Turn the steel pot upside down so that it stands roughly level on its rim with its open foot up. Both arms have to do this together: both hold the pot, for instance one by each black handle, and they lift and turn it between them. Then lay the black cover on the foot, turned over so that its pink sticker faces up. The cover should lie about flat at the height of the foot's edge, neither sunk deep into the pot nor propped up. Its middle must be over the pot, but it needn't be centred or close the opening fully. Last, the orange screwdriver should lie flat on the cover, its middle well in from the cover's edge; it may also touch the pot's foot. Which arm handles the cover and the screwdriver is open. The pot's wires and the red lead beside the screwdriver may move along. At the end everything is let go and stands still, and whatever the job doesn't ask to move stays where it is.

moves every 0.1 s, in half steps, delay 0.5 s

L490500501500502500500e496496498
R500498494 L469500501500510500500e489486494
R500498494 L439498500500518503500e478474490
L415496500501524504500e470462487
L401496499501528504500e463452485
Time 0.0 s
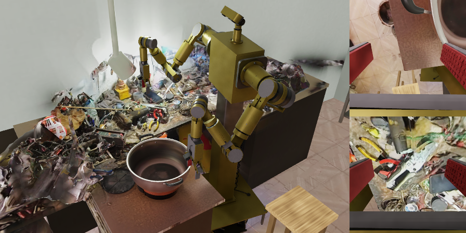C534 R453796749502600497464504593085e490766777 L522792549497600499465500594085e569764553

L393496493500528506500e460444485
L396496487497526505500e463440485
L401494481497524505500e466438485
L412494476497522508500e470442487
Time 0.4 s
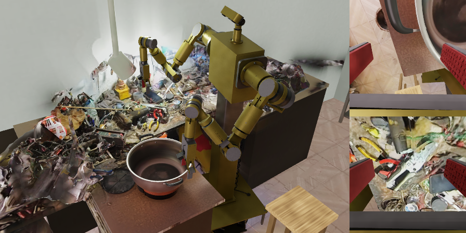C534 R453796749502600497464504593084e490766777 L511792550495600501475498597085e565759552

L431494476495516507500e478450490
L452496478497510503500e483460493
L474498483497506503500e489474496
L494500490e497492497
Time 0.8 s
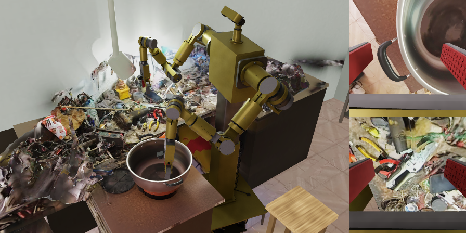C534 R453796749502600497464504593084e490766777 L488791549490600503497497600085e557748549

L502502496
L503502497
L503502497
L503502497
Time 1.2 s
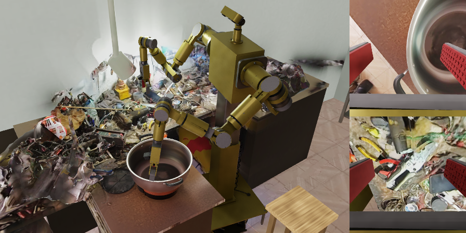C534 R453796749502600497464504593084e490766777 L473790545486599503508499600085e553738547

L503502497
hold
L504510502499500498493
L507520502499500498493
L508524503500500500482
L510526505500500500487
L510528505502500499493
L507520502
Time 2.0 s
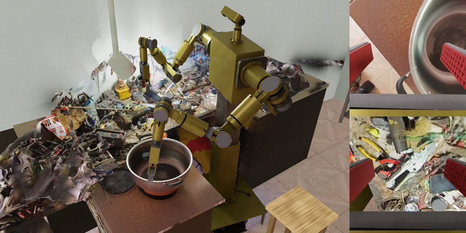C534 R453796749502600497464504593084e490766777 L473790544486599502509499600084e553738547

L506518500500500500491
L505524503500500500491
L505526503500500500492
L504528502499500498487
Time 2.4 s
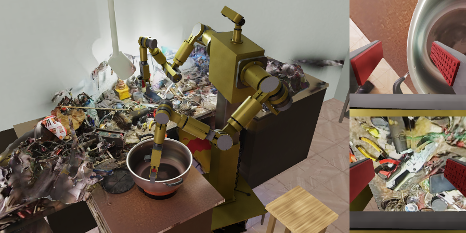C534 R453796749502600497464504593084e490766777 L475795545486599502509500600064e554741547

L503528500499500498489
L502520499500500500492
L502518499500500500494
L500520500500500500495
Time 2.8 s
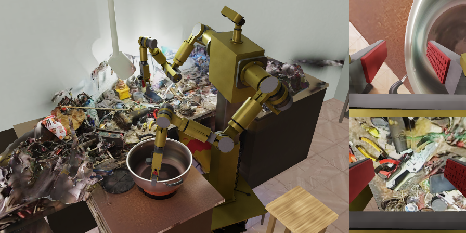C534 R453796749502600497464504593084e490766777 L476800546486599502509499600054e556744547

L502512499500500500461
L503504500500500500465
L500500500500500500478
L499500498500500500485
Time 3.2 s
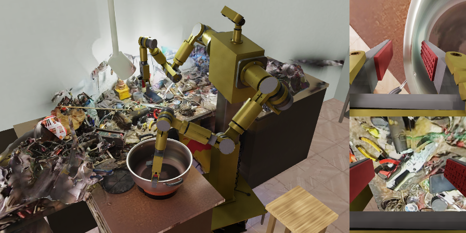C534 R453796749502600497464504593084e490766777 L476805546486599502509499600039e557747547

L500500500500500500485
L502500499500500500485
L502496499
L500492500
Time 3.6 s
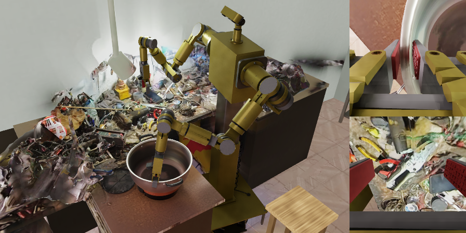C534 R453796749502600497464504593084e490766777 L476807546486599502510499600016e558748547

L508496503
L518500508
L522500510
L523500511
L525500513
L518502508
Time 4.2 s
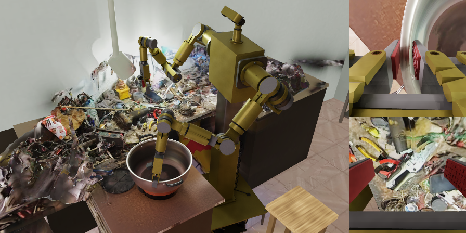C534 R453796749502600497464504593084e490766777 L476806546486599502509499600016e558748547

L517502507
L522500510500500500490
L525500513
L515500508
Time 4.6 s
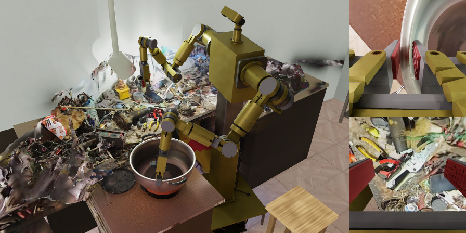C534 R453796749502600497464504593084e490766777 L481806548486599502508499600016e561752547

L517502507
L522500510
L525500513
L517500507500500500490
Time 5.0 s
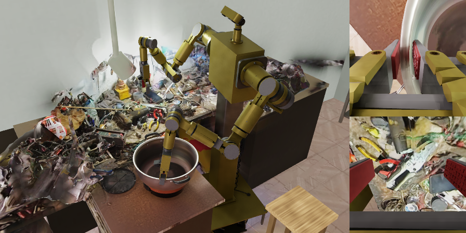C534 R453796749502600497464504593084e490766777 L485806550486599502508499600016e564755547

L517500507
L522500510
L514504507
L504506502
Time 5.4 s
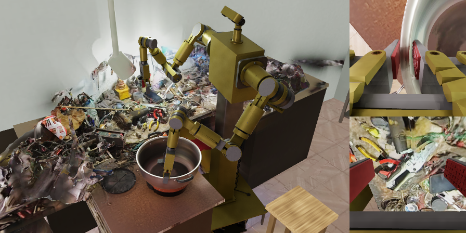C534 R453796749502600497464504593084e490766777 L489806552486599502508499600016e566758547

L500502500500500500527
L500500500500500500527
L500500500500500500525
L500500500500500500508
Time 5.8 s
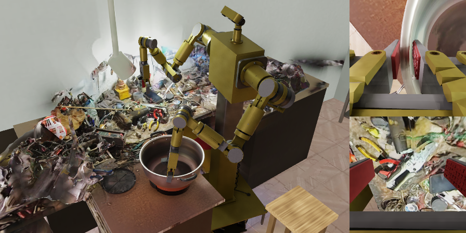C534 R453796749502600497464504593084e490766777 L493806554486599502507499600016e569760548

hold
hold
hold
L500488500
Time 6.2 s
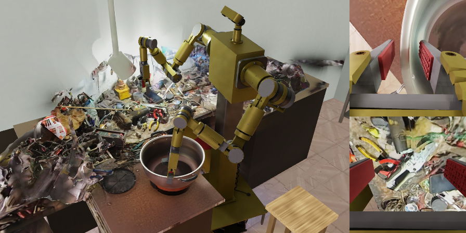C534 R453796749502600497464504593084e490766777 L494806554486599502507499600037e569760548

L500476500
L497472500
L499474498
L498474501500500500507
L498474501500500500507
L498472501500500500506
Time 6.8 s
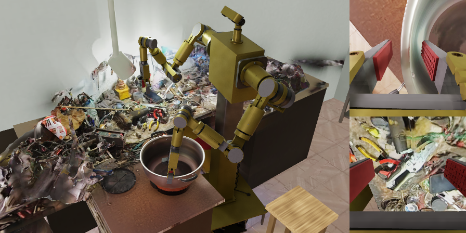C534 R453796749502600497464504593084e490766777 L494805554486599502508500600041e568760548

L500474500
L499474498500500500514
L497472500500500500514
L498472501498500501511
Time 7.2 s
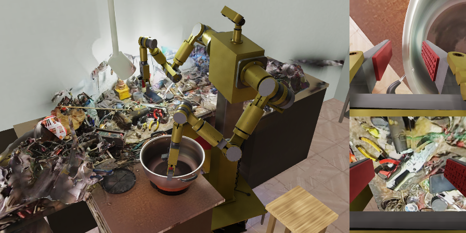C534 R453796749502600497464504593084e490766777 L494799554486599501508500600043e566757547

L500474500
L500488500
hold
hold
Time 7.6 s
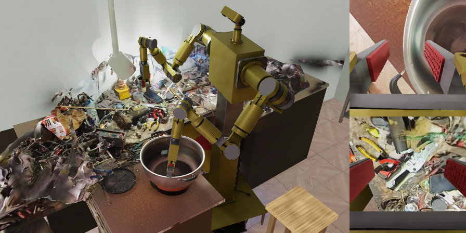C534 R453796749502600497464504593084e490766777 L494794554486599501508500600052e563754547

hold
L503498497503498500500e500500500
L513498491509492498500e506506500
L527500482516482497500e511512501
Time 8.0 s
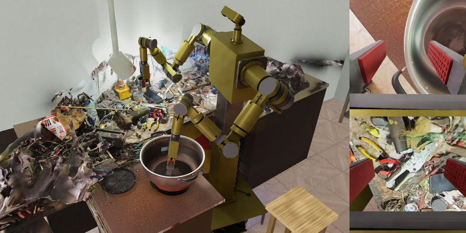C534 R453796749502600497464504593084e490766777 L494790554486599501508500600058e562752547

L538502477521476497500e518520503
L549502473526472499500e524526506
L557504474527470498500e525528507
L561508476529468496500e525526507
L564510479530468498500e526526509
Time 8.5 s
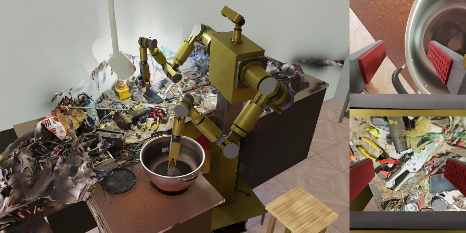C534 R453796749502600497464504593084e490766777 L496789552487599505503496600058e563753547

L559508483527472498500e522524510
L550508488523476499500e519518510
L537508494517482498500e515516508
L523506496510490499500e510508505
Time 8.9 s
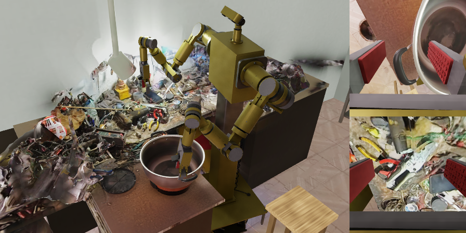C534 R453796749502600497464504593084e490766777 L507790547486597521482477595058e567758548

L509502498e504504502
hold
hold
hold
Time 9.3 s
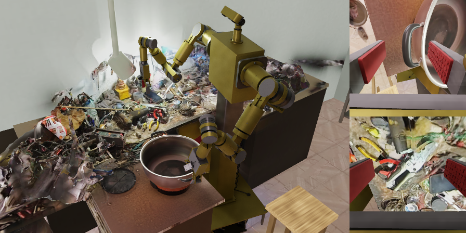C534 R453796749502600497464504593084e490766777 L519792543482592536463460584058e572763550

hold
R499500493e500500500
R494504468494496500500e496496498
R487506437487490501500e493494495
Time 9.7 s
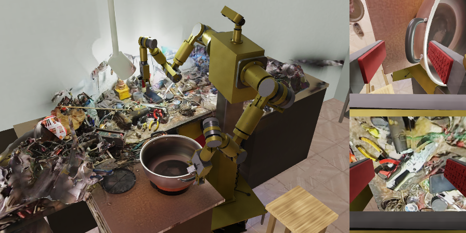C534 R453796749502600497464504593084e490766777 L521792543481591538461458582058e573764551

R488508407484488500500e492490491
R491510380480486499500e487488488
R501508361476486497500e485486486
R513506348473486494500e484484485
R525506340472488490500e483480483
R539504341471490485500e483480483
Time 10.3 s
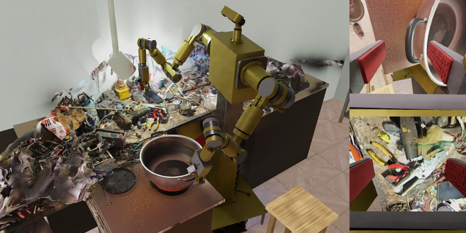C534 R451797739502600490460510591084e489765776 L521792543481591538461458582058e573764551

R547498344471492483500e484480482
R551496355473496481500e484480482
R550492369476500481500e485480483
R546490380480504480500e487480482
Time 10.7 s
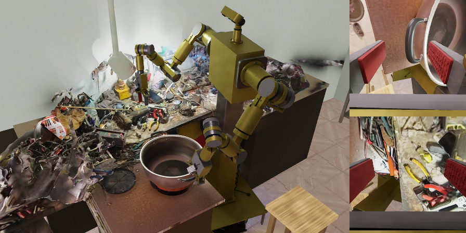C534 R452799706507596471452528583084e486762773 L521792543481591538461458582058e573764551

R542492396483506480500e488482484
R532490416483506483500e491486489
R523492435487506485500e492488491
R514496456494506490500e495490491
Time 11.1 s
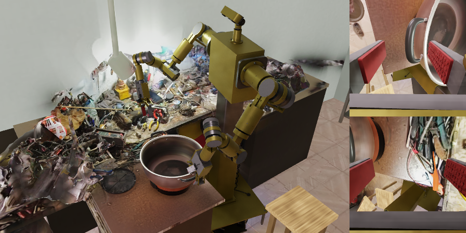C534 R462798673521585452454552572084e483758770 L521792543481591538461458582058e573764551

R507498475496504495500e498494494
R503500492e499498498
hold
hold
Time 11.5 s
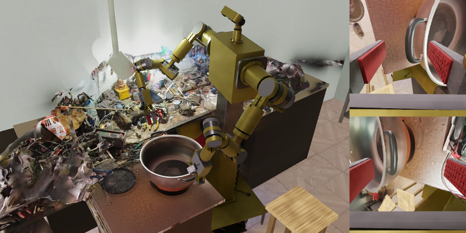C534 R470796651529574439465567565084e481754767 L521792543481591538461458582058e573764551

hold
hold
R502504499497500497491 L500504503508500503500
R503506495493500495491 L498506504514500507500
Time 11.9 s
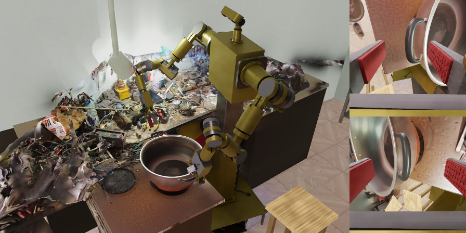C534 R472795646531571437469570564084e480753766 L521792543481591538461458582058e573764551

R506510492488502495478 L497512505522500510495
R511516491485502492485 L497516505530500513495
R511518491485500492480 L498518504530500513492e535508480
R509516489485502492490 L497518503530500513495e537508478
R509516486488502492487 L498520504530500513493
R509514486490500495495 L495518510530500513495
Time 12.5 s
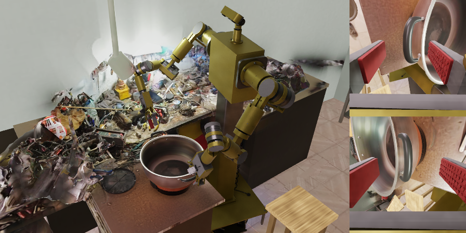C534 R472796645532568434471574561072e481755767 L521793544478586545463450578058e574765550

R508510485492500497493 L495516515528500510492
R507510486493500495500 L495516518524500509500
R506508489495500497500 L495512515518500508494
R505508490496500498500 L496510511515498505500
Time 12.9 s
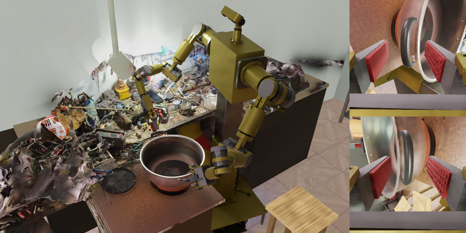C534 R474799643535558426475582552047e486761769 L519797545470571564471429564049e580766547

R503504495497500500460 L497506505508498503461
R502500499499500498460 L500502500501500502462
R500500500500500500473 L500500500500500500474
R500500500500500500486 L500500500500500500487
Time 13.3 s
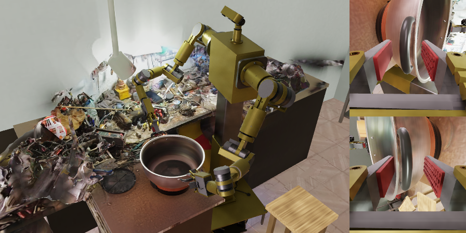C534 R476802640536552423478585547040e488764768 L518800549465554576478416550040e583767547

R500500500500500500486 L500500500500500500487
R500500500500500500486 L500500500500500500487
R500488503502500493490 L501488504503500495490
R501476504502500487490 L504476507509500489490
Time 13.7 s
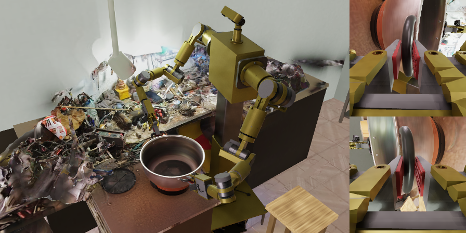C534 R476802639537550422479587545014e489765768 L518801550463549579479413545014e584767547

R501486504502500490490 L501484504508500493490
R501486504501500492490 L501484502506500495490
R501476504501500486490 L502476506509498489490
R500472506504500483490 L504472507511498488490
R500476506502500487490 L502476506508500491490
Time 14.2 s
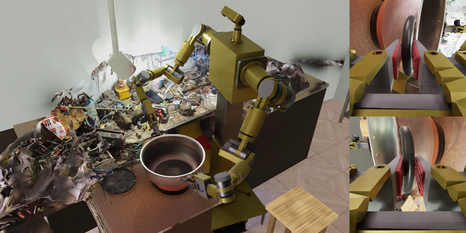C534 R477801639539550422482587546014e489764767 L518800550465549580477413543014e583767546

R500476506501502483490 L502476506511498488490
R501474507503502479490 L502476509514498485490
R501476507504502480490 L502478509512498487490
R501482507504502478490 L504482507515498484490
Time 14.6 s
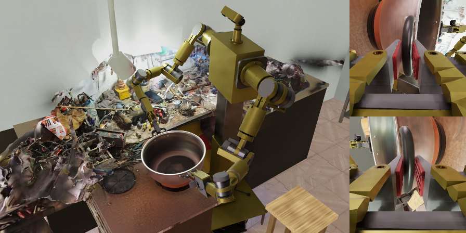C534 R478797641544547424490587548014e487762766 L519795552467546583470412537014e581764545

R502484509505504472490 L504486510518496479490
R501490507503504479490 L502490509514496482490
R501496504501502486490 L501494504509498489490e511498491
R500496503502502487490 L503498503509498492490e514500488
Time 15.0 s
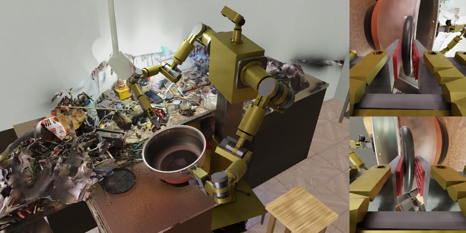C534 R478792642549543424501587550014e485760765 L519791554471541586462412529014e578762544

R501498502502502490490 L504502502505498493490
hold
hold
hold
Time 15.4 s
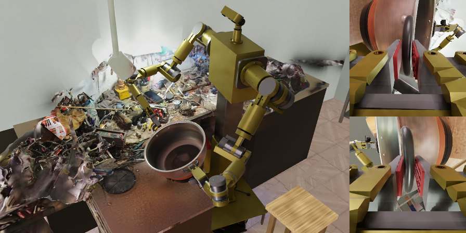C534 R479790644554536424516584551014e484758764 L520788556474535590451415519013e577760543

hold
R500496503502502490490 L501498504506498492490
R501496504504502483490 L502496506512498487490
R504494507505506472490 L504494507518496479490
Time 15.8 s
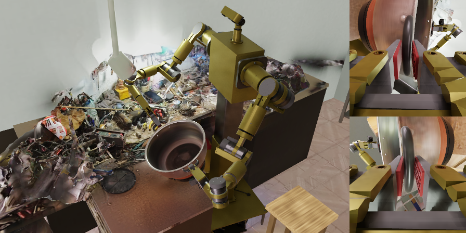C534 R479790644555534424520583552014e484758764 L520788556474533591448416516013e578760542

R504492510505508463490 L504494510524492473490
R504496510508508461490 L504494510525490470490
R505496509510510462490 L504494510525492470490
R504494507507512462490 L502496509525492470490
R504498510508512464490 L500496506523490472490
R504498510510512462490 L498496507523490472490
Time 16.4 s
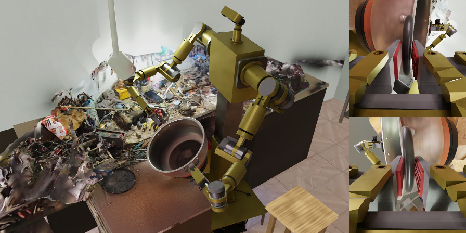C534 R479789646558527423534578553013e485758764 L521787557475526593439421506013e578759541

R506498510508514464490 L498498507523490472490
R506502510508516464490 L497500505522490470490
R506504510511516464490 L497500505520490469490
R508506509511516464490 L497502505519490470490e518524514
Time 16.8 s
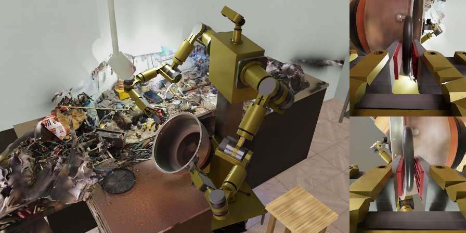C534 R480788648558515420557563553013e487762766 L522786559474514595423437489013e578758540

R509508511509518465490 L495506504519488470490e519526515
R508508509511518467490 L498508504519488470490
R511512509511518467490 L497508503516488470490
R509510508511518467490 L498510501515486468490
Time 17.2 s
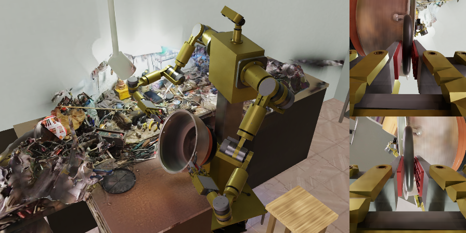C534 R481787649551506414577542548013e494769772 L521786560468505595414458473013e580760542

R511514506512518465490 L498512501515486468490
R510514505514520467490 L498512501513486470490
R512514505512520468490 L499512498513484470490
R512514505513520470490 L499514498511482470490
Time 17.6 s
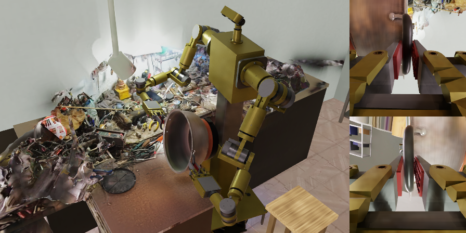C534 R482789651539501408590519539013e504777781 L521787561461500592410481461013e582766546

R511516504516520470490 L499516498508482469490
R513518502515520471490 L499518498508482469490e513524539
R514524504516520473490 L500520500508482469490e515522538
R513526502517520474490 L503526500505484469490
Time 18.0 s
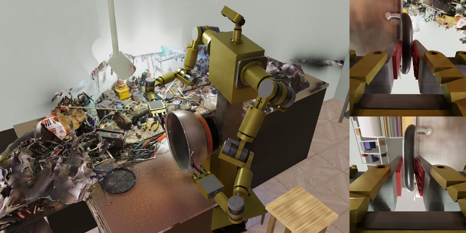C534 R484791652524502403597494524014e515783791 L520789561451501587413507451014e583771554

R514528501517518474490 L500528497503484470490
R511518501511510485490 L499518498503490482490
R508516501509510489490 L500516500503490482490
R506522500514516482490 L500524497502488475490
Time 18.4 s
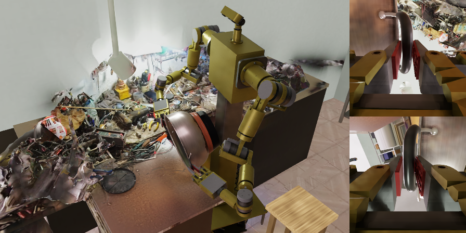C534 R485795652509510401595471506015e522784800 L520793560440508580425528441015e584776563

R506520500511514482490 L499522498503490479490
R504516499510512484490e547516469 L500520500501490480490
R504522499514514482490e549514462 L502524499500490476490
R507520496514514482490 L500526497501490477490
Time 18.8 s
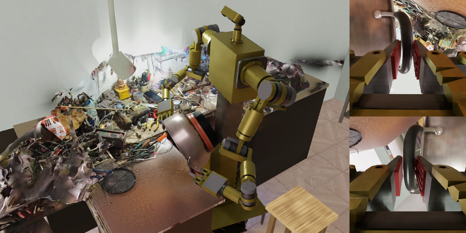C534 R486800653499521402590458490016e528785804 L520798560435518574437542434016e585778569

R506520498512512484490 L500526497500490479490
R506522498512512484490 L500526497499492477490
R506524498514512482490 L500526497500492476490
R503510497506506489490 L500514500501494486490
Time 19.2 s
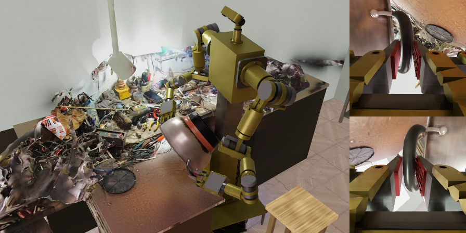C534 R488806653492532405582449476016e539789797 L520803560433529569450551430017e584779573

R502510496508506491490 L500514500499496487490
R506522498514510485490 L500524497500494479490
R506522495512510484490e499500472 L502528496499492477490
R503514497506506489490e486500493 L502518499498494486490
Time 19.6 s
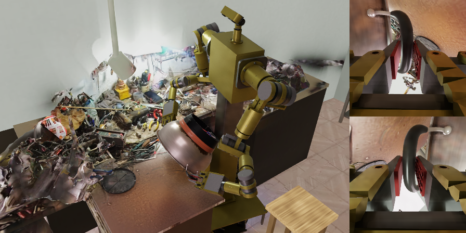C534 R489812653488544411573443463017e548791788 L521809559435541564464557426017e584780576

R503514497508506491490 L500516500499498487490
R504524499512506487490 L500524497500496482490
R505524496514506485490e477500480 L502526496498494480490
R503520497511506488490e472500490 L500522497498496483490
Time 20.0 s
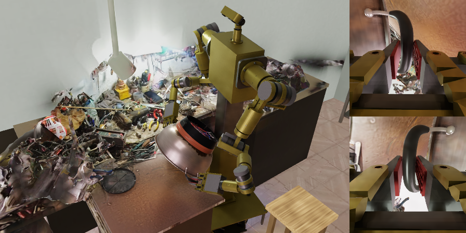C534 R490816653488552416565440453017e551791781 L521814558438550561475560424017e583780578

R503520497509506489490 L500522497497498484490e507504499
R506524498512506489490 L502526499497496484490e508504501
R505524496512506489490e470498487 L503528497498496483490
R505524496512506487490e459496493 L503528497497496481490
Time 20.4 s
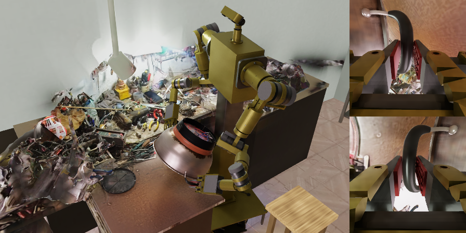C534 R492821653489560421557439445017e550791777 L521819557443558558485562423018e582780579

R502516499508504491490 L500516497498498489490
R502514496508502493490 L500516497499500490490
R506522498511504491490 L502524496498498486490
R505524496509504489490e461494495 L503526497497498484490
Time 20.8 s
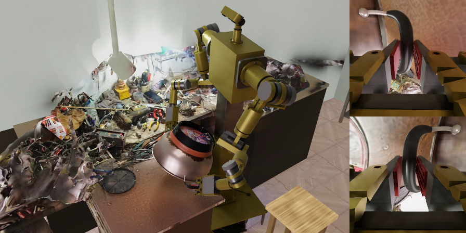C534 R493826653491568427549440437018e546791773 L522824556449566555494561421018e583780579

R505524496509504489490e452492500 L502526499497498484490
R502522499511502491490 L500522497498498486490
R503518497509502492490 L500520497498498489490e481492503
R502516496508502493490 L500518497498500489490e478490506
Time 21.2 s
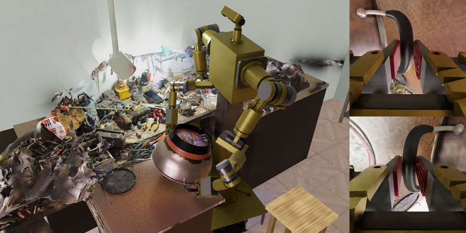C534 R494831653494574433543441431018e540790770 L522829556456572553501560420018e582780579

R503516497506502492490e467492499 L500516497499500490490
R503514497505502493490e463492503 L500516497498498491490
R500514500506502495490 L502514499498498491490
R502512499506502495490 L500512500499500493490
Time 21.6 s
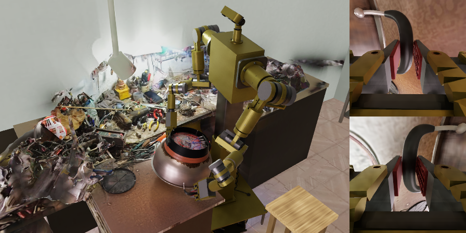C534 R495836652499579439537444426018e533789768 L523835555464578551509557419018e581779579

R502512496505502496490 L499512498499500493490
R502510496505500496490e476492500 L502512499498500494490e481490506
R503508497503500495490e471492504 L502510499499500496490e481490509
R498504501 L497504500
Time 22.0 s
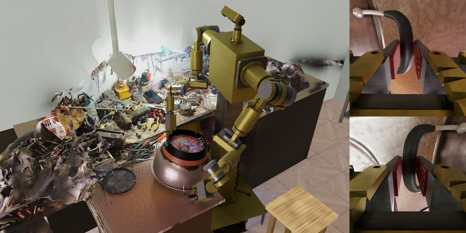C534 R495840652502582443533446423019e528788766 L523838555469581550513555418018e578778579

R500504500502502499490 L499504498500500497490
R502506499503502497490 L500506500499500496490
R502508499 L500506500
R500506497503500497490e482494500 L500506500499500496490
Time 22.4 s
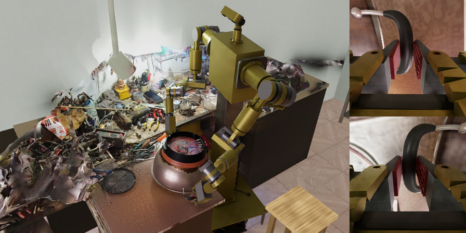C534 R496843652505584446530448420019e525787765 L523841554473583548516553417018e577777579

R502504499e479492500 L502506499e486492505
R497504500502502499490 L499504498e486492505
R500504500 L497502500499500498490
R502504499503500497490 L500504500
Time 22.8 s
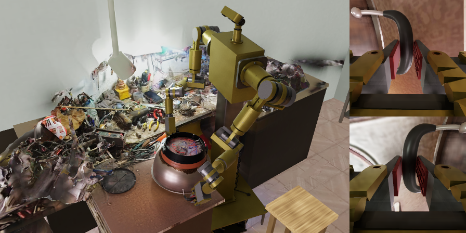C534 R496844652505585448529449419019e523786764 L523843554475584548518553417018e575776579

R502504499 L500504500500500497490
R499502498 L499504498
R502504499500502497490 L499504498
R502504499 L500504500500500497490
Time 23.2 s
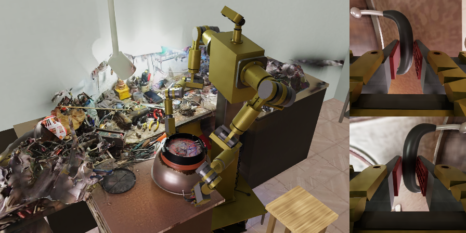C534 R496845652506586449528450418019e521785764 L523844554477585548519552417018e574775580

R502504499502500499490e484494500 L500504500e487492503
R502502499503500497490e482492500 L500504500499500496490e487492506
R500502500 L499502498
R499502498 L499502498
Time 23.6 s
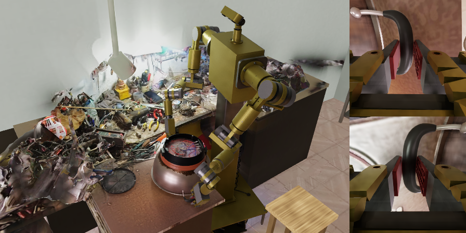C534 R496846652508587451528451418019e520785763 L523845554479585548520551416018e573775580

hold
hold
hold
hold
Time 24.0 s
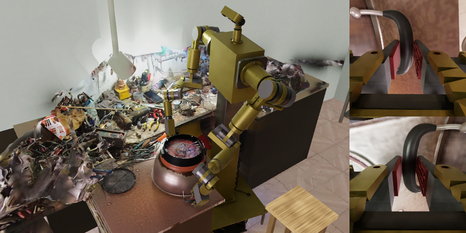C534 R497847651509587452526451417019e518784763 L523846554481586547521551416018e572774580

R502500499500500500508 L500500500500500500508
hold
R500498500500500500514 L500498500500500500514
hold
R500498500500500500506 L500498500500500500507
R500498500
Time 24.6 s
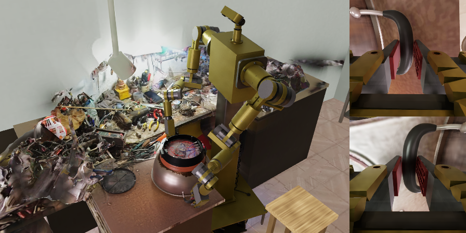C534 R496848651509587452526451417019e518784763 L523846553481586547521550416018e572774580

L500496500
R501498502
R498492504 L502492499e488492505
R498486507 L503488495e489490502
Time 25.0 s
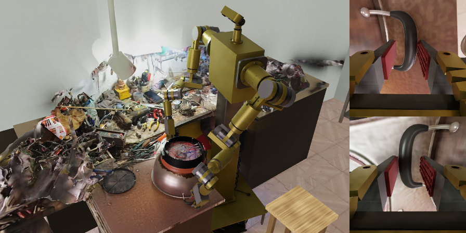C534 R496847651509587451526451417030e518784762 L523846553481586547521550416031e572774580

R498480510 L501482492
R498478513 L504478486
R498484510 L504484489
R498484510500500500504 L504484489
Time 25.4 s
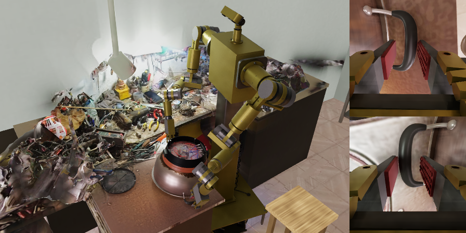C534 R496847652509587452526451417029e518784762 L523845553481586547521550416030e571774579

R498478513 L505478488
R496480514 L505478488
R495478512500500500508 L505478488500500500489
R496476514502500499508 L504478486500500500489
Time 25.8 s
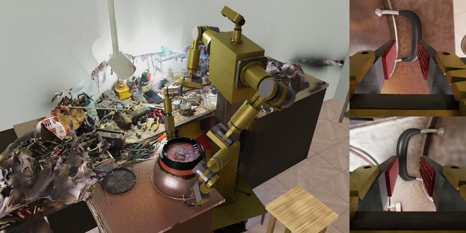C534 R496842652509587451526450417029e517784763 L524841552481586547521551416029e569772579

R496476514500500500506 L504476486498500501493
R496476514 L504476486
R499484511 L504484489e486488493
R498482510502502499506 L504482489500500500494e485486495
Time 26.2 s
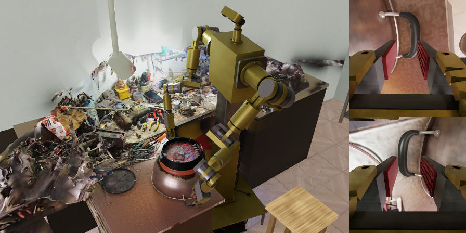C534 R496838655509587451526450417031e516783765 L525837549481586547521551416027e568771577

R496478514502502499506 L504476486500500500494
R496478511500500500505 L504478489500500500495
R497490505 L503490495
hold
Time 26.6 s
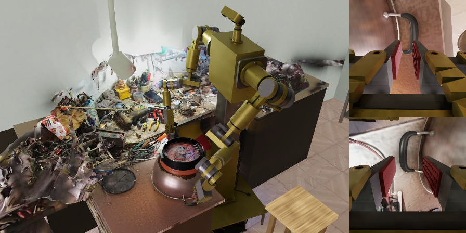C534 R495833658509587451527450417037e515783766 L526832546481586547520550416016e567769574

hold
hold
hold
hold
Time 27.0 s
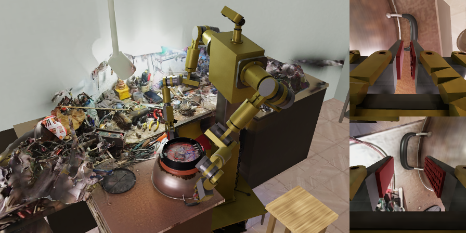C534 R495829660509587451526450417041e514783766 L526828544481586547520550416009e565767573

hold
hold
hold
hold
hold
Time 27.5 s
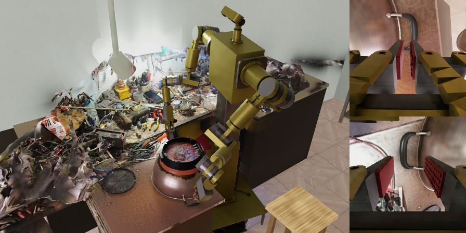C534 R494828660509587451526450417041e514783767 L526828544481586547520550416009e565767573

L496500498498502501500e499500498
L486502493494508502500e499498498
L475506487490516506500e497498497
L462508480484524512500e497498497
L449508478481530514500e497498497
L438510477476538515500e496496495
L426510477472546519500e496496495
L415508479469552522500e495496494
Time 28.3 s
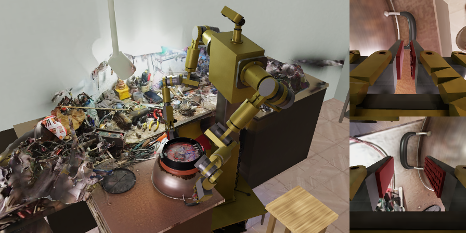C534 R494828660509587451526450417041e514783767 L525828543481587545516548414009e565767572

L406506484466556522500e492494494
L397504492466562522500e490492495
L389502501463568522500e489490494
L384502511460570521500e490492495
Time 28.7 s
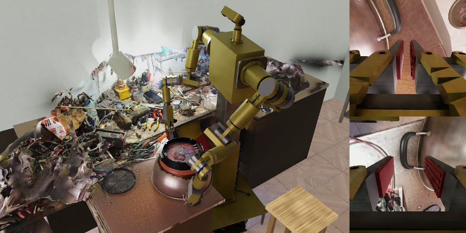C534 R494828660509587451526450417041e514783767 L512830538481592535487532406009e564766571

L382502523460574521500e489492496
L382500535460576521500e489492496
L383500549458578521500e489492499
L390502559456580520500e487492501
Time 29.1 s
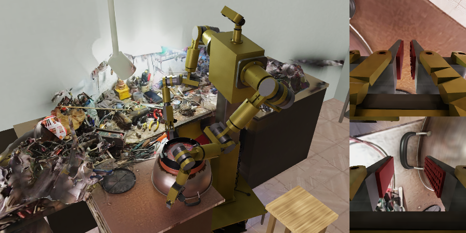C534 R494828660509587451526450417041e514783767 L490831534476595519442502419009e562765570

L396504573458580518500e486490502
L405506580459578517500e486490502
L413508589458576516500e487490503
L424510593458574516500e488492505
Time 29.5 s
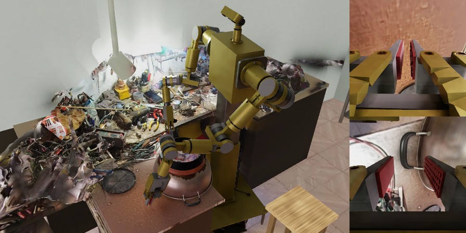C534 R494828660509587451526450417041e514783767 L464831540466594505410469468009e560763569

L437512595459572517500e490494506
L450514594462568515500e491496505
L460518594464564513500e488492508
L469520589467560513500e491494508
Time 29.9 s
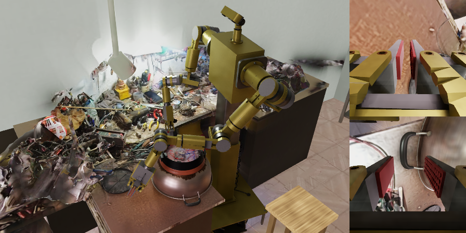C534 R494828660509587451526450417041e514783767 L441832556453588499418457537009e557761570

L478518584468554512500e492494507
L484518573472548511500e492496507
L490516565477542510500e495496507
L495514555480534510500e495498504
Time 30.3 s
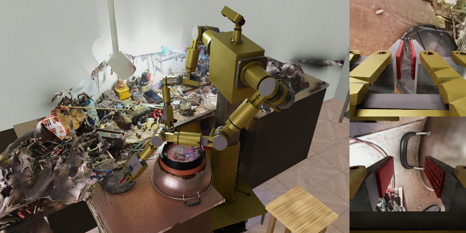C534 R494828660509587451526450417041e514783767 L427834577442582501457468585009e555759571

L497512542483528507500e497498503
L499510530488520505500e497498505
L500504518494510502500e500500503
L501502507e498500501
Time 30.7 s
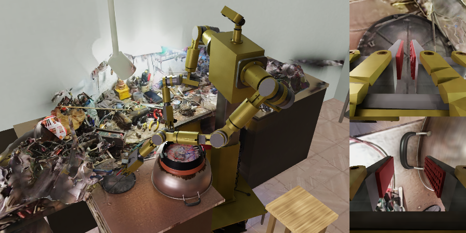C534 R494828660509587451526450417041e514783767 L422838594436577508497488599009e553758572

hold
hold
hold
hold
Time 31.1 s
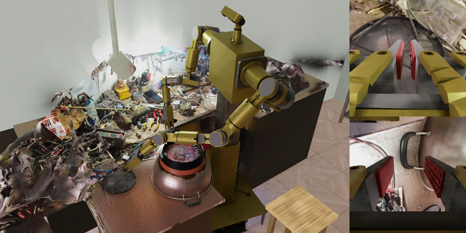C534 R494828660509587451526450417041e514783767 L421839602434574511516499599009e552758573

L500508500
L498516501
L500518503
L501516504
L500514503
L500510500
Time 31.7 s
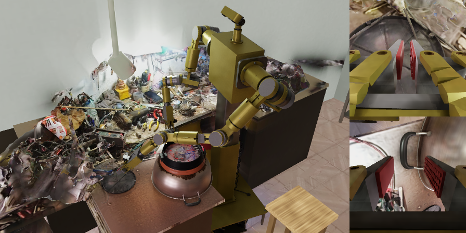C534 R494828660509587451526450417041e514783767 L421840603434575511517500599009e552758574

L500506500
L500506500
L500506500
L500506500
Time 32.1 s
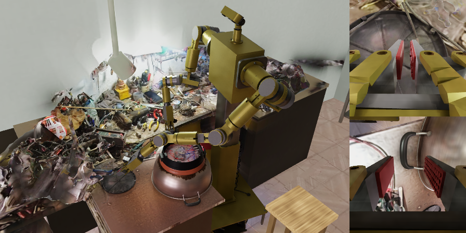C534 R494828660509587451526450417041e514783767 L421844604434575511517500599009e551758575

L498506501
L500506500
L508502501500506500500
L514500501499510498500
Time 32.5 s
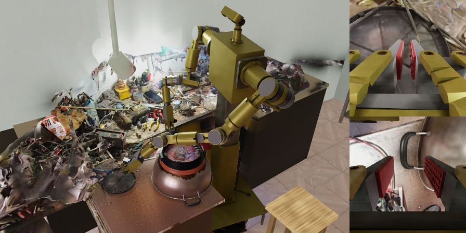C534 R494828660509587451526450417041e514783767 L421845604434575511517500599009e551757576

L521500500499514496500e514510480
L527500500499518496500e516510476
L518500500502512499500
L520500498499512498500
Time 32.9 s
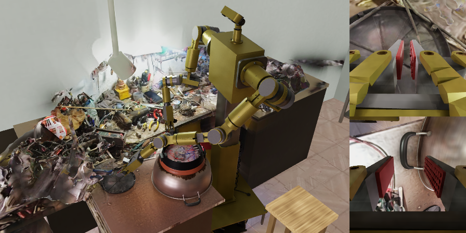C534 R494828660509587451526450417041e514783767 L421846604434574512518500598009e551757577

L526500499497516497500
L519500497500514497500
L520500498500514497500
L524500500497516497500e511506488
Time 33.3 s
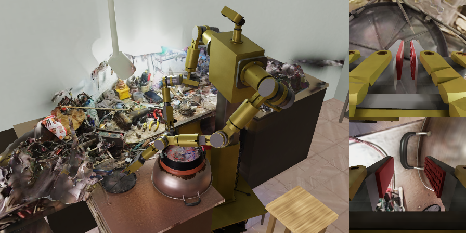C534 R494828660509587451526450417041e514783767 L425846604437576519529500596009e553759572

L520500498499512498500e510510496
L518498500500512497500
L525500502499516496500
L517498498499512498500
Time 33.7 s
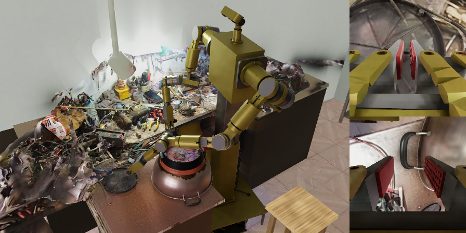C534 R494828660509587451526450417041e514783767 L430846605441577525540500592009e554758567

L520500498499514498500
L527502500499518496500
L518500500500512497500
L514498498499510498500e503502497
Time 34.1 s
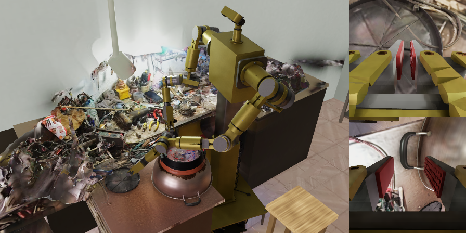C534 R494828660509587451526450417041e514783767 L435846605446578530550501587009e556758564

L517500498499512498500
L508486501
L499474498
L496480498500498500500
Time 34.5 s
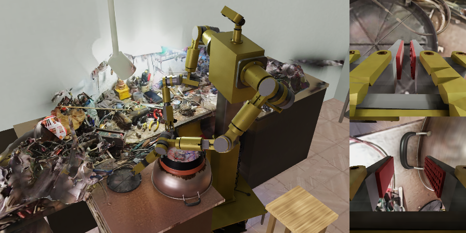C534 R494828660509587451526450417041e514783767 L440846605451580536560501580009e556757561

L492488497501492502500
L488494495501488504500
L486498496501490504500
L487496498503492503500
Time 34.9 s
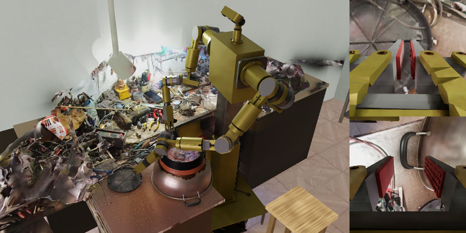C534 R494828660509587451526450417041e514783767 L443844605455580538564500577009e557757560

L489496496503490503500
L492498497503492503500
L494498500501496502500
L493498498501494502500
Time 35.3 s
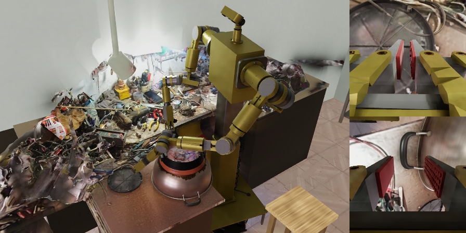C534 R494828660509587451526450417041e514783767 L441842604451580536559500581009e558758559

L493498498501494502500
L493500498501494502500
L493498498501494502500
L494498500501496502500
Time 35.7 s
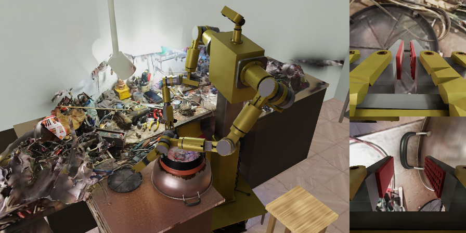C534 R494828660509587451526450417041e514783767 L439841604447578534554500584009e559759559

L494498500500496503500
L494500500
L497500500501498502500
L496498498501496502500
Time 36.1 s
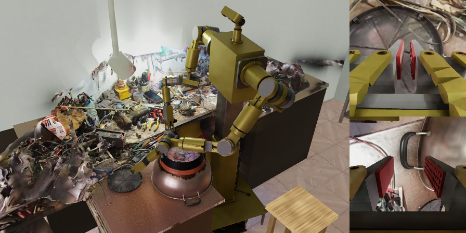C534 R494828660509587451526450417041e514783767 L437841603445577532550500586009e560760560

L496500498
L494500500501496502500
L494498500
L497500500500496500500
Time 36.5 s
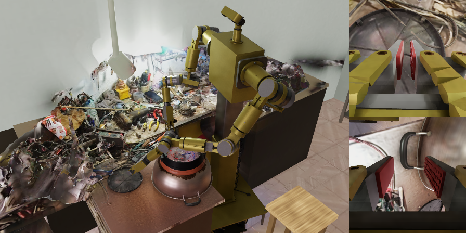C534 R494828660509587451526450417041e514783767 L436840603443576531548501588009e560761560

L496498498
L497498500501498502500
L494498500501496502500
hold
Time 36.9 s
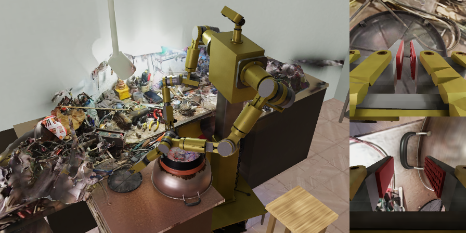C534 R494828660509587451526450417041e514783767 L435840602441575530546500589009e561762561

hold
hold
hold
hold
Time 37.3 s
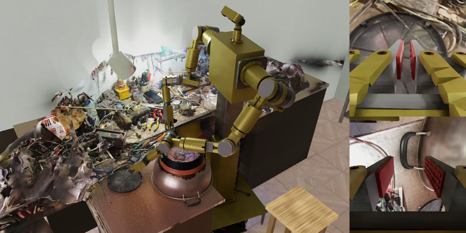C534 R494828660509587451526450417041e514783767 L434840602440575529543500590009e561763561

L496504498500494500500
L492506497499490498500
L489510499499486496500
L483510499499480496500
L482512500499478496500
L482514500498480494500
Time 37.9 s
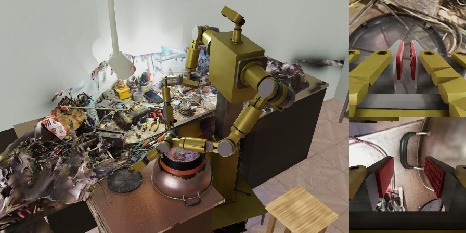C534 R494828660509587451526450417041e514783767 L433840602440575528542500591009e561763563

L484510500498484494500
L486504502500488497500
L493506501500494500500
L498508501
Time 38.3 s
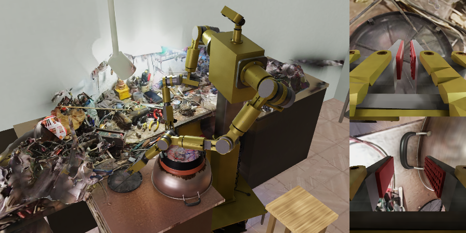C534 R494828660509587451526450417041e514783767 L430842601438576519529500596009e559763568

L500510500e492490491
L500508500e491488487
L500506497
L502506499
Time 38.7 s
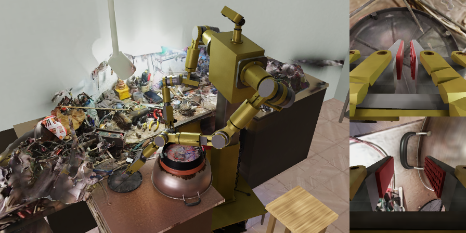C534 R494828660509587451526450417041e514783767 L427844601440579511518500598009e555762575

L502506499
L500504500
L509504498500506500500
L516502497500514500500
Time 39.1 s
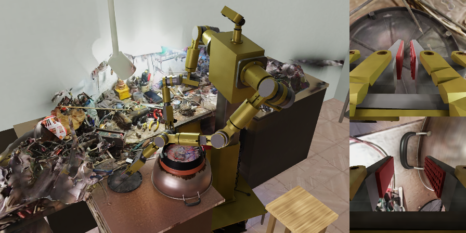C534 R494828660509587451526450417041e514783767 L427846601439578511518500598009e554761575

L523504493501522502500
L526502490503526503500
L525504489501520502500
L525502489500522503500
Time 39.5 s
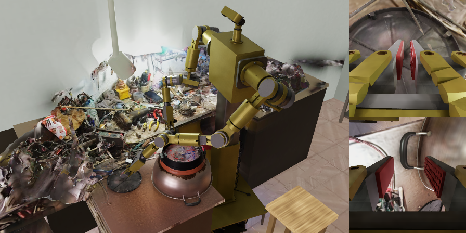C534 R494828660509587451526450417041e514783767 L427846602438578512519500598009e554761574

L527502492500526503500
L523502490501520502500
L521502487501518502500
L524502485501518502500e510498484
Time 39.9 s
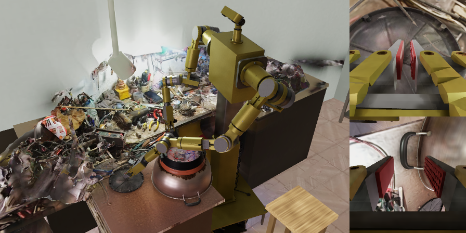C534 R494828660509587451526450417041e514783767 L431846601440576523535499594009e557761565

L519502486503516503500e509502489
L515502484503510503500
L514502482501506502500
L512502484
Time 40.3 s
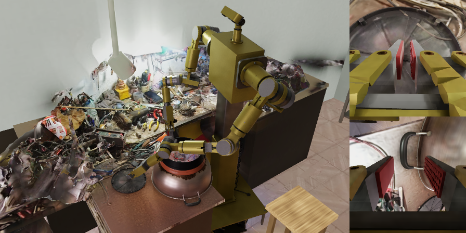C534 R494828660509587451526450417041e514783767 L436846600443575534551500586009e559759558

L511502485500504500500
L508502485
L505502485501500502500
L507502486
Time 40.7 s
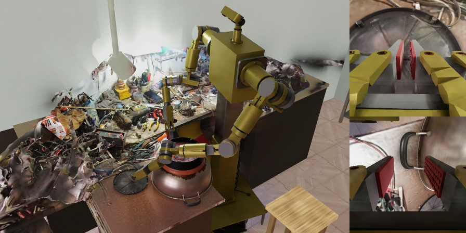C534 R494828660509587451526450417041e514783767 L440846597445573541560500580009e561759555

L507502486
L505502488
L505502490
L503502492
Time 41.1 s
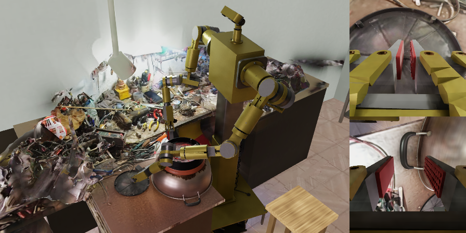C534 R494828660509587451526450417041e514783767 L441846594446572542562500579009e562759553

L503504492501500502500
L505502493
L503502492
L503504492
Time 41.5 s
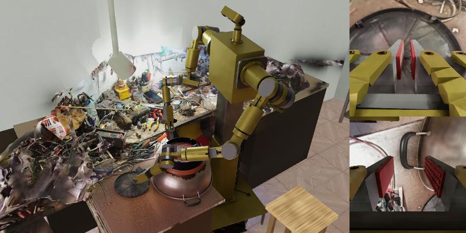C534 R494828660509587451526450417041e514783767 L442846592445572543561500579009e564759552

L503502495500498500500
L503502495
L505504493
L505502493
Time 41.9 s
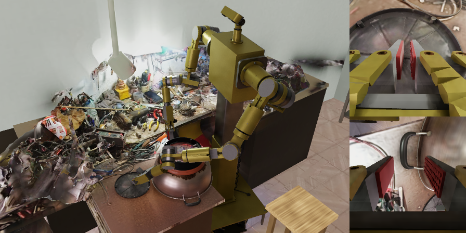C534 R494828660509587451526450417041e514783767 L443846591445571543561500579009e565760551

L502502493
L502504493
L503504495
L503502495500498500500
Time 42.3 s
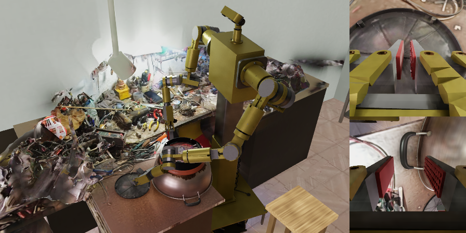C534 R494828660509587451526450417041e514783767 L443846590444571543561500579009e565760551

L505502493
L505502493
L502502496
L502504496
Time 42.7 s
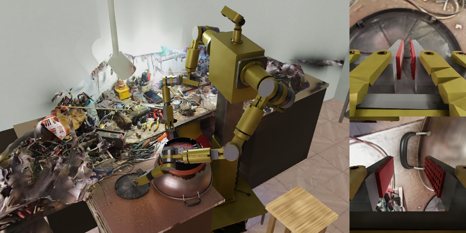C534 R494828660509587451526450417041e514783767 L443846589444571543561500579009e565760550

hold
hold
hold
hold
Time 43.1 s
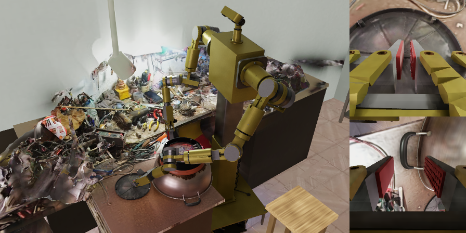C534 R494828660509587451526450417041e514783767 L444846588444571542560500580009e566760550

L505502488501498502500
L509502476
L509502476500498500500
L510504475500496500500
L510504472501494502500
L509502476
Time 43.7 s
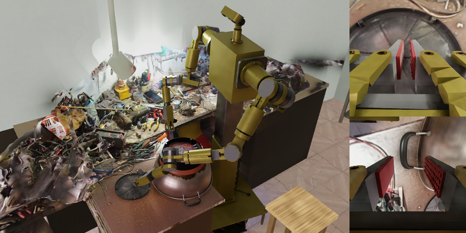C534 R494828660509587451526450417041e514783767 L444846587443570542560500580009e567760549

L510502478500496500500
L510504472498494501500
L510504475500494500500
L510504478500494500500
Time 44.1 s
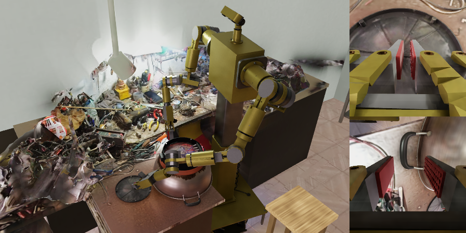C534 R494828660509587451526450417041e514783767 L445845582441569542558500582009e570761547

L512502474500494500500
L511502477500494500500
L509504476500494500500
L512504474500492500500
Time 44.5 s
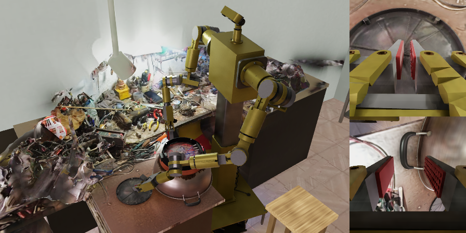C534 R494828660509587451526450417041e514783767 L447845577439569539554500584009e573762544

L511502477500494500500
L513504478499496498500
L512504474499494498500
L511504477500494500500
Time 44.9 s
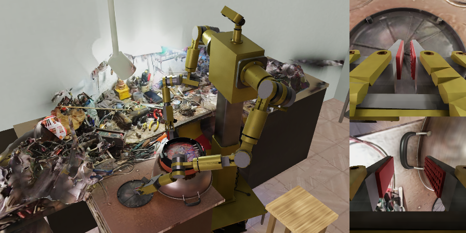C534 R494828660509587451526450417041e514783767 L448845572437568537550500586009e577763542

L511502477
L514504474499496498500
L511504477
L500500500500500500500
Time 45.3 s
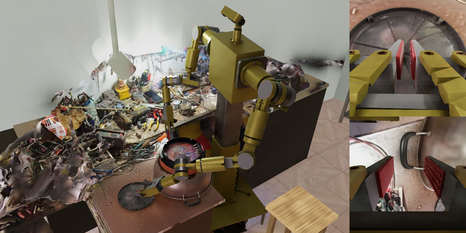C534 R494828660509587451526450417041e514783767 L450845567435568534546500589009e581763540

L500500500500500500500
L503506503
L501504504
L498500504
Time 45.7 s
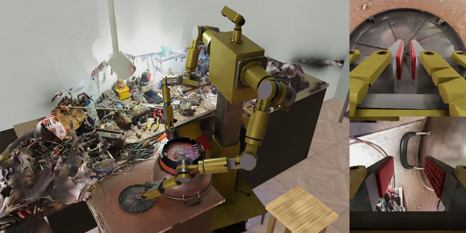C534 R494828660509587451526450417041e514783767 L452845563434568532544500590009e583763538

hold
L501502502
hold
L505502490
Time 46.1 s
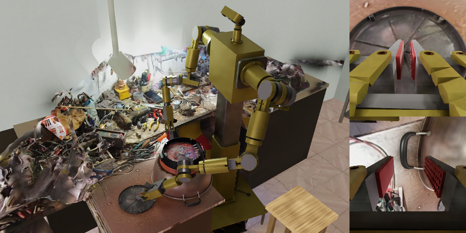C534 R494828660509587451526450417041e514783767 L452845562434569531543500590009e583763538

L510504481
L513502478
L514502477
L511502479
L513502478
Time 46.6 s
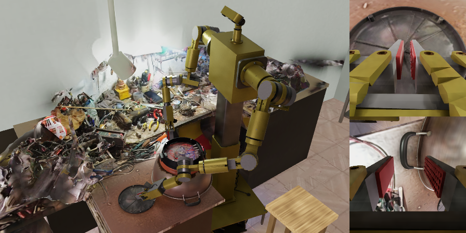C534 R494828660509587451526450417041e514783767 L452845563434568531543500590009e583763538

L516502476
L511502479
L511502479499498498500
L516502476
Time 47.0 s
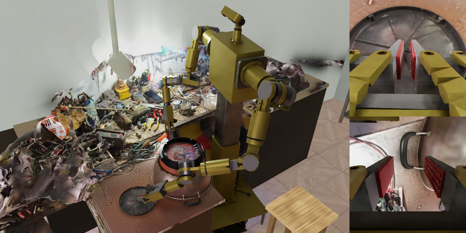C534 R494828660509587451526450417041e514783767 L454845559434568532543500590009e585763536

L514502480
L513502481
L516502478
L514502480
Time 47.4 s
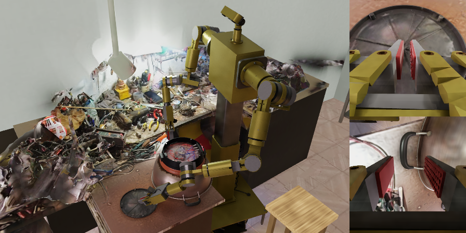C534 R494828660509587451526450417041e514783767 L456845554434568531543500590009e587762535

L514504480
L514502480
L514502480
L508502488
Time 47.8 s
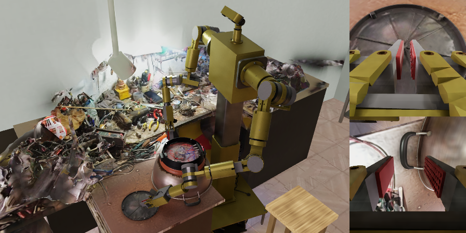C534 R494828660509587451526450417041e514783767 L459845550434569531542500591009e589761533

L506502489
L511502485
L511502485
L511502488
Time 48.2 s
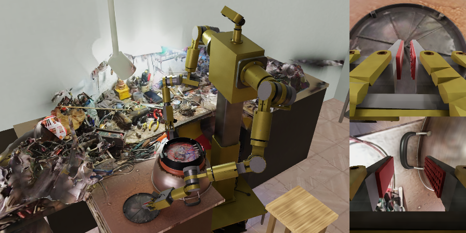C534 R494828660509587451526450417041e514783767 L462845546434568531542500591009e591761532

L509502489
L508502491
L508502491
L508502491
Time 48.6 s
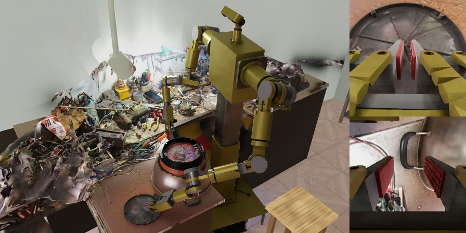C534 R494828660509587451526450417041e514783767 L463845543434568531542500591009e592760531

L506502492
L505502493
L506502495
L506502495
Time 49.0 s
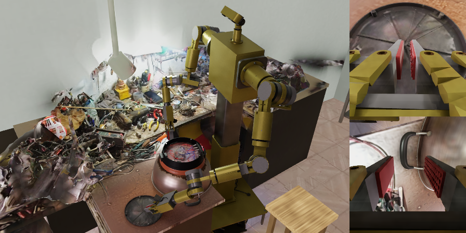C534 R494828660509587451526450417041e514783767 L465845541434569531542500591009e594760530

L505502493
L505502493
L505502496
L503502497
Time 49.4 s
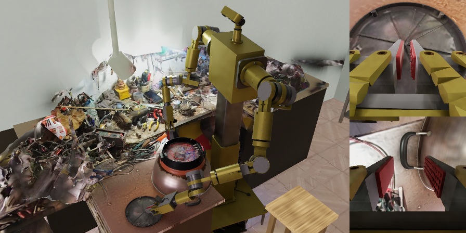C534 R494828660509587451526450417041e514783767 L466845540434569531542500591009e594760530

L505502496
L505502496
L503502495
L503502495
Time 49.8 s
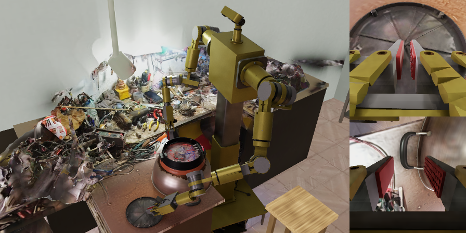C534 R494828660509587451526450417041e514783767 L467845538434569531542500591009e595760529

L505502496
L506502495
L506502495
L503502495
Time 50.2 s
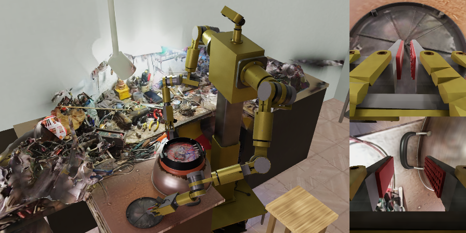C534 R494828660509587451526450417041e514783767 L467845538434568531542500591009e595760529

L503502497
hold
hold
hold
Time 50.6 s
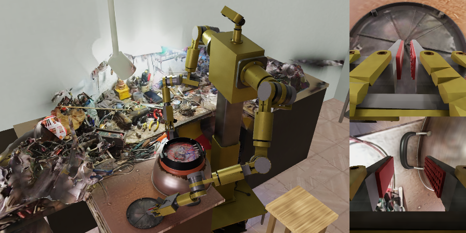C534 R494828660509587451526450417041e514783767 L468845537434568531542500591009e595760529

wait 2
L509502495
L516502491
L522502489
L524502487
L522504489
L522502489
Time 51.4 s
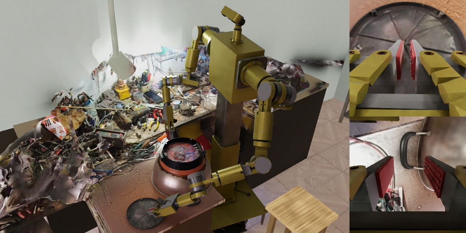C534 R494828660509587451526450417041e514783767 L468845536434569531542500591009e596760529

L525502486
L524504487
L522502489
L526502488
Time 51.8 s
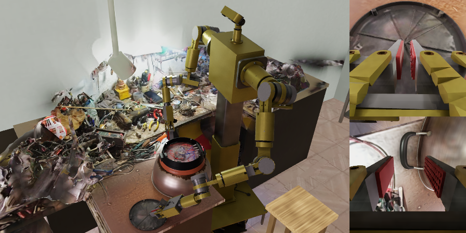C534 R494828660509587451526450417041e514783767 L472845534434568530542500591009e600759527

L522504489
L522504489
L526502488
L522502489
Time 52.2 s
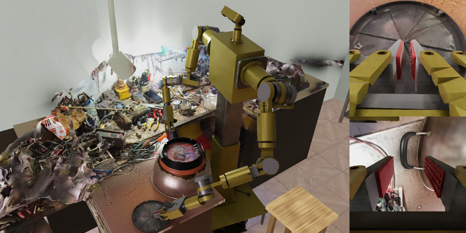C534 R494828660509587451526450417041e514783767 L477845532434568530542500591009e604759526

L522502489
L525502486
L522504489
L522502489
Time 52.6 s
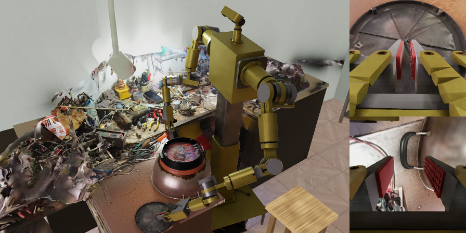C534 R494828660509587451526450417041e514783767 L482845529434568530542500591009e608758525

L526502488
L524504487
L519502489
L520502490
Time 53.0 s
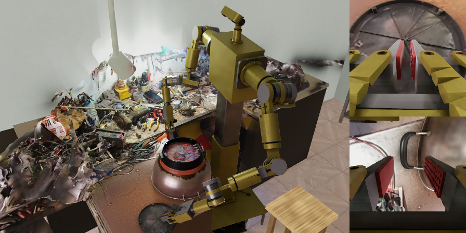C534 R494828660509587451526450417041e514783767 L486845527434568530542500591009e611758524

L513496494
L504490499
L502480499500494500505
L500474497500490500505
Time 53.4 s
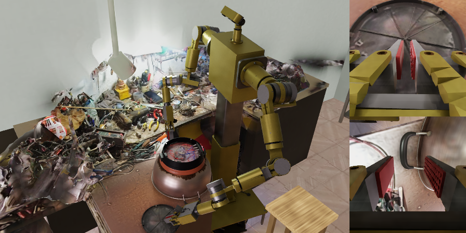C534 R494828660509587451526450417041e514783767 L491845524434568530542501591009e615757524

L504482499500494500500
L503482497498484501513
L500476494500472503512
L507486502498484501509
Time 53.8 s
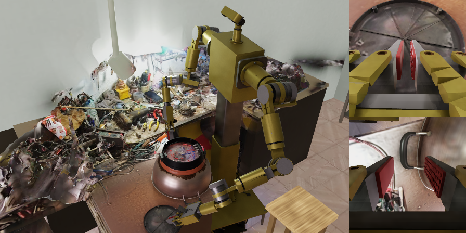C534 R494828660509587451526450417041e514783767 L493844523434569530541500591009e617756523

L507486499498482501513
L503478495501472502512
L503486497498482501509
L501488502500486503510
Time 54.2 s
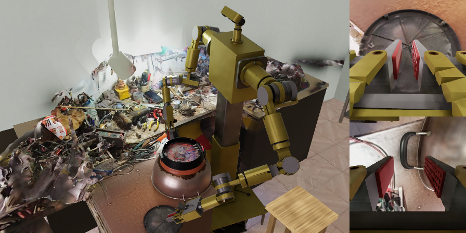C534 R494828660509587451526450417041e514783767 L493839522430568521529500596017e623753521

L500484500501482502508
L500490500501488502507
hold
hold
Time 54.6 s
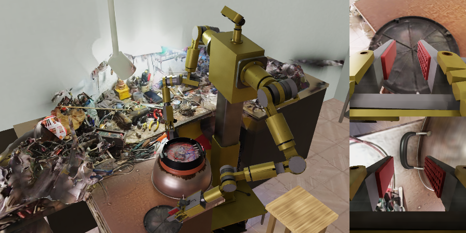C534 R494828660509587451526450417041e514783767 L493835521427567509513500599031e631754522

hold
hold
L503502495505496503500
L505504490509490508500
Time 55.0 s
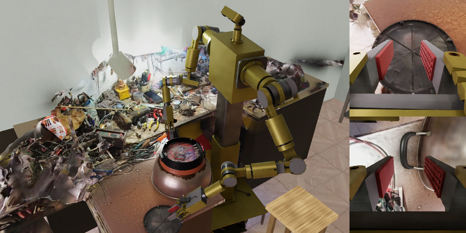C534 R494828660509587451526450417041e514783767 L494833521426567503504500600038e634762530

L511506485516484512500
L514508482524478516500
L516510478524478516500
L514508480524478516500
L516510478524476516500
L516510478524478516500
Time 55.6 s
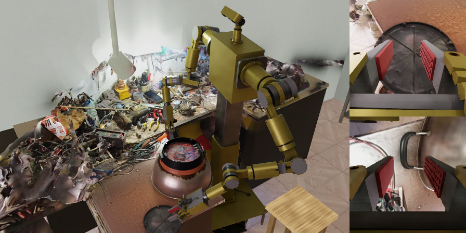C534 R494828660509587451526450417041e514783767 L494832519422563502499494600038e637763531

L517510480524478516500e510472475
L517510480524478516500
L515510484523480517500e490464461
L514510480524478516500e488474468
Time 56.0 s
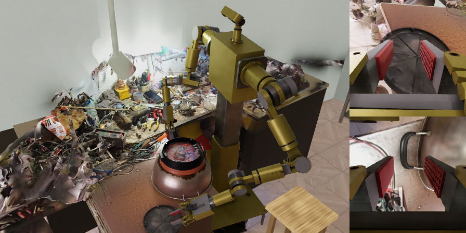C534 R494828660509587451526450417041e514783767 L496833515415552499484475595038e642764534

L516512478525478513500
L514508480524480516500
L513508481524480516500
L514512482523480514500
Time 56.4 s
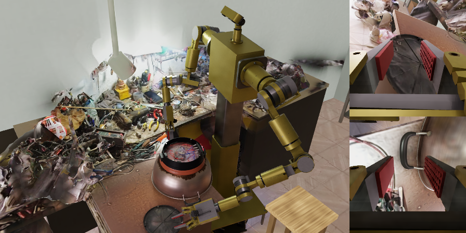C534 R494828660509587451526450417041e514783767 L499834510409540493473453584038e644761532

L512512484529480515500
L509514486532484512500
L506520492533490508500
L503522495534494505500
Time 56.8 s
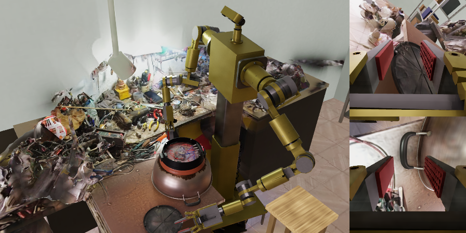C534 R494828660509587451526450417041e514783767 L503836505406531484467435568038e642759530

L502524499535498504500
L500524500535502501500
L500528500535502501500
L498524501535502501500
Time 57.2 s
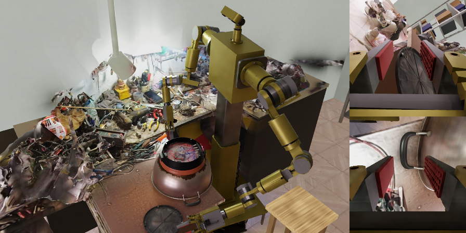C534 R494828660509587451526450417041e514783767 L505839502406526478466418546038e641762531

L492522507530502501500
L489520512528500502500
L482510516517500501500
L479504516
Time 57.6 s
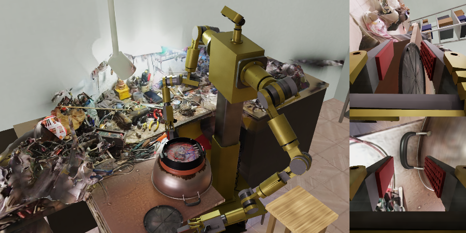C534 R494828660509587451526450417041e514783767 L505844501406529484468407520038e635760527

L488500511
L489498512500500500496
L483500517
L482500516
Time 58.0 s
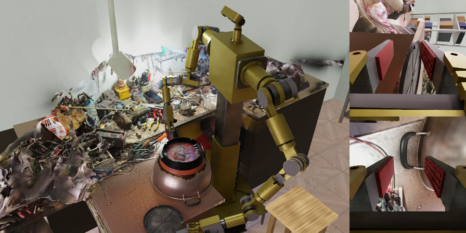C534 R494828660509587451526450417041e514783767 L504848502405530491470405499038e629759525

L485498513
L492498507501500502466
L498500501501500502466
L500502500500500500478
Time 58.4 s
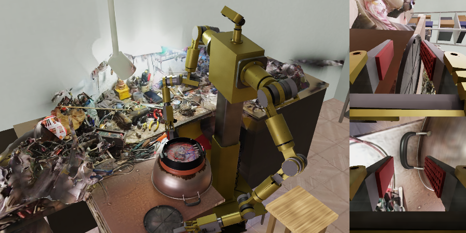C534 R494828660509587451526450417041e514783767 L500849506405531492469405498036e627760526

L500502500499500498485
L501502502499502498485
L501502502500502500485
L500492500
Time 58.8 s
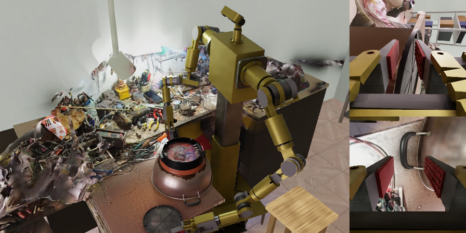C534 R494828660509587451526450417041e514783767 L498848507405530492470405497019e627761527

L500482500
L502476499
L501474502500500500486
L501474502500500500488
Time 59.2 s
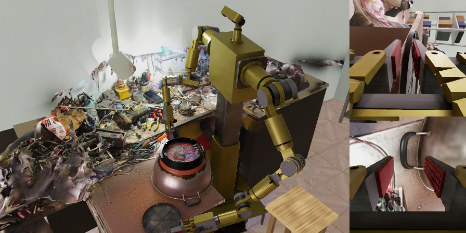C534 R494828660509587451526450417041e514783767 L497847508405529492471404497016e627761526

L502482499500500500489
L500480500500500500489
L500476500499500498490
L500474500
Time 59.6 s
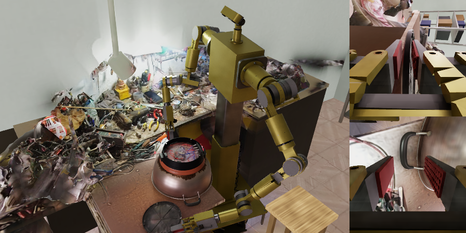C534 R494828660509587451526450417041e514783767 L497843508405529493471404498013e629759525

L500482500e516496500
L500480500e515496502
L500472497
L500472500
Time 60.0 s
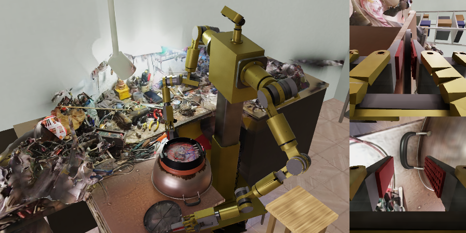C534 R494828660509587451526450417041e514783767 L498839508405530493470405498010e631756523

L500482500
L500482500
L500474500
L500484500
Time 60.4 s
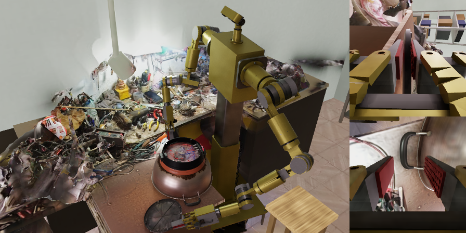C534 R494828660509587451526450417041e514783767 L498835508405531493469405498010e635754523

hold
hold
hold
L498496501498500501491e501502502
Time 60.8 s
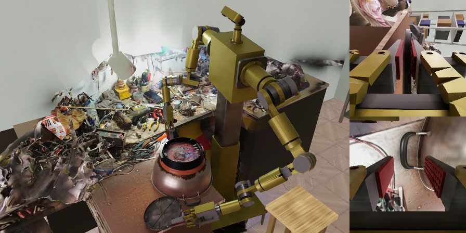C534 R494828660509587451526450417041e514783767 L498830508405531493469405498010e637751522

L494486500490504504491e500502500
L487474498480508507491e497500500
L480460499470510511491e494502500
L474448501460514512491e494500500
L474440507452516515491e493500498
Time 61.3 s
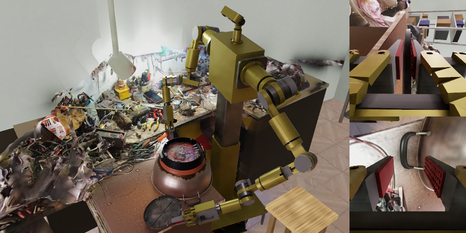C534 R494828660509587451526450417041e514783767 L498829508405531493469405499010e637750521

L472430514445518519491e490502498
L470420524439522522491e490500498
L474416534435522523491e490500498
L479414545430522527491e489500496
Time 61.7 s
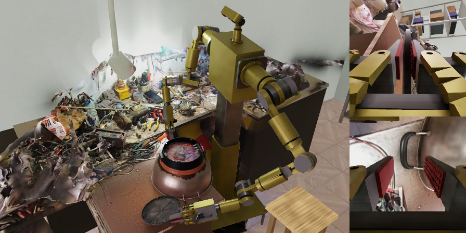C534 R494828660509587451526450417041e514783767 L495822508403524494476405519010e637750521

L485414561426524531491e487502498
L492418576423526533491e486502496
L501424587424526535491e485500498
L514434594425526539491e485500498
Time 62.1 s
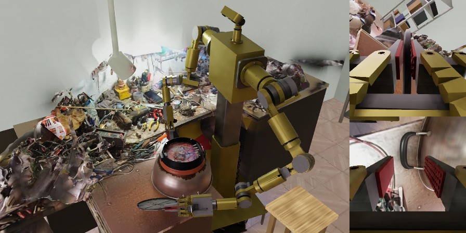C534 R494828660509587451526450417041e514783767 L489806512400508502495421561010e635751521

L524446604425528542491e483500496
L534458606429528544491e483500496
L547470608433528545491e485500498
L557482604435530547491e487498498
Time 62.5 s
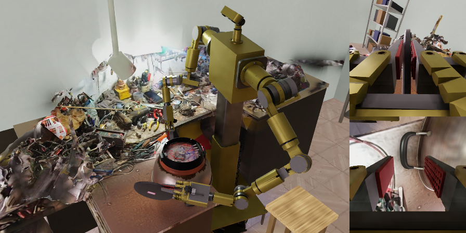C534 R494828660509587451526450417041e514783767 L486787527403490522524471593010e632751520

L567494601439532546491e486498496
L572506591446530545491e487498498
L578516583452530545491e487498498
L582522572458532543491e485498498
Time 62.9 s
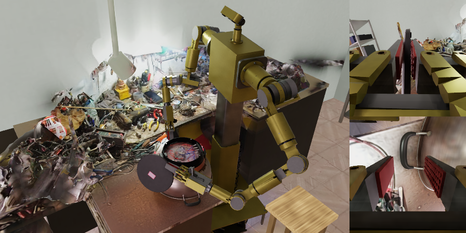C534 R494828660509587451526450417041e514783767 L493776551416481551542536583010e629751519

L578526559462530539491e486498499
L576528548468528536491e489498499
L573530537475528532491e487500498
L565528528478524527491e489500499
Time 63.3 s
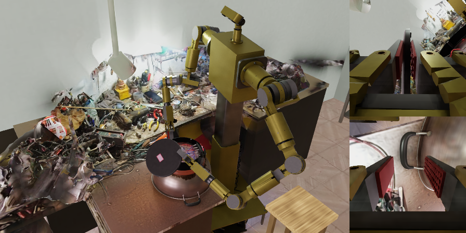C534 R494828660509587451526450417041e514783767 L508775572438484577536581546010e626750519

L555524521483520523491e493498498
L544520514487518519491e493498498
L531514508492512512491e494500500
L517506504495506507491e500500500
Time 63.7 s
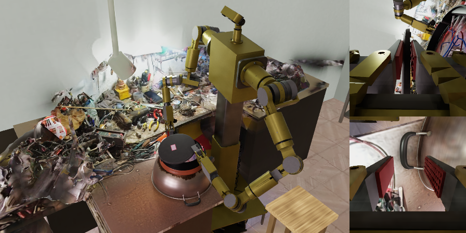C534 R494828660509587451526450417041e514783767 L526782585462493592516598515010e624750518

L504502502e500500500
hold
hold
hold
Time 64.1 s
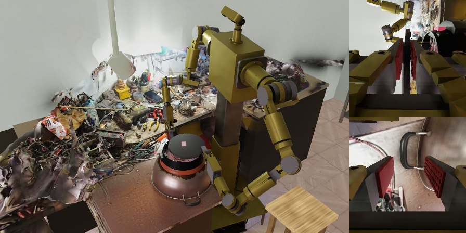C534 R494828660509587451526450417041e514783767 L538787590477499597502600501010e622750518

hold
L500510503
L502518506
L504520507
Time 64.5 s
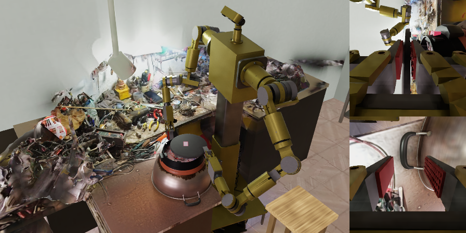C534 R494828660509587451526450417041e514783767 L539788590479500598500600500010e621750518

L504522507
L502522509
L502520509
L501516504
L500512500
L500508500
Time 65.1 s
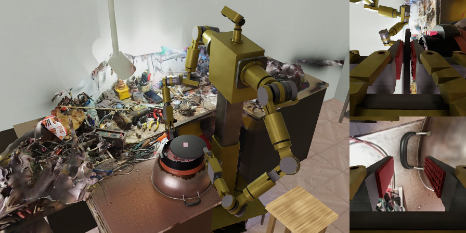C534 R494828660509587451526450417041e514783767 L539791591479500598499600500010e621752519

L500506500
L500502500500500500518
L500500500500500500518
L500500500500500500516
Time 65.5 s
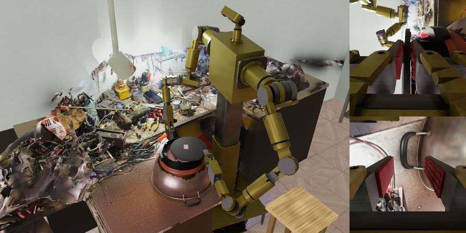C534 R494828660509587451526450417041e514783767 L540795592479500598500600500010e620754521

L500500500500500500506
L500500500
hold
hold
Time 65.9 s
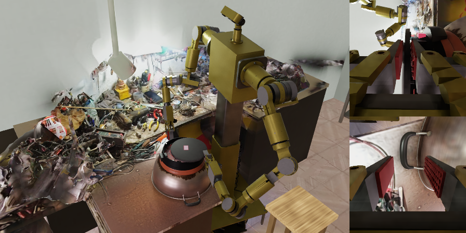C534 R494828660509587451526450417041e514783767 L540796592479500598500600500016e620754521

L506500498
L512502495
L519502491
L523500490
L517500493
L517500493
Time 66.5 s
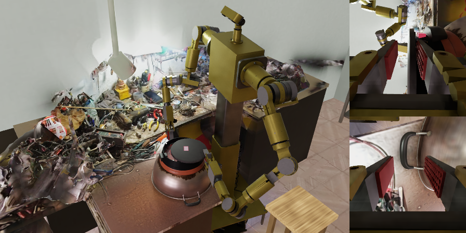C534 R494828660509587451526450417041e514783767 L540796592479500598500600500025e620754521

L523500490
L517500493
L517498493
L520496490
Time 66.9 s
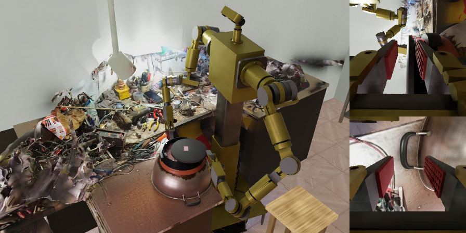C534 R494828660509587451526450417041e514783767 L544796591479500598500600500025e622753520

L518498490
L515492490
L515486487
L515486484
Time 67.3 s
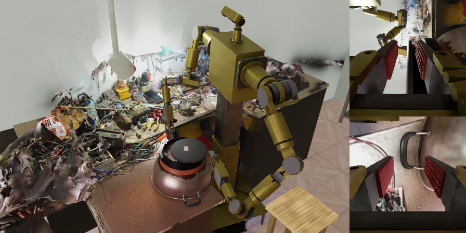C534 R494828660509587451526450417041e514783767 L548796589479500598500600500025e625752519

L515486484
L515484484
L515484484
L515486484
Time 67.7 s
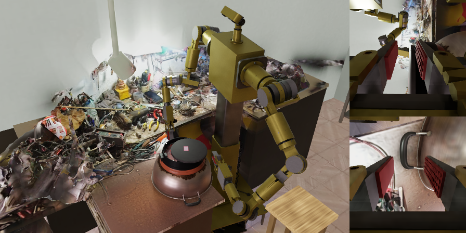C534 R494828660509587451526450417041e514783767 L552795587479500598500600500025e628749518

L514486485
L509492492
hold
hold
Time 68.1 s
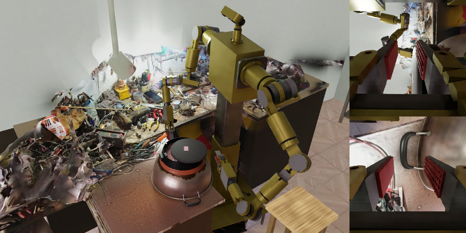C534 R494828660509587451526450417041e514783767 L555791583479500598500600500025e630745517

hold
hold
R498504504500500503500e502502506
R486514515501500510500e508506515
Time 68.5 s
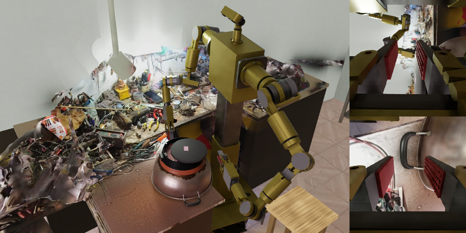C534 R494828660509587451526450417041e514783767 L557789581479500598500600500025e631743515

R473528529505500517500e515510527
R464538544505500524500e520514538
R462540554506498532500e528516550
R463540561509496535500e530516556
R465530563509494537500e536514562
R470520563507490539500e540512566
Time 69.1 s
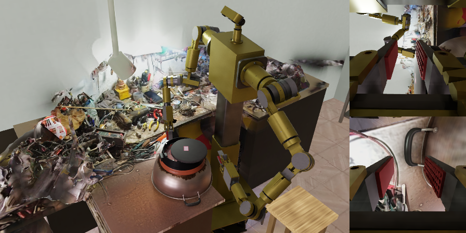C534 R492831662504588452528453416041e515783769 L557789581479500598500600500025e631743515

R482510561507488539500e541508571
R491496553507486539500e538504568
R500486545505484536500e538500565
R507480539504484531500e536498562
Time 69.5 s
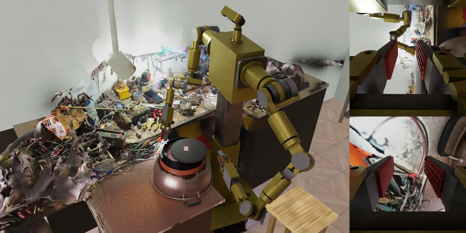C534 R482838674483588456540466415041e521787780 L557789581479500598500600500025e631743515

R511478530504486529500e529494552
R514478522503488521500e524494543
R513482515503490516500e519494531
R509490508501494510500e511496519
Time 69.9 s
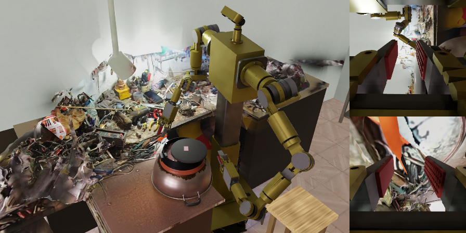C534 R478838686461581457556485419041e529788793 L557789581479500598500600500025e631743515

R505498503e504498510
hold
hold
hold
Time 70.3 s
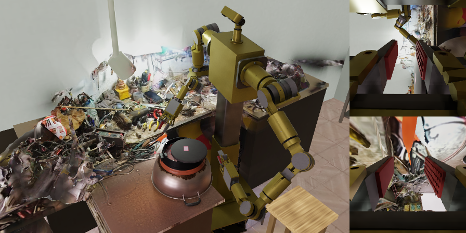C534 R479832691450574455566499425041e535787804 L557789581479500598500600500025e631743515

hold
R497508497
R496518495
R496524495e542508493
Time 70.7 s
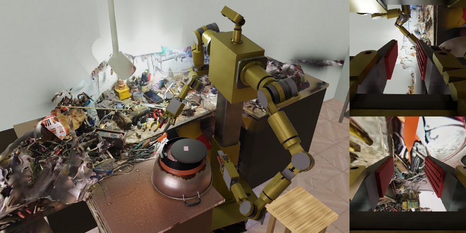C534 R480832692448572454567501426041e536787806 L557789581479500598500600500025e631743515

R495526497e556510488
R496528495
R497518497
R497518497e539504490
R496524495e548506488
R499526498
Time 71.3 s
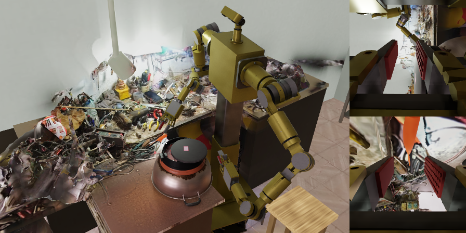C534 R480835691448572453568501427041e540788805 L557789581479500598500600500025e631743515

R500526500
R500526500
R498522501500498500495e532502491
R498518501500498500495e536502490
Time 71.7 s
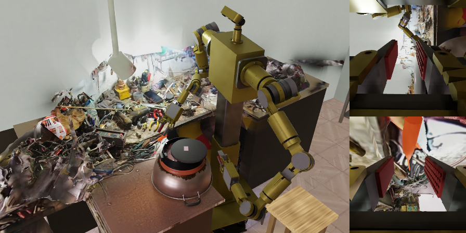C534 R479840690448572453568501427041e546789803 L557789581479500598500600500025e631743515

R500514503500502497495
R501508502
R500502500500500500494
R500500500500500500494e510500496
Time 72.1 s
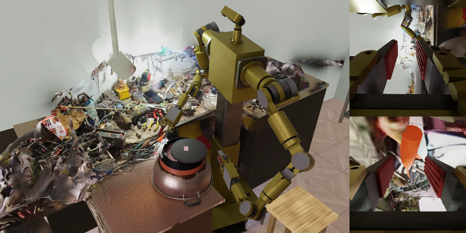C534 R478845690449572453568501427041e549789802 L557789581479500598500600500025e631743515

R500500500500500500488e510500496
R500500500500500500488
R500500500500500500488
R500500500500500500488
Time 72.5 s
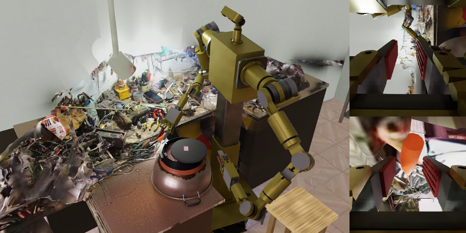C534 R479848690449572453568500427035e553789801 L557789581479500598500600500025e631743515

R500500500500500500494
R500500500500500500494
R500488500500500500494
R500476500500500500504
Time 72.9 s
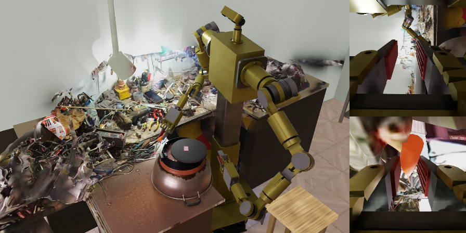C534 R478848690449572453568500427022e554789801 L557789581479500598500600500025e631743515

R500474500
R500480497
R500480497e519502489
R500474500e524502487
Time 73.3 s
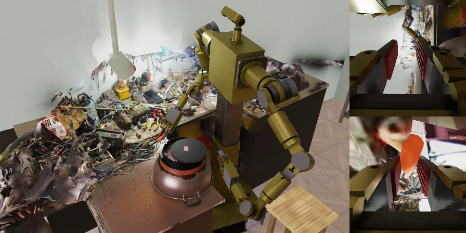C534 R478847690449572453568501427021e554789801 L557789581479500598500600500025e631743515

R502472499
R502480499
R499480498
R500474500
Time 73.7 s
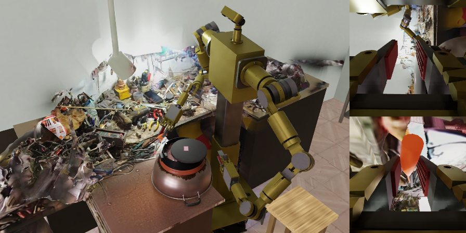C534 R479843690449572453568501427021e554789800 L557789581479500598500600500025e631743515

R502472499e520502483
R499480498e525500483
R500492500
hold
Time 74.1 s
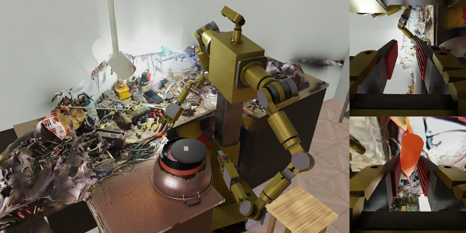C534 R479838690449573453568500427021e557790798 L557789581479500598500600500025e631743515

hold
hold
hold
R495494488e492502491
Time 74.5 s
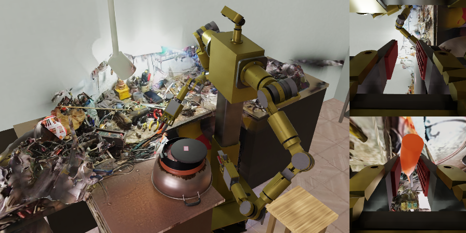C534 R478833690449572453568500427021e559790795 L557789581479500598500600500025e631743515

R487474458497496497500e468508464
R481446418492490494500e438510429
R485416386489484491500e413506404
R496384365489476491500e393494381
R512360359490468495500e388476372
R533350368493462501500e393460375
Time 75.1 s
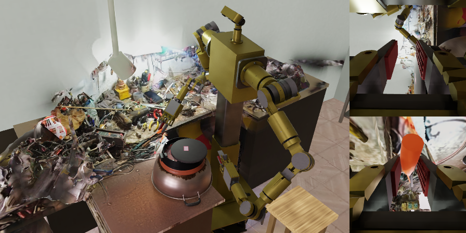C534 R478832688450573453568500427021e556790792 L557789581479500598500600500025e631743515

R544360395494462505500e409450393
R545388426498468507500e432452419
R528430459500480506500e459466448
R511472482500492503500e486486481
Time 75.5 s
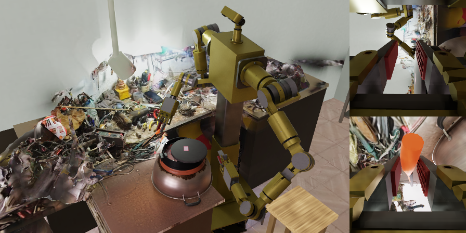C534 R477813663464573442578490439021e539790772 L557789581479500598500600500025e631743515

R502494496
hold
hold
hold
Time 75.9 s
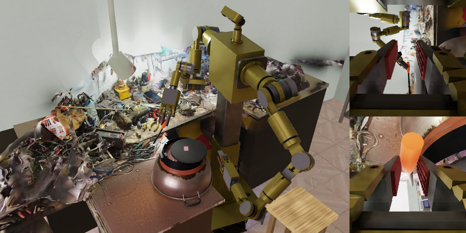C534 R486787644478571433591491460021e522782752 L557789581479500598500600500025e631743515

R508500488500494500500e495496497
R531498454501478504500e480486486
R558498417502460509500e462470472
R579498402502448511500e451456463
R587500402502446509500e446446460
R584502413502450506500e447442458
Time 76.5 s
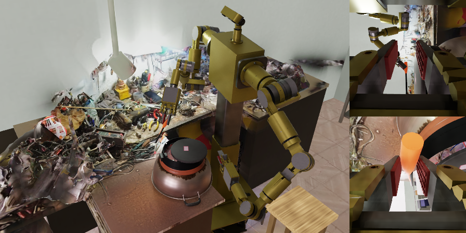C534 R487786642479571433593492463021e519780749 L557789581479500598500600500025e631743515

R572504434503456503500e456444462
R551500452501468502500e465452472
R527498473500484500500e480470483
R508500491e493490495
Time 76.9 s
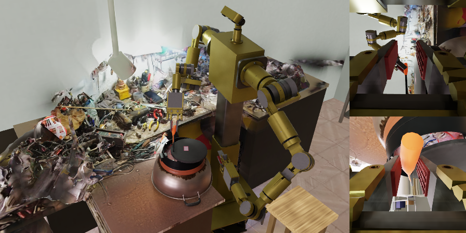C534 R502786624498571430600498495021e511773743 L557789581479500598500600500025e631743515

hold
hold
hold
hold
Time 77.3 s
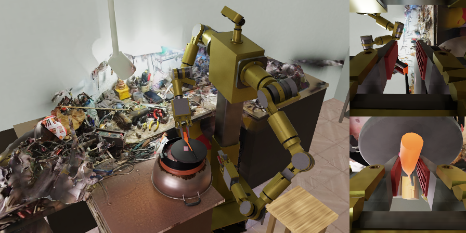C534 R515786611517572432597499523021e503763736 L557789581479500598500600500025e631743515

R500510500
R500522500
R500528500
R501528502
R501520502
R498512501
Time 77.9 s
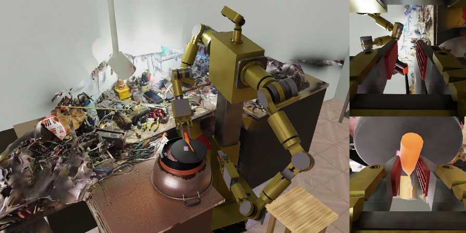C534 R516786610518572432597499525021e502762735 L557789581479500598500600500025e631743515

R498510501
R500508500
R500504500500500500517
R500502500500500500517
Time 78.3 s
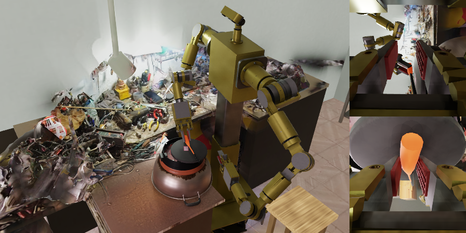C534 R517791610518571432597499525021e503763736 L557789581479500598500600500025e631743515

R500502500500500500514
hold
hold
hold
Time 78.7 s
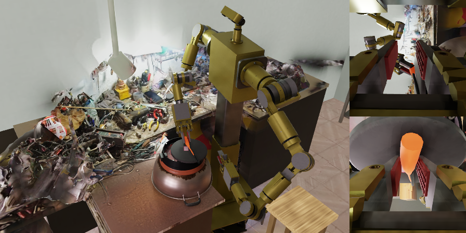C534 R517793610518571432597499525022e503764737 L557789581479500598500600500025e631743515

hold
R500494500
R498488501
R498480501
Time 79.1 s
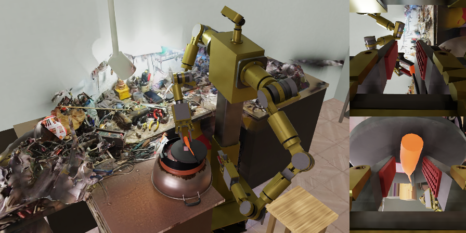C534 R517793610518571432597499525036e503764737 L557789581479500598500600500025e631743515

R500474503
R498472504
R498472504
R500482503
R500482506
R496476511
R496476511
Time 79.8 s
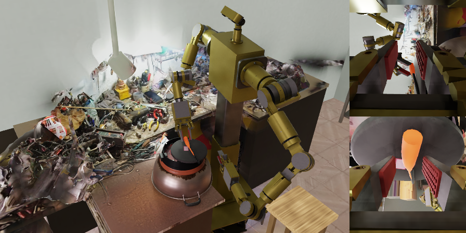C534 R516790611518572433597500525036e502763737 L557789581479500598500600500025e631743515

R496478511
R495476512
R495476512e478484506
R496478511e477484507
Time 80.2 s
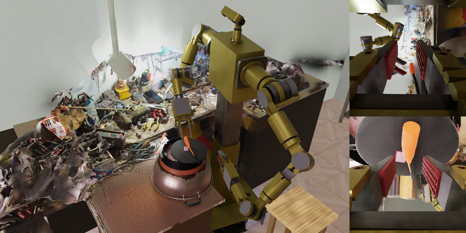C534 R516785612518572432597499525036e501762736 L557789581479500598500600500025e631743515

R495480512
R498488507
R498496501
hold
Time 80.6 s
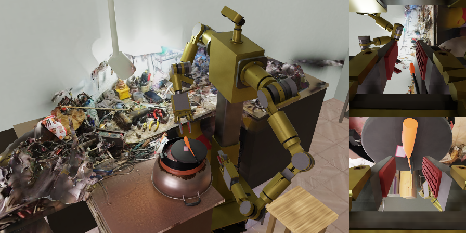C534 R515780615518571432597499525036e499760736 L557789581479500598500600500025e631743515

hold
hold
hold
hold
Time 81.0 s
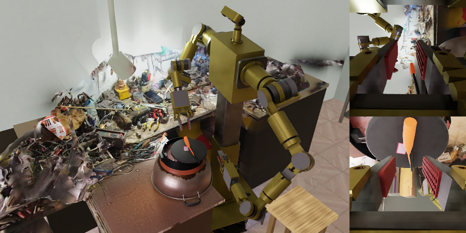C534 R515776616518571432597500525036e497758737 L557789581479500598500600500025e631743515

hold
hold
hold
hold
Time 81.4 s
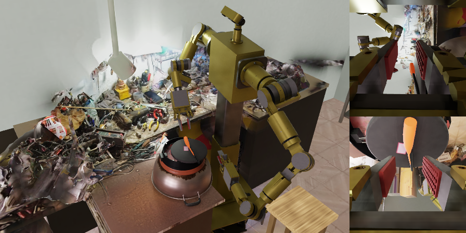C534 R515776616518571432597500525036e496758737 L557789581479500598500600500025e631743515

hold
hold
hold
hold
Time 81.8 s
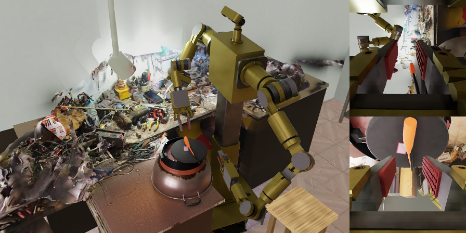C534 R515776616518571432597499525036e496758737 L557789581479500598500600500025e631743515

done
